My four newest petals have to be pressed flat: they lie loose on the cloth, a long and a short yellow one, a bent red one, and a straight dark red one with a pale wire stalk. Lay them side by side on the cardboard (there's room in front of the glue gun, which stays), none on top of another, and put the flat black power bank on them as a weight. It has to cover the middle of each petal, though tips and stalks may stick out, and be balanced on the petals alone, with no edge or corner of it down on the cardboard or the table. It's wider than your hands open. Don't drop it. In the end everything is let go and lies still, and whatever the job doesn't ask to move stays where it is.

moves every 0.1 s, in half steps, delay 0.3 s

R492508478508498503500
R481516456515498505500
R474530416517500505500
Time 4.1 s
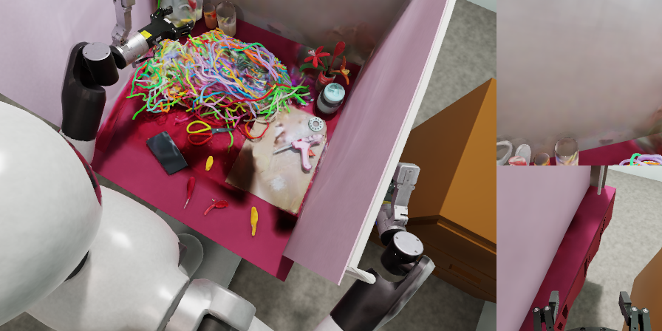C576 R587699295511557582599498489070e528672180 L455668397559528576579498439069e378693293

R468532389520500503500
R468532375512500498500
R467530373507500495500
R462524376499498492500
R456522375496498489500
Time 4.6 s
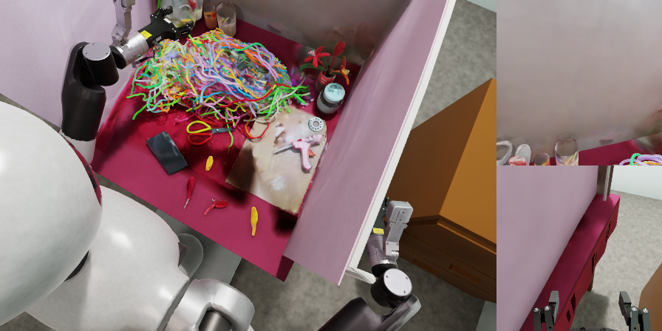C576 R581702278508544590600500492070e514674170 L455668397559528576579498439069e378693293

R447516381492494488500
R440520384488490490500
R431518393486486489500
R422518398481484491500e439424453
R410518410481482493500e449410453
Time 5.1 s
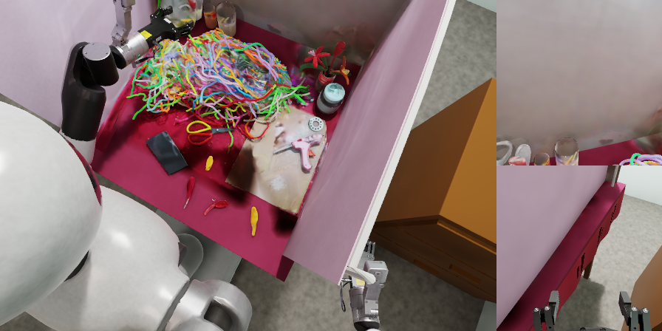C576 R569707248507544590599490497070e493668157 L455668397559528576579498439069e378693293

R401522414478478496500
R390522431479476503500
R387520446483476505500e459428481
R379516469488476508500e466432486
R371516484492476513500
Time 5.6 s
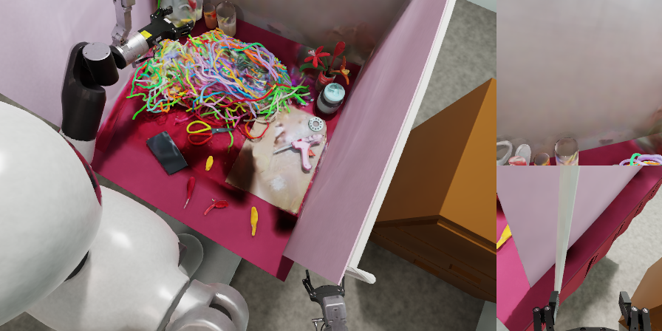C576 R547711226494557582597484517070e479652148 L455668397559528576579498439069e378693293

R374508515499478516500
R380500537505482519500
R399490548509488520500
R416486551511492518500e492488499
R445488539508496512500e500488498
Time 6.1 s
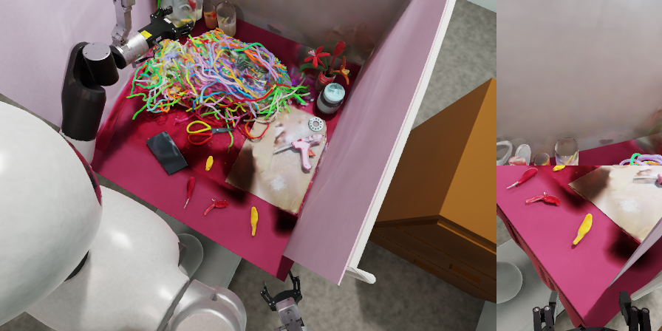C576 R516714223472560575592495538070e470640146 L455668397559528576579498439069e378693293

R465490527505498507500
R484496513
R495500503
hold
hold
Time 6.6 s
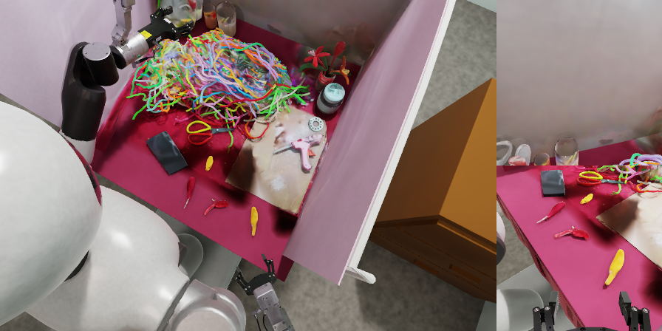C576 R501712233462551577590502543070e468638146 L455668397559528576579498439069e378693293

R499512516499508504476
R499524530499514506476
R497540552499526506484
R499554569497536504500
R503548578496540499500
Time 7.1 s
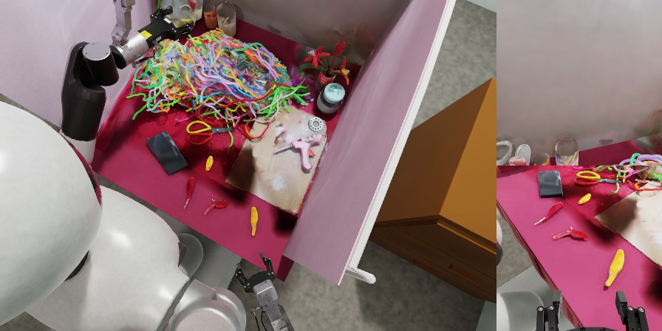C576 R501713235464551578592504540056e466640147 L455668397559528576579498439069e378693293

R511538577495540495500
R511526565495532493500e480516513
R509520552497526493500e500506502
R499514530497514495500
R497506520498510498500
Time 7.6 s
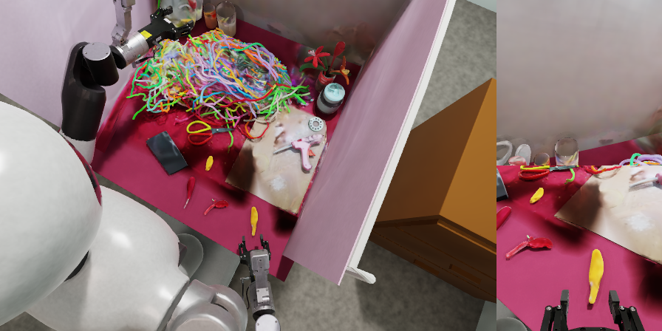C576 R503726251492556582600504507047e456648153 L455668397559528576579498439069e378693293

R500502510e514494492
R499500506e522492488
R494500499
hold
hold
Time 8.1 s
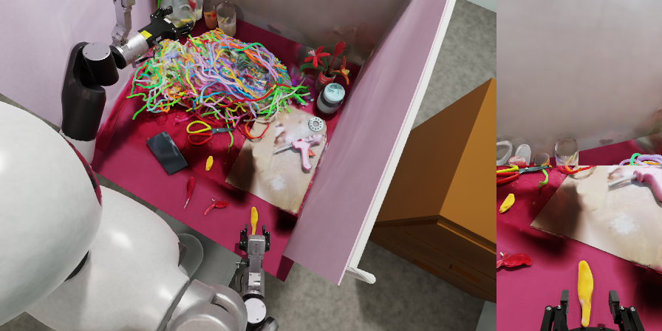C576 R504729257504558581600500495047e456649153 L455668397559528576579498439069e378693293

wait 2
R499500506
R500502512
R501502516e530506491
R501502518498498498500e537504488
R495502515
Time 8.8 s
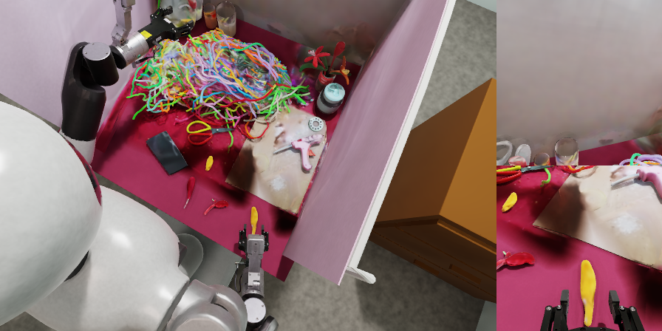C576 R504729257503558581600501496047e458649152 L455668397559528576579498439069e378693293

R497500516
R500500514
R502502514e523510496
R502506514498498500500e527512496
R498508514
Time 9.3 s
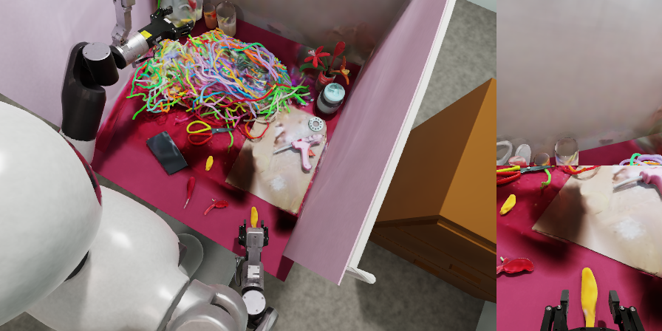C576 R504730261503559581600500496047e463651151 L455668397559528576579498439069e378693293

R500508514
R500510512
R501508508
R501510506
R501514504e516510501
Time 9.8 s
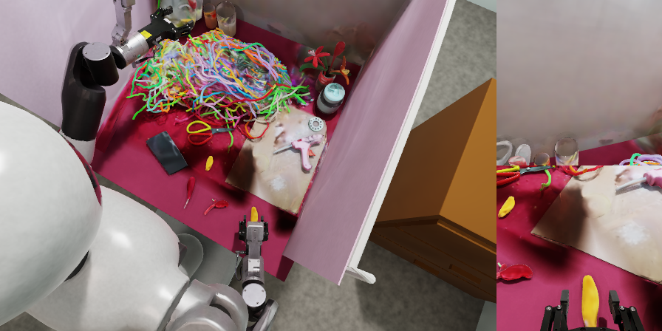C576 R503731264502560580600500497047e467654151 L455668397559528576579498439069e378693293

R502516502e516510501
R500518502
R501516504
R501516504
R501516504
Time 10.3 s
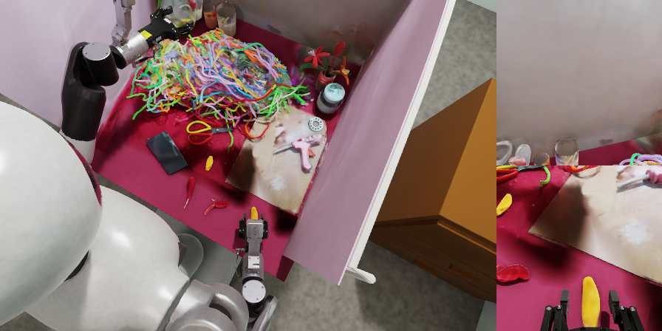C576 R503734266502560580600500497047e469656151 L455668397559528576579498439069e378693293

R502516502
R502516500
R500516500
R500516500
R502516500
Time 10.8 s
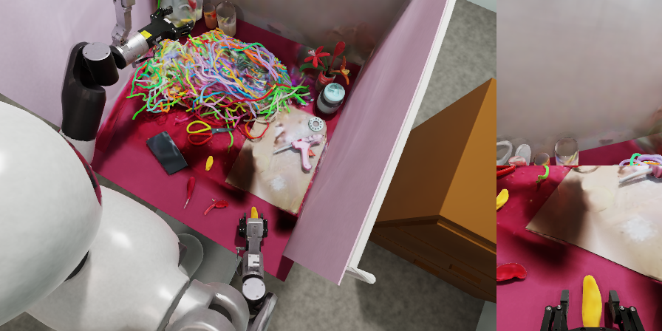C576 R504737266502560580600500497047e469658152 L455668397559528576579498439069e378693293

R501514496496500499460
R500500500500500500460
R500500500500500500466
R502500500500500500485
R502502500500500500486
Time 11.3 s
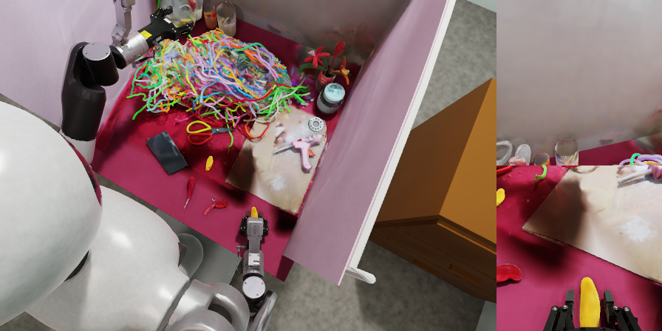C576 R504739267503559581600499497025e470660153 L455668397559528576579498439069e378693293

R502500500500500500486
R502500500500500500486
hold
R504490503
R507478505
R515468521503510505490
R521464532506518511490
R533462554509528516490
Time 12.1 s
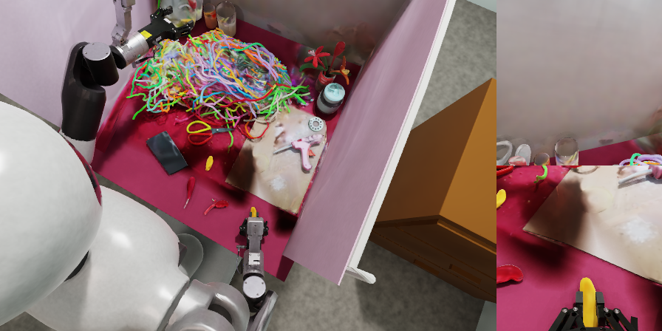C576 R504737268502559581600500497014e469661154 L455668397559528576579498439069e378693293

R545464570509534520490
R543468591507538517490e495574556
R543472603504542513490e500584571
R525484604499538504490
R515492602498538500490
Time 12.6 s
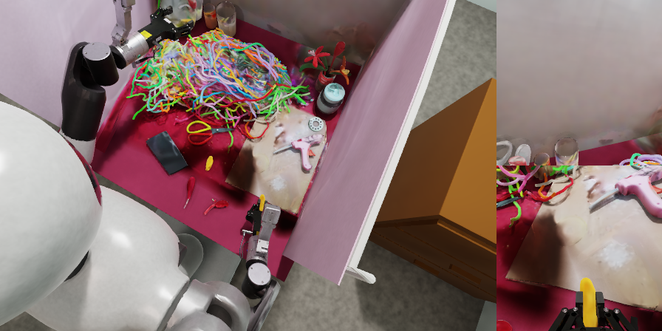C576 R512731279513557581596513475014e464668161 L455668397559528576579498439069e378693293

R499506579495534495490
R490512559492530488490e489536567
R483520538492524488490e510526538
R483520528492514485490
R487524516494508489490
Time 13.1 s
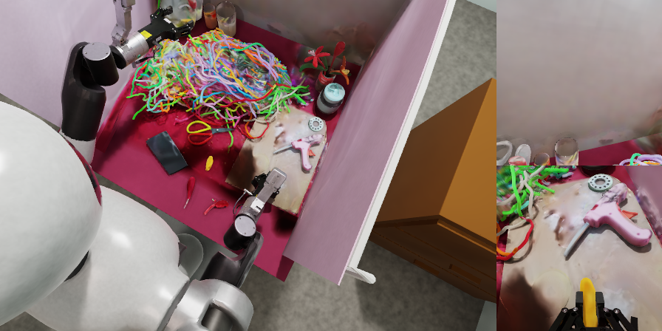C576 R518730299542560568581510442014e458685181 L455668397559528576579498439069e378693293

R486526512499506496490
R493522505e537512498
R493518503e552514491
R501506504498496498514
R500502502500498500511
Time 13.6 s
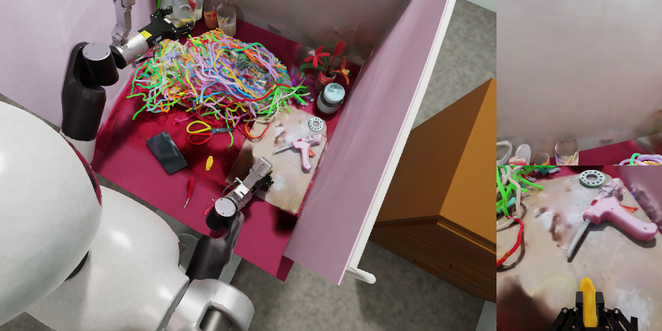C576 R516736304554559559573501432014e459688188 L455668397559528576579498439069e378693293

R500500502500500500508
hold
hold
hold
hold
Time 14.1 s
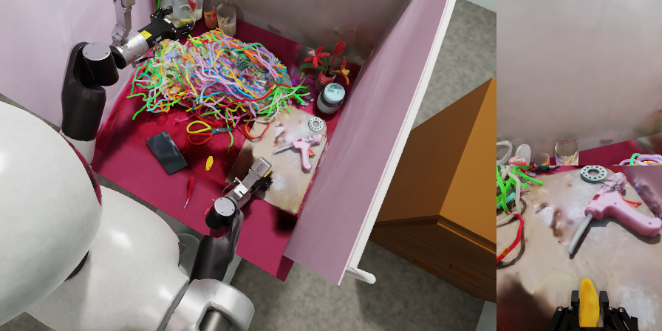C576 R515738304554559560574500433024e465690187 L455668397559528576579498439069e378693293

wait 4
R500480500
R500460500
R485456516497490504521e534510504
R468468531490482509521e550520517
R440472553488470508514
R410476564488462510500
R387490544488458508500
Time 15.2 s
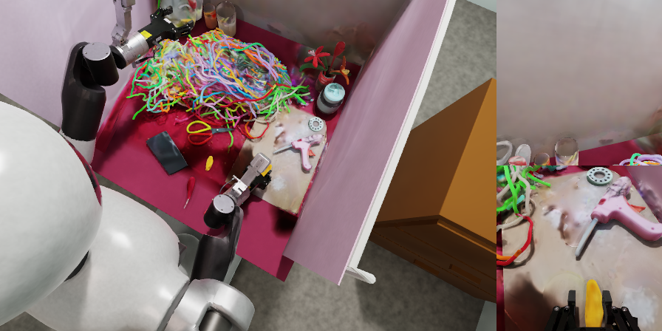C576 R512733305550563559577500436036e467691188 L455668397559528576579498439069e378693293

R381496522493458507500e547510512
R381506494491454505500e562504490
R392504478492454501500
R407504476494458501500
R424502481494464501500
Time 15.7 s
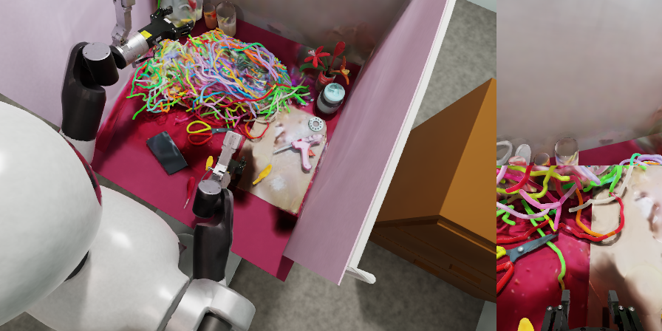C576 R486731314522574564594501467045e476695194 L455668397559528576579498439069e378693293

R455500492496476499500
R472496499498484500500e536504514
R488498500500492500500e527502511
R502498502
hold
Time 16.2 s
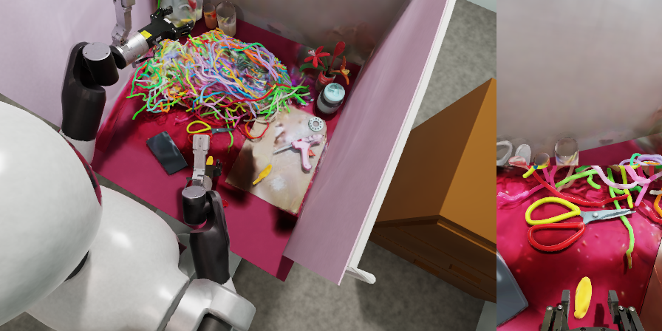C576 R467732310502577563600500496045e486695193 L455668397559528576579498439069e378693293

hold
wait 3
R499504506498504500500
R500512512494506501500
R500522512494506501500
R502526511
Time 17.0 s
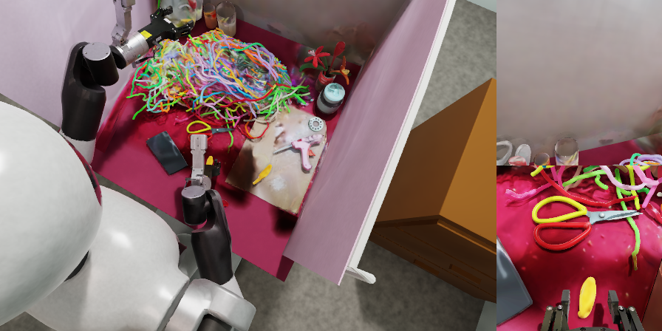C576 R466732310501577563600500498045e489696195 L455668397559528576579498439069e378693293

R501526504e521502508
R502522502e527500507
R506516501
R502512498
R500506498500500500460
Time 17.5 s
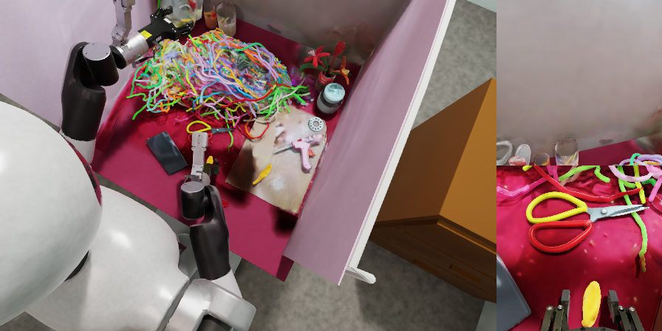C576 R465737312503579561600501495045e487696197 L455668397559528576579498439069e378693293

R500504500500500500460
R500504500498500500468
R500502500498500500483
R500502500500500500483
R500502500500500500484
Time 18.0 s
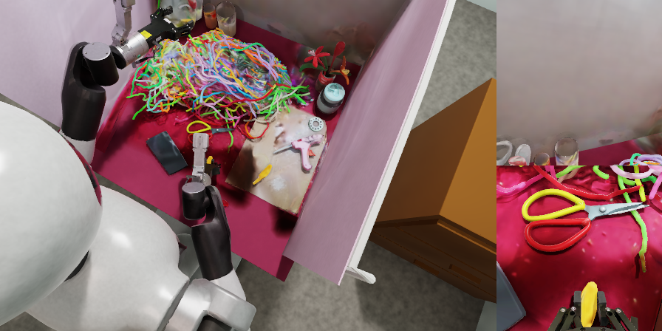C576 R466739312503579561600500495018e489696198 L455668397559528576579498439069e378693293

hold
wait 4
R502488498
R506476499
R526460500502516500490
R544450501502530500490
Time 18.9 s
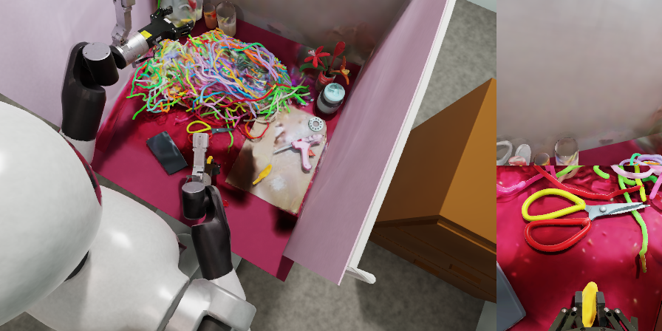C576 R466739312503579561600500496016e489696198 L455668397559528576579498439069e378693293

R565458497502538502490e456500499
R588466497502544502490e467498503
R603482493502546500490
R603492491504546501490
R593504489502544500490
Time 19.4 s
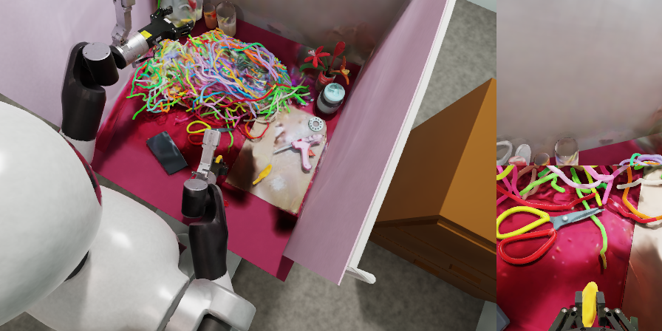C576 R477731311516580558597499475016e481696198 L455668397559528576579498439069e378693293

R583514492500542500490e493502515
R560520492500536502490e504504515
R549518496502528498490
R533520497502520500490
R523524498502512500490
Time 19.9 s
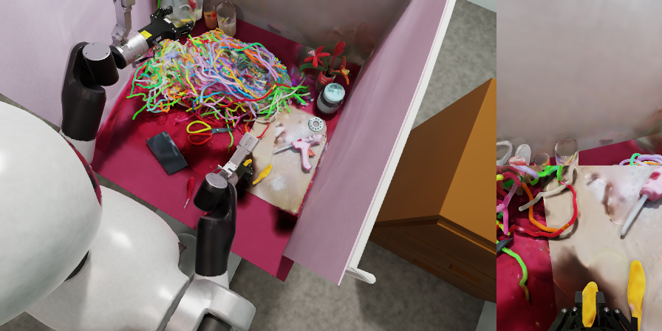C576 R500732309536580548580499440015e475696199 L455668397559528576579498439069e378693293

R514518500502506498490
R510514500
R506504501500502500514
R504500501500500500511
R504500499500500500509e508500499
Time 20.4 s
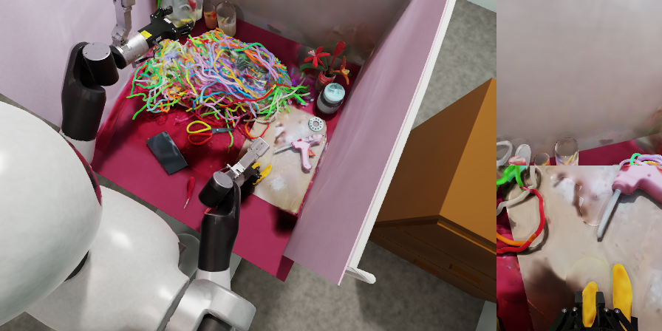C576 R505738308542579544572500431015e475697201 L455668397559528576579498439069e378693293

R504498501
R504498499
R504498499
R504498499
hold
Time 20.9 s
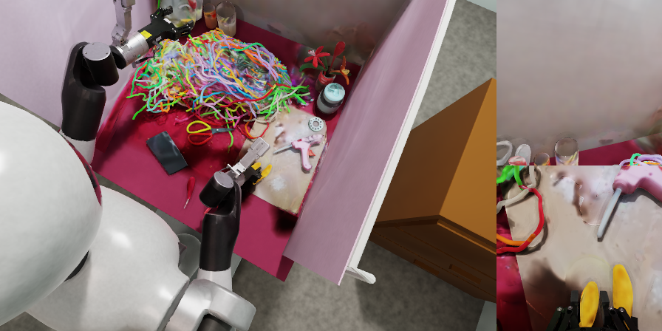C576 R506738308542580544572500431025e476697201 L455668397559528576579498439069e378693293

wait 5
R500480502 L502512476500506502488
R500462502 L502522452499514504488
R496462501509492497500 L502542417497524508492
R494470497515482496500 L502554393498530510500
R493478479518470491500 L501562385498534512500
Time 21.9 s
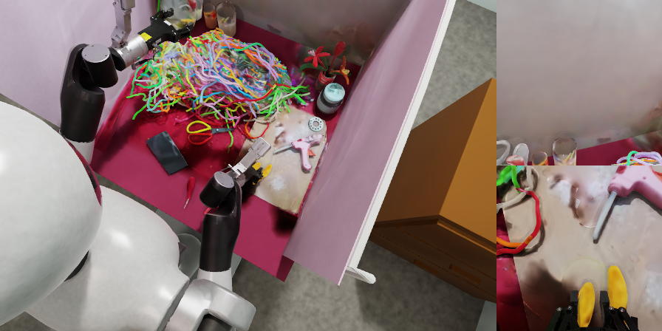C576 R507736307543579543572499431025e478696199 L455669393561528574577499437063e375693291

R493478470522462488500 L502566383496534511500
R487482455520458487500 L500562382496532511500
R483484446518458487500 L502564381496534511500
R478484437516458487500 L502562381496534511500e422458471
R476484429516458489500 L500562382496534513500
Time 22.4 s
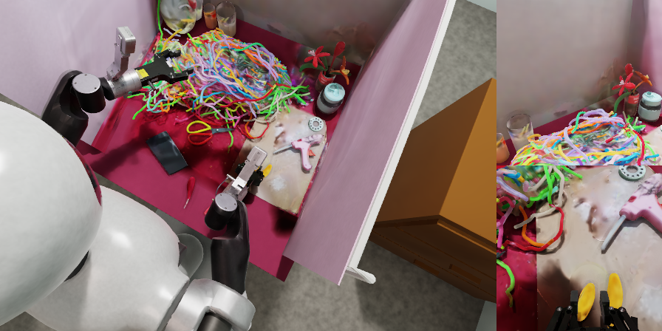C576 R505727305535567565586505449025e492690184 L457682366577534554556503418058e356690280

R473484422516458491500 L502560379496536513500
R467484417514456490500 L500560380496534511500
R467486421510458491500 L500560380496534511500
R468486428505462495500 L500560380496534511500
R476492447503474496500 L500556380496534510500
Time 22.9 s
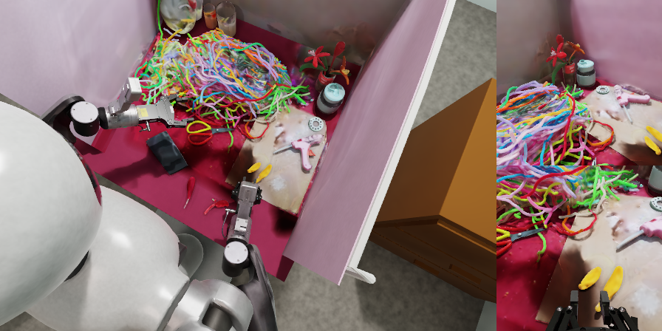C576 R500720290512549586599503484025e518663164 L458696336586543527528505404058e338680273

R484498465500484498500 L500556378496534510500
R493502483500492500500 L500556378496534511500
R497504491 L500556378496534511500
R499504496 L500548394496532510500
L502542407497528508500
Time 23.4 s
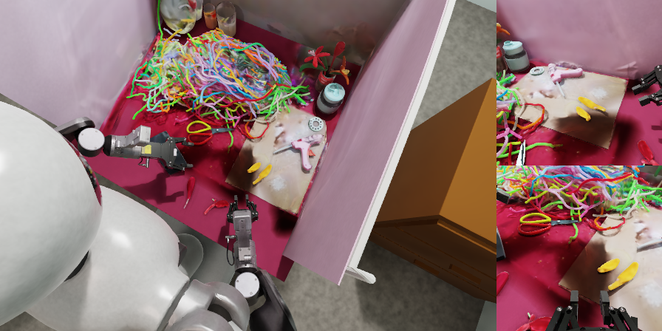C576 R494716278493543590600500508025e534641164 L458711306586551500497504400058e331672273

L502528438499520504500
L501518460498512502500
L501508484
L501502496
hold
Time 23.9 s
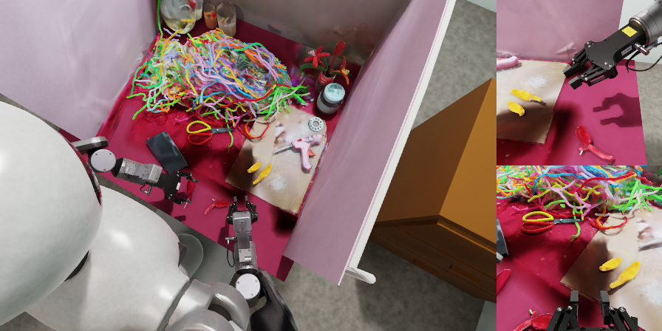C576 R494716277492543590600500509025e534640165 L458721283579557479474500403058e331672276

hold
L517502497501498504500
L532504493501496506500
L559502488503490509500
L578508485504486515500
L583510479504486515500
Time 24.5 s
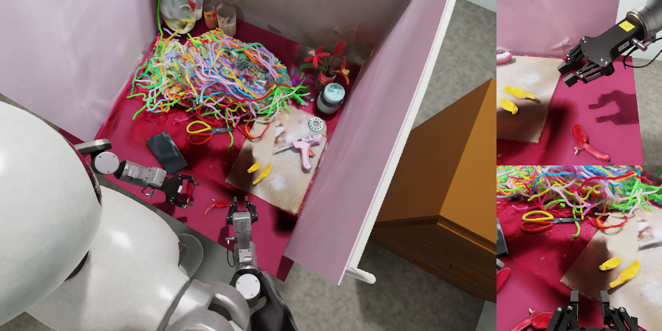C576 R494717277492544590600500509025e534640165 L460723281578559479474500404058e334675276

L576518482504486513500
L555530485503492509500
L543538487499496504500
L523544494
L515540496
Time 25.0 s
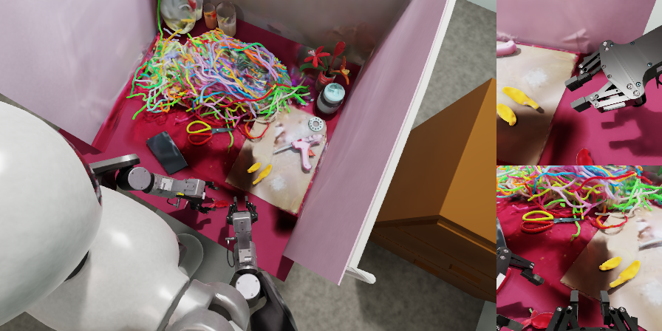C576 R494717277492544590600500509025e534640165 L476728278571570490486500401058e352689272

L506534499
L502526498
L500518498
L501512496
L501506496500500500460
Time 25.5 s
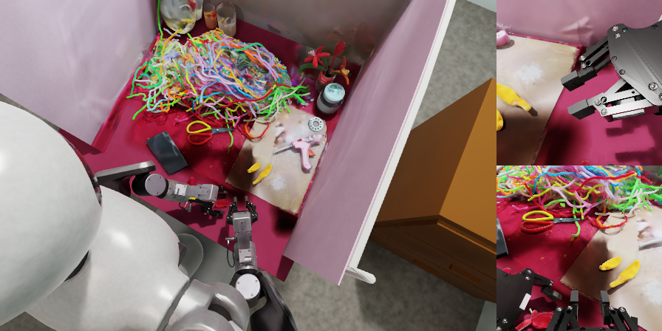C576 R494717277492544590600500509025e534640165 L481737277570571491487500401058e358692270

L500502498500500500460
L498502498500500500460
L498502498500500500472
L498502498500500500483
L500502500500500500483
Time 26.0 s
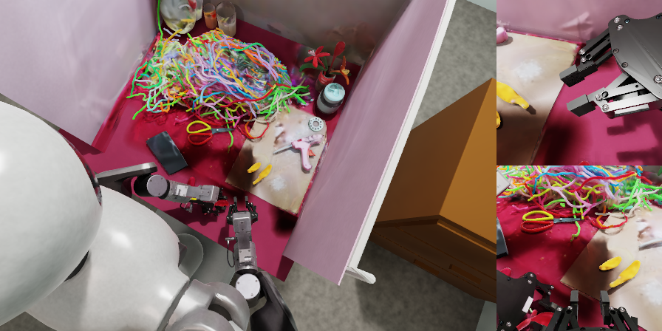C576 R494717277492544590600500509025e534640165 L481739277570571491487500401022e358692270

L500502500500500502483
hold
hold
hold
hold
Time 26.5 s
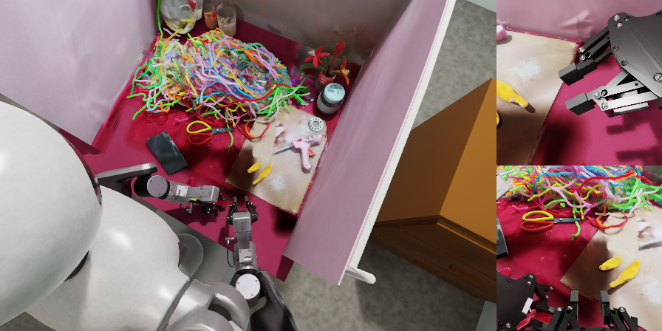C576 R494717277492544590600500509025e534640165 L481740277570571491487500401017e358692270

L502488502
L501476504
L518460527500492498490
L530452550500484498490
L548458577501478496490
L558468591501476496490
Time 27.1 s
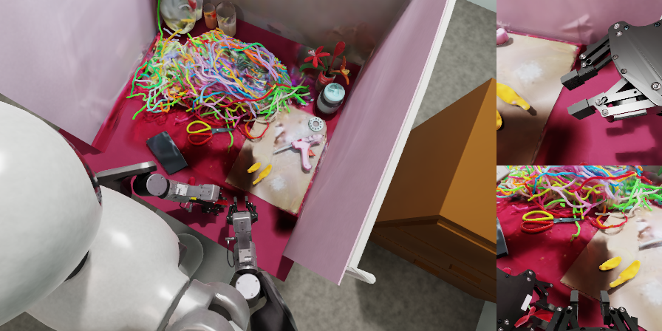C576 R494717277492544590600500509025e534640165 L482737278569572491488500401017e360692271

L560484599500476498490
L561492597498478498490
L554504590500480500490
L549508583500482500490
L541516568500484500490
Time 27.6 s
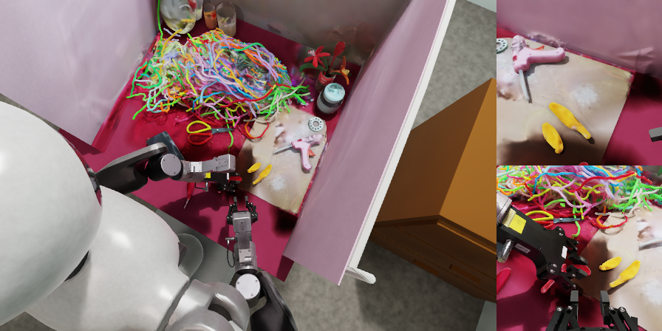C576 R494717277492544590600500509025e534640165 L494730298571571505507500400017e373696272

L537520557500484500490
L524526537500488502490
L516526525500494500490
L508522514e501498516
L503516507e495498519
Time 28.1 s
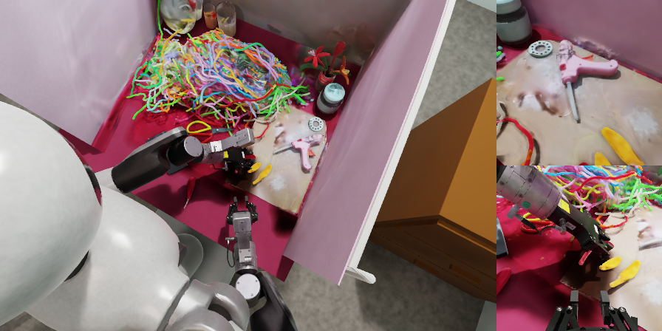C576 R494717277492544590600500509025e534640165 L504734315569571515521500402017e387697275

L499508504502500500514
L498502502500500500511
L498500500500500500509
hold
hold
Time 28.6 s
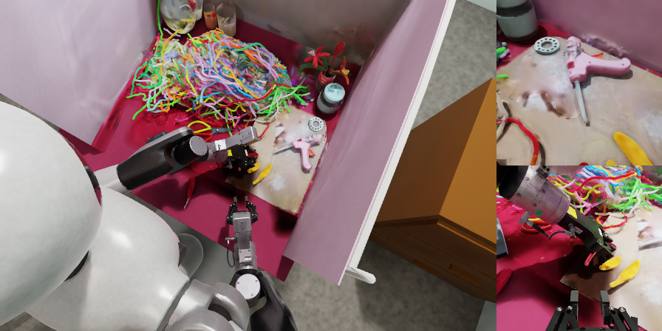C576 R494717277492544590600500509025e534640165 L506738318568571517523500403022e389696277

hold
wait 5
R476508508496492501539 L500482500
R453516514491486505539 L500462500
R422522529491478505527 L474458510498494502500
R396528539489474504508 L442464519493488505500
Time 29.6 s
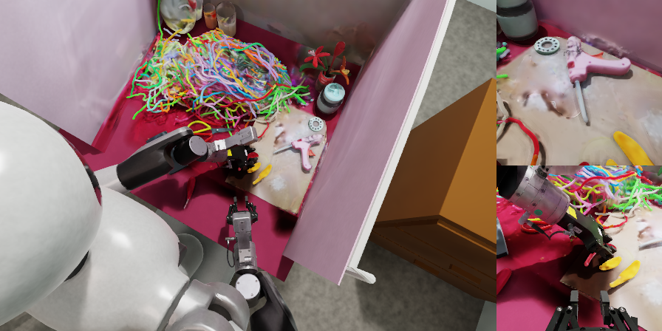C576 R493717277491545589599500510031e533642165 L506737318568571517523500403027e388696277

R393528547491476503500 L406480529493486507500
R392528549496478499500 L387488534495486505500e417496500
R406526543497484495500 L374498536495488507472e406490502
R412524538497490493500 L372500539497490508472
R438514528501494494500 L374502539497488508484
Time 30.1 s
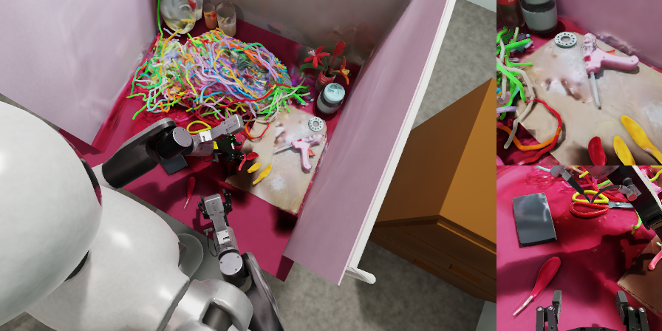C576 R469727283472555579595504531063e524660166 L492730321564574518531497405027e381696276

R460506520500498498500 L374506539495488507500
R486504510 L374508539494490509500
R495500505 L373508541496490510500
L386512538498490510500
L399516534498490512500
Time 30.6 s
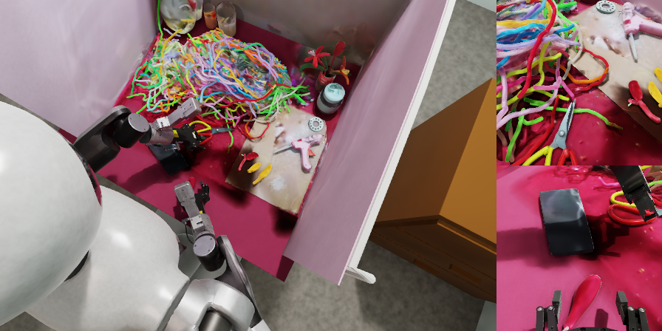C576 R453732289468558575592501538063e514676172 L460730330558579520540494409000e359692275

L435518522496490510500
L463518514496492510500
L487512504497496506500e495496507
L497502506
hold
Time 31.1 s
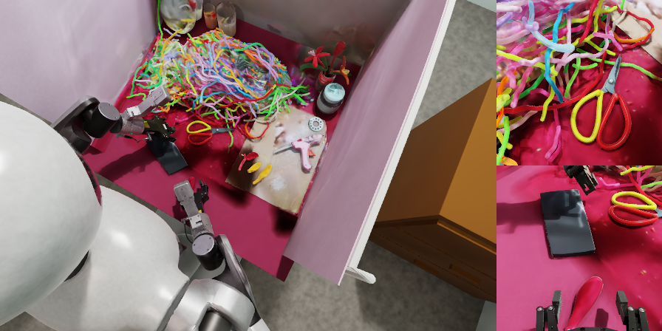C576 R452732289469558575592501538063e513677172 L437733338549584522548495412000e346685273

hold
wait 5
R495504507502498498500
R489510516502496498500
R489520514
R494526511500496500500
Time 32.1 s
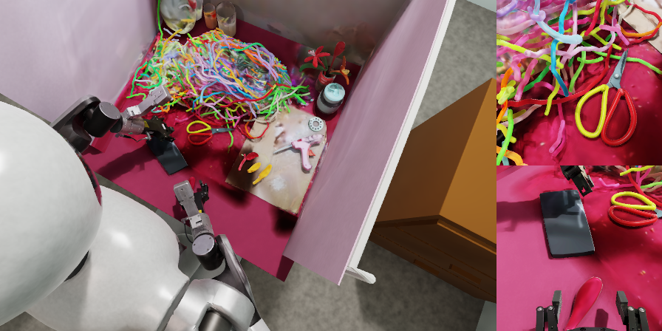C576 R452732289469558575592500538063e513677173 L436734338547585522549495413000e345685275

R495526505
R499520504
R498514500
R498510500
R498504500500500500460
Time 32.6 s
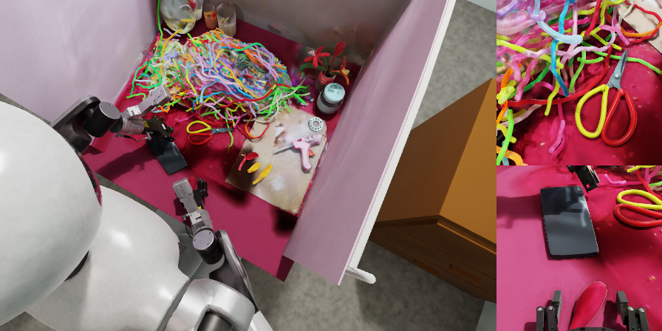C576 R451737292467557575591499541063e512680176 L436734338547585522549495413000e345685275

R500502498500500500460
R499502496500500500460
R498502498500500500467
R501502496498500502478
R500502498498500502479
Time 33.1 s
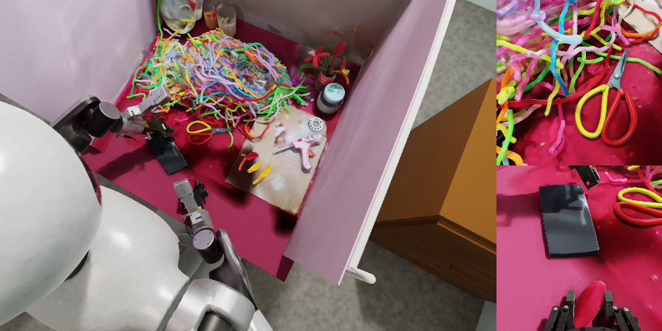C576 R451739293467557575591499540028e512681176 L436734338547585522549495413000e345685275

R500500498500500500479
R500500498
hold
hold
hold
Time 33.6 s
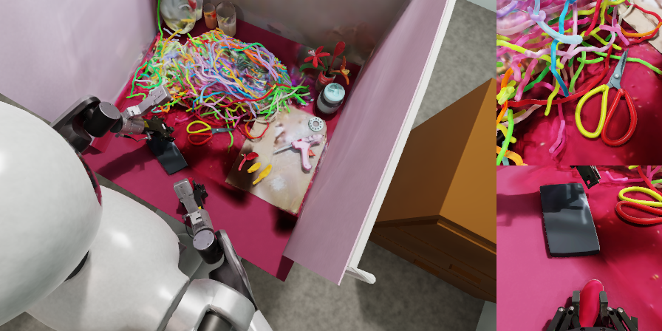C576 R451739292467557575591500540022e512681176 L436734338547585522549495413000e345685275

R504488501
R508476501
R530464505500514500490
R550462506500526500490
R572466506502536500490
R592470507502544500490
R604480508500546502490
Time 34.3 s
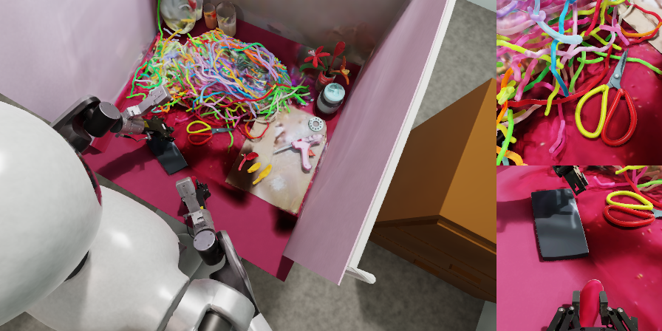C576 R455734293472558577594499534022e512679174 L436734338547585522549495413000e345685275

R614484509500544502490
R622490511500544500490
R622494511502544500490e453506488
R620502510502544500490e446516497
R622512509500546502490
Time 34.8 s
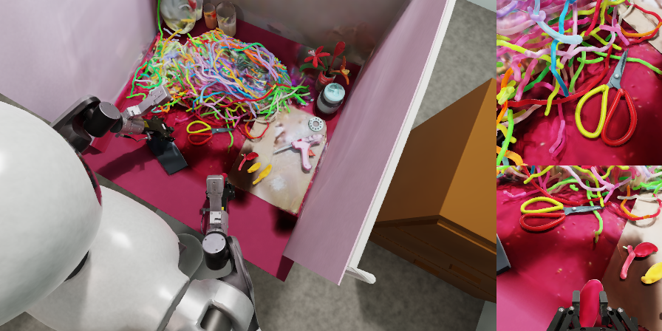C576 R481729295503558582600499496021e506676167 L436734338547585522549495413000e345685275

R606514508500544502490
R594514510502542500490
R568518507502536500490
R552516507502530500490
R535520506502520500490
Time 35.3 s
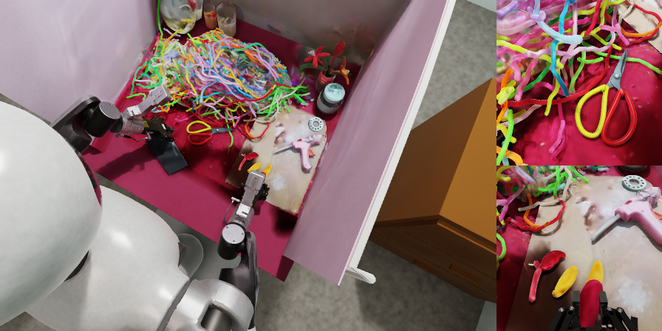C576 R511731296534558574591499458021e494681169 L436734338547585522549495413000e345685275

R529522507502512500490
R518520503
R510514504
R504508503500500500514
R502500502500500500511
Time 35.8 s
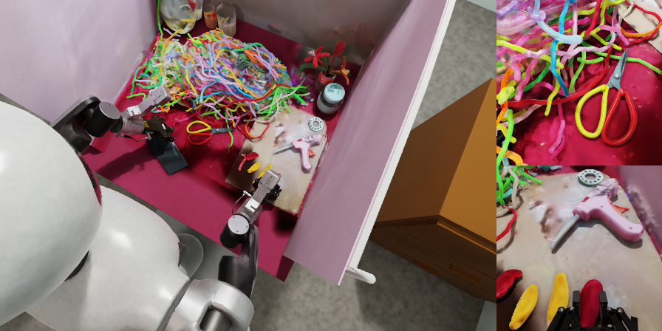C576 R521736297548557567581500442021e488686174 L436734338547585522549495413000e345685275

R502498502500500500509
R502498502
R502498502
R502498502
hold
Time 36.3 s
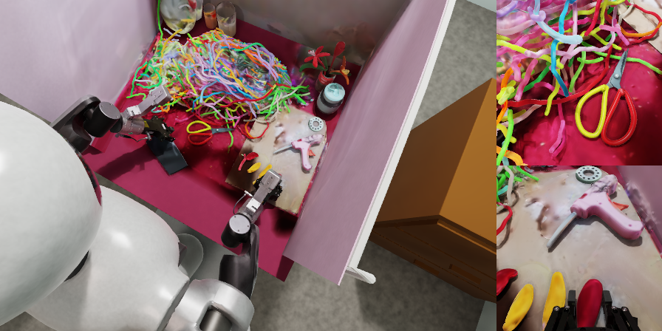C576 R522738297548557566581499442031e488686175 L436734338547585522549495413000e345685275

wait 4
R500480502
R500462500
R489464502500492502500
R477478502497482506500
R465486504494468509500
R454486506492460509500
R440486508491458507468
R425486512493458507468
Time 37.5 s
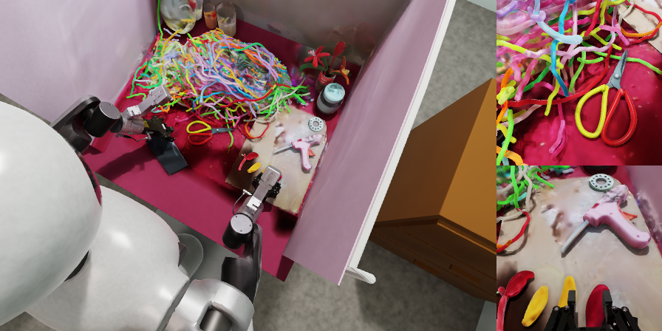C576 R518731299539560570587502450031e491685173 L436734338547585522549495413000e345685275

R406488515494456509480
R396490515495456507500
R388490515495458505500
R382490514497460506500
R380492514497462506500
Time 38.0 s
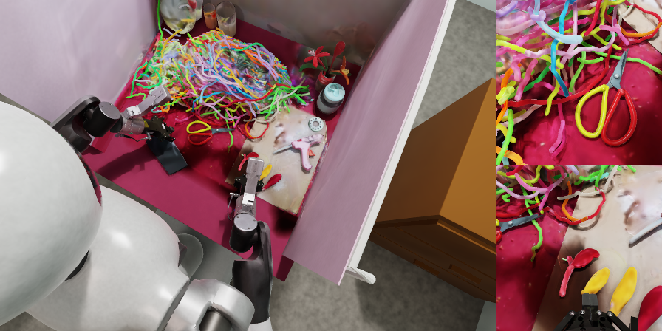C576 R498729301505567574599508486000e504682174 L436734338547585522549495413000e345685275

R382494513497462504500
R380496512499464504500
R381500510499466504500
R379502508498466502500
R379502506500466500500
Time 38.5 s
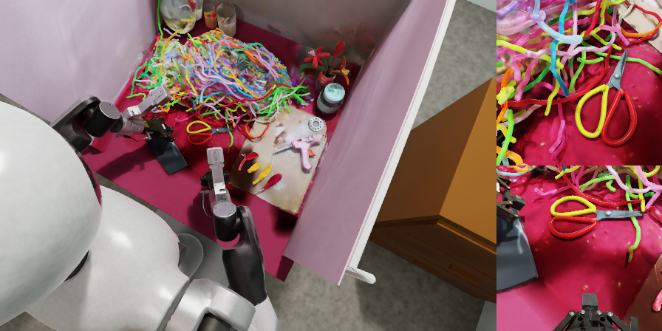C576 R468728304476570567597514520000e509687185 L436734338547585522549495413000e345685275

R378504504500464498500
R380510500499462496500
R405512500501466492500
R429516500502468488500
R462516500500478490500
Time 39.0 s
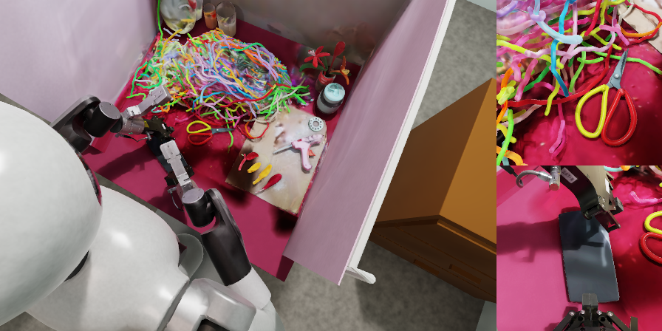C576 R437729304456571555586515549000e508693201 L436734338547585522549495413000e345685275

R485510504501488492500
R498508500501494496500e515496521
R498504498e512496512
R504504501
R500506498
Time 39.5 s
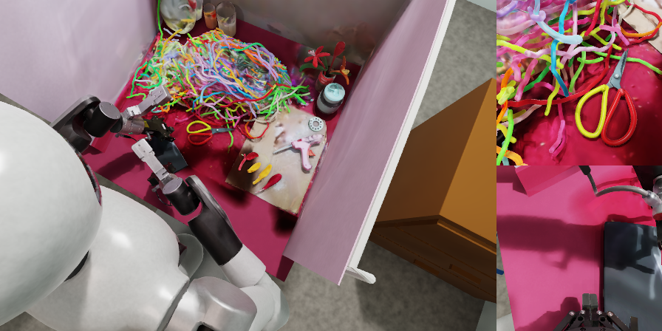C576 R424732304450574546575510565000e508695215 L436734338547585522549495413000e345685275

R501506496
R501504496
hold
hold
hold
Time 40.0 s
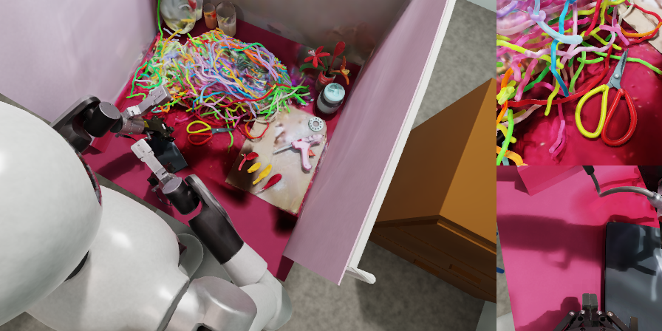C576 R424732304450574546575509566000e509695216 L436734338547585522549495413000e345685274

R500518498498500498500 L500514500502500498500
R499536496 L500528498
R502538498 L495536491
R506532501 L493530491
R513518508 L488518490
R518508513 L482510487
R521500506500504498500 L479504490500496500500
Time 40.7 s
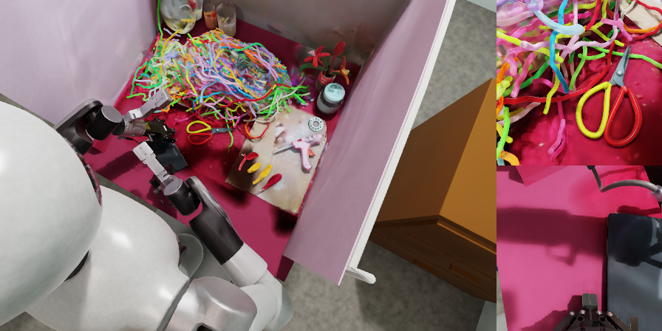C576 R424738304451575545575509566000e509694216 L436738338548584523549496413000e345685273

R525500498500506498500 L477502494500494500500
R524498490500506500500e523490486 L475504492498492500500e485488479
R530498491502506500500e527488484 L472504487498490502500e484488475
R534500492502506498500 L469504481500488502500
R534500492500510498500 L468504474500488500500
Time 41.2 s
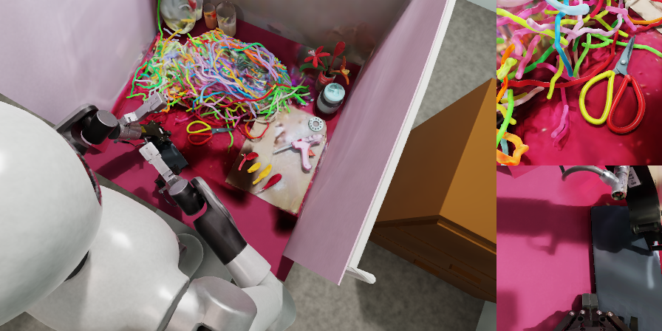C576 R428740304452575546576509564000e511694214 L432740337548584525551496414000e342683268

R533500497500510500500 L469506468498488500500
R529500499502508500500 L468506464498488502500
R526500502502508500500 L473504465498488502500
R524500504500508498500 L477504466498488502500
R519500507500508498500 L483504469500490500500
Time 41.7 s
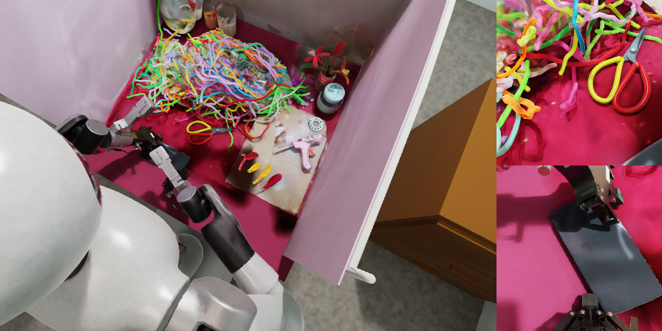C576 R435740302456575550580509559000e515692209 L424740333545584530560497420000e340680258

R515500507500506500500 L485504471500492500500e491480470
R511498498e512494498 L490502486e489488494
R508496491e517492497 L498500500
R502474490 L501476508
R500452490 L502454511
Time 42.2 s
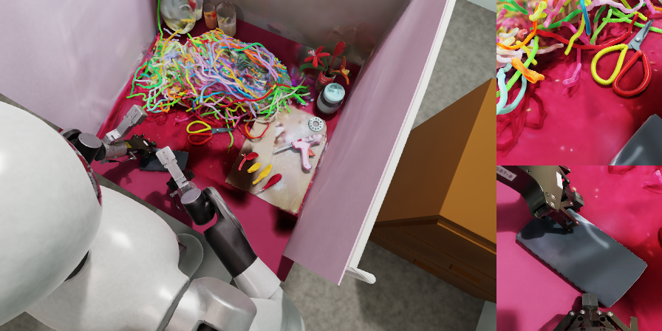C576 R439739302458574552583508555000e516691206 L420740327542584535567497426000e339676248

R501464496 L503466509
R502488500 L501488504
hold
hold
hold
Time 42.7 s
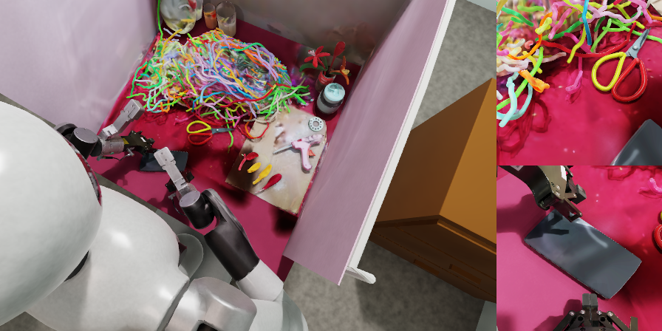C576 R439734300458574552583508555000e517690205 L420735328542584534567497426000e338676249

R504484513503508507540 L495494493498498489540
R504470523504516515540 L490488488497494481540
R507460530506524525540 L469476481495486471540
R506456534506532534540 L460462475493482460540
R506484523507532532529 L452468457490480462528
R502508512507528530516 L459474442488478463516
R502524500501518518500 L473496433487480467500
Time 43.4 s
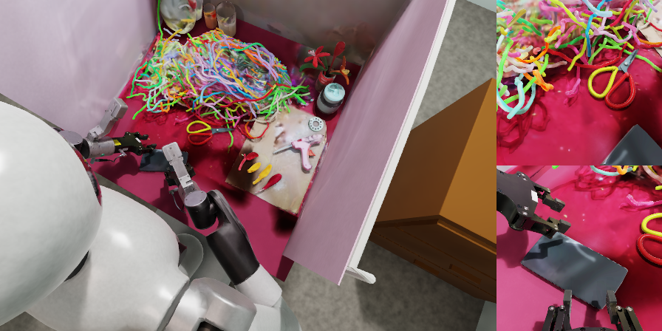C576 R441727305457567561588518543047e515690201 L418729326556575535569482430047e337669240

R501524496498510510500 L485516433487480471500
R500510500501504504500 L494524452489484480500
R498504498 L498522475492490488500
R500502500 L499512492497496495500e498496500
L498504498e493496503
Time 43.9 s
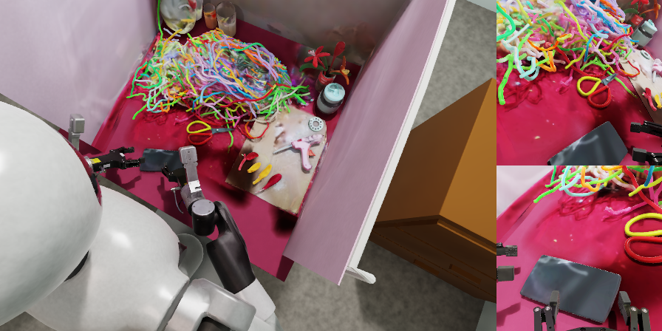C576 R441728308457556571590533528069e510690192 L412725313571558540569455444068e340653221

L499502496
L501502496
hold
hold
hold
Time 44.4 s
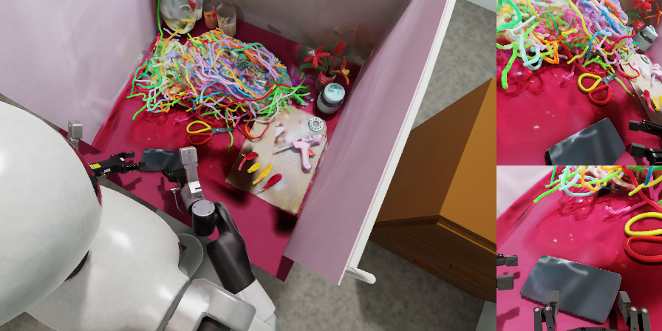C576 R441728308457556571590533528069e510690192 L412727311571557541569451447068e341652219

hold
R500516498498502502500 L502518498
R503530496 L502534498498500498500
R501524496 L502524500
R496520497 L504516503
R494522499 L506520501
R488516500 L512516500
R481506503 L518508499
R487500504 L512504500
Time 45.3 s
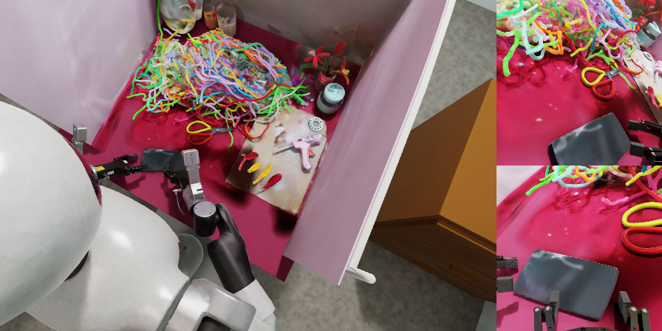C576 R442734308458556571590534527069e510690192 L412733310572556541569450448068e341654220

R490500500 L509502497
R488500498500498502500 L509502495
R484500497 L513502494498502498500e493500507
R484500497497498504500 L511500494e490500509
R483500493497498506500 L509500493
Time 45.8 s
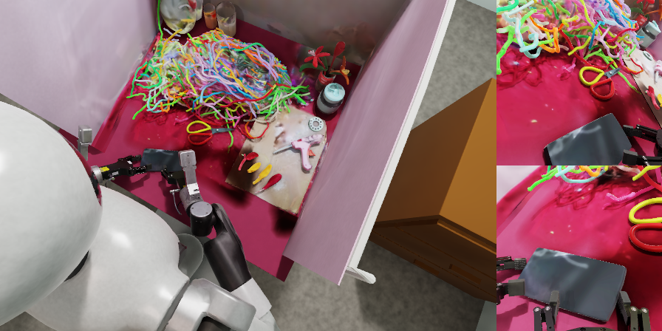C576 R439735308457556571590534528069e508691193 L415734310572556541569450447068e342656221

R483500493497498506500 L509500493
R485500491 L507500493
R485500491 L507500493
R485500491 L507500493
R485500491 L507500493
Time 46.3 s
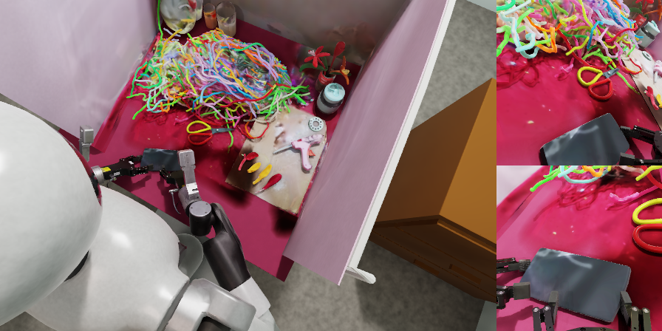C576 R438735308457556571590534528071e508691193 L416734310572556541569450447070e341656221

R485500491 L507500493
R485500491 L507500493
R485500491 L507500493
R485500491 L507500493
R483498491 L509500493
R485492493 L511492494499502496500
R487486494 L513486494
R491480494 L517480493
R493474495 L523476496
R499474494501502504500 L531474497499506496500
R506474491501506504500 L539474496499510496500
R514474488501510506500 L549472500501514494500
R519474485501512506500 L555472501501518494500
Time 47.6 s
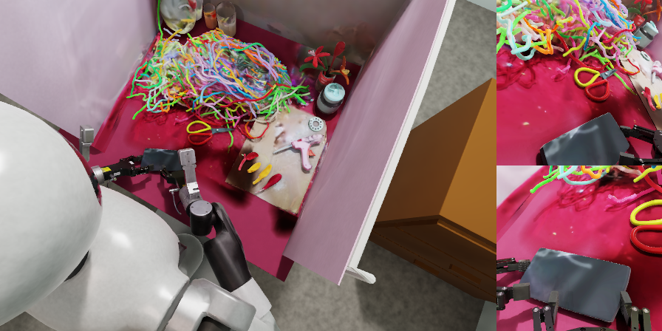C576 R439733307457557570590534527071e508691192 L418732310572556540569450447070e341656221

R525476484499514506500 L563470500501520494500
R529476483499514506500 L569470500501520494500
R540478482501514506500 L580470497501520494500
R548480482501516506500 L586472496501522494500
R525484486499508504500 L561476496501514492500
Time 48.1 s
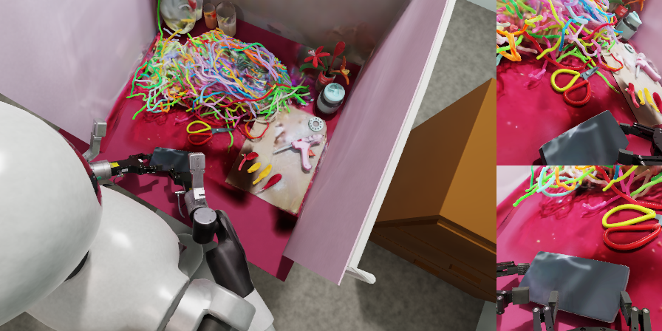C576 R449729306467557576593534515071e509688186 L427729310576557531562449440070e339661227

R522486488499508504500 L561476496501514492500
R539484486501512506500 L575480490499518494500
R529484487501508506500 L566480493499516494500
R531488487501508504500 L566480491499514494500
R543486487501512506500e501476470 L577482491499518494500
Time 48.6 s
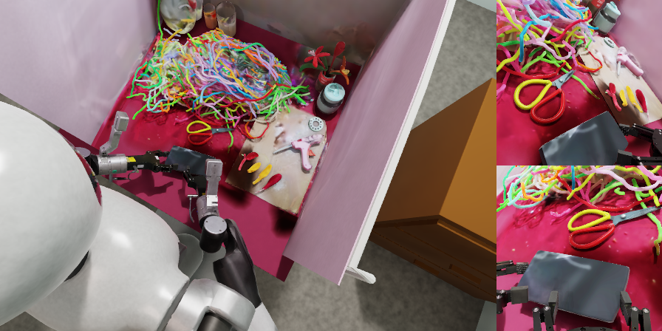C576 R462727303478557579594533503071e511683179 L441726310580556521553449432070e341671236

R538488488501510504500e498478473 L573482490499516494500e526542551
R537488488501510504500 L572484492499516494500
R545490487501512504500 L581486487497518493500
R536490490501510504500 L571484488499516494500
R536492490501510504500 L571486488499516494500
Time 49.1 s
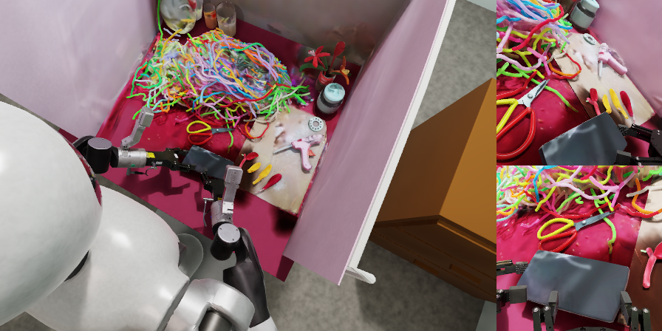C576 R476726300487556582594533492071e513677172 L456725310582556511545449426070e347682247

R544492489501512504500 L577490487497518495500
R532490493501508504500 L565486489497516495500
R534492494502510502500 L565488489499518494500
R544494493504514503500 L576492484499520494500e544520566
R527494494503510505500 L557490485497514495500
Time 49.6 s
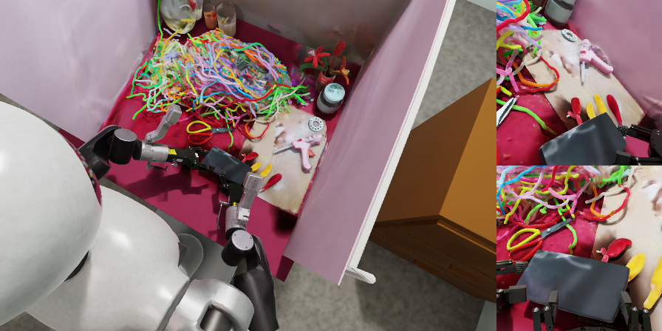C576 R490727297497557582592533481071e515672168 L472725309583556501535449422070e357690260

R521498495501508504500 L551492484497516495500
R527500494501512504500 L560496484497518495500
R516498499502508502500 L545490485497514495500
R511500498502506502500 L539492484497514495500
R516500499504510503500 L543496483497516495500
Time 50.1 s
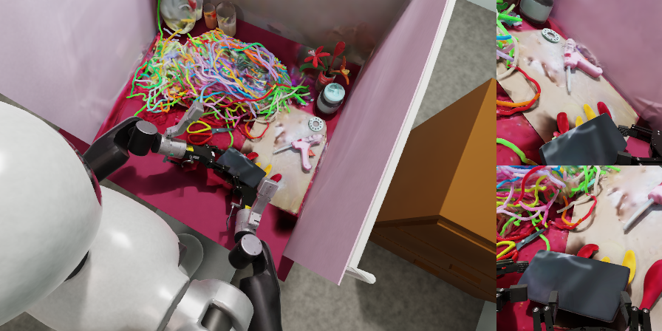C576 R501727295506556582589533470071e515669165 L484726310583556491526449418070e365694272

R512498500503508505500 L539494484499514496500e521498546
R506498501503506505500 L533494485497512495500e515496543
R504500503504506503500 L529498485496512497500
R504500503502506502500 L525496484496512497500
R497496504 L519492483497508495500
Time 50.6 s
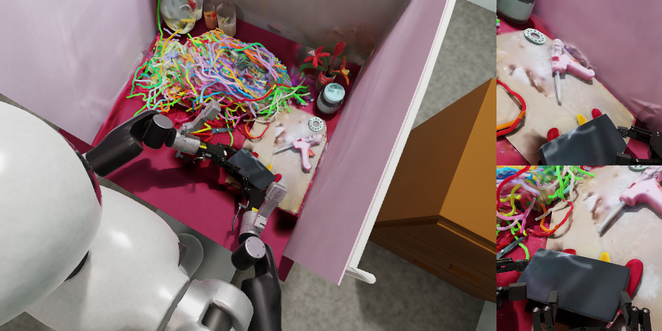C576 R507729293513556582587533463071e513669164 L492727310582555484518449416070e371694281

R495496505 L517494483497504495500
R499500506 L519498481
R499498508 L517496481e506498511
R496498510 L515498482e502498512
R493502507 L511502482498506498500
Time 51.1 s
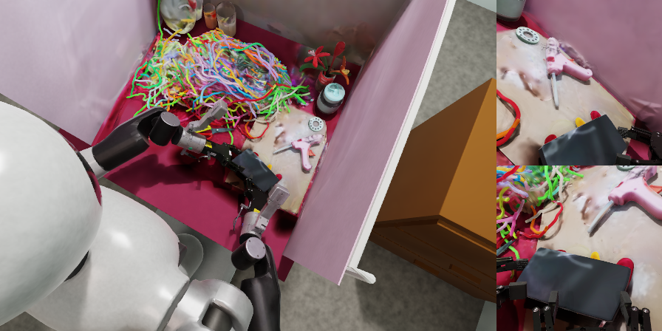C576 R510731292517557581585533459071e512669164 L496729310581555481515449416070e373694286

R491498507 L509498481496504497500
R489496506 L510494479496504497500
R487496506 L508492479496504497500
R487496506 L507492481496504497500
R487494506 L507492481496504497500
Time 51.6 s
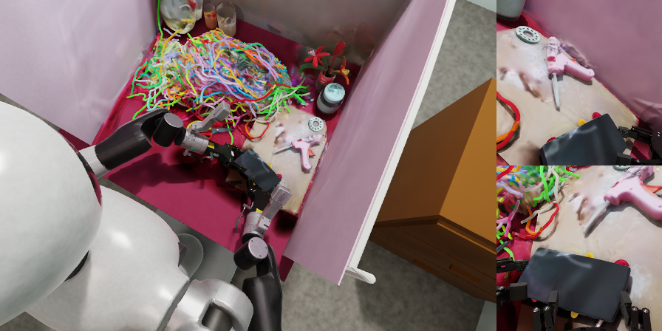C576 R512732293517556581585533459071e512670164 L497730310581555481515449415070e374694288

R487494506 L507492481496504497500
R487494506 L507492481496504497500
R487494506 L507492481496504497500
R487494506 L507492481496504497500
R487494506 L507492481496504497500
R487494506 L507492481496504497500
R487494506 L507492481496504497500
R493496503502500502500 L503496492500502498500
R500496500502500500500 L499502506504500501500
R505496495 L492500511
R510498488 L489498514
R514490480 L486486520
R510478477 L486476522
R498468475 L489466518
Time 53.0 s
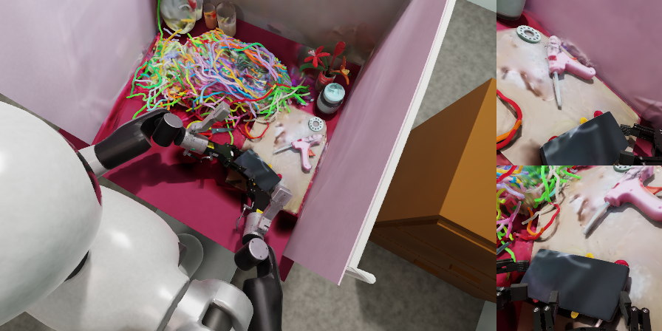C576 R512732292517555581585534460070e512668164 L496731311581556481515450414070e373693288

R487462471 L494460513
R485470479 L499466508e495494517
R490480488 L501476506e493492519
R497488495 L499490504
R500494498 L500494502
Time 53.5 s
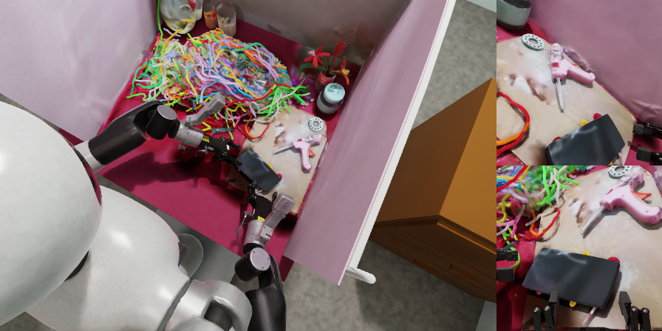C576 R512725287517555581585534459070e514661159 L494725314581556481515450415069e371693290

hold
hold
hold
hold
hold
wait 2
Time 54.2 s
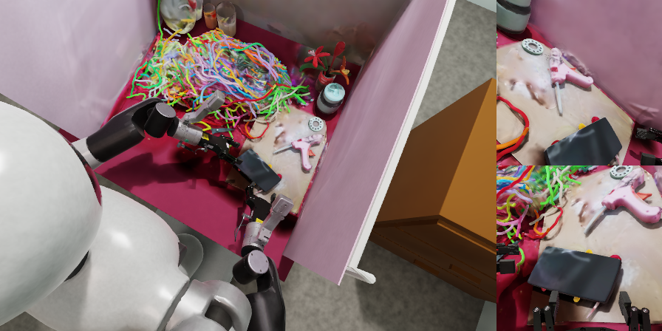C576 R511723286517556581585534459070e514659158 L494722314581556482515451414069e370692292

hold
hold
hold
hold
hold
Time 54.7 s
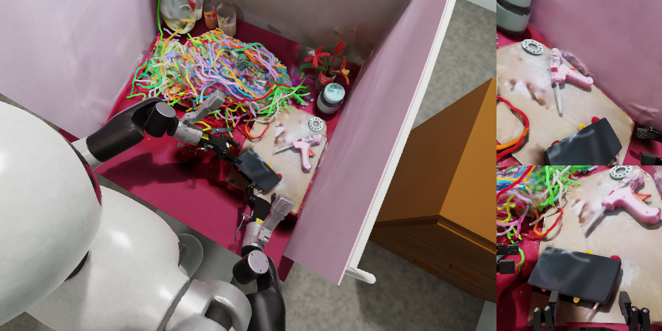C576 R511723286517556581585533459070e514659158 L494722314581556482515451414069e371692292

hold
hold
hold
hold
hold
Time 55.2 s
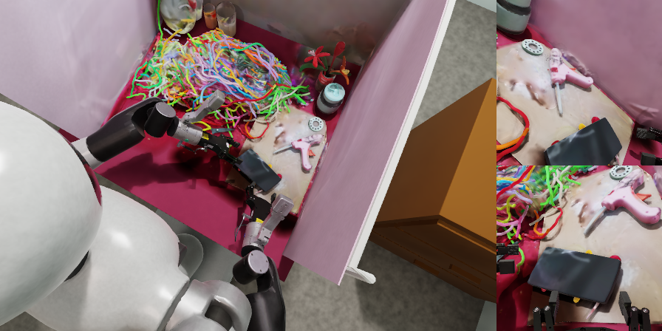C576 R511723286517556581585534459070e514659158 L494722314581556482515451414069e371692292

done
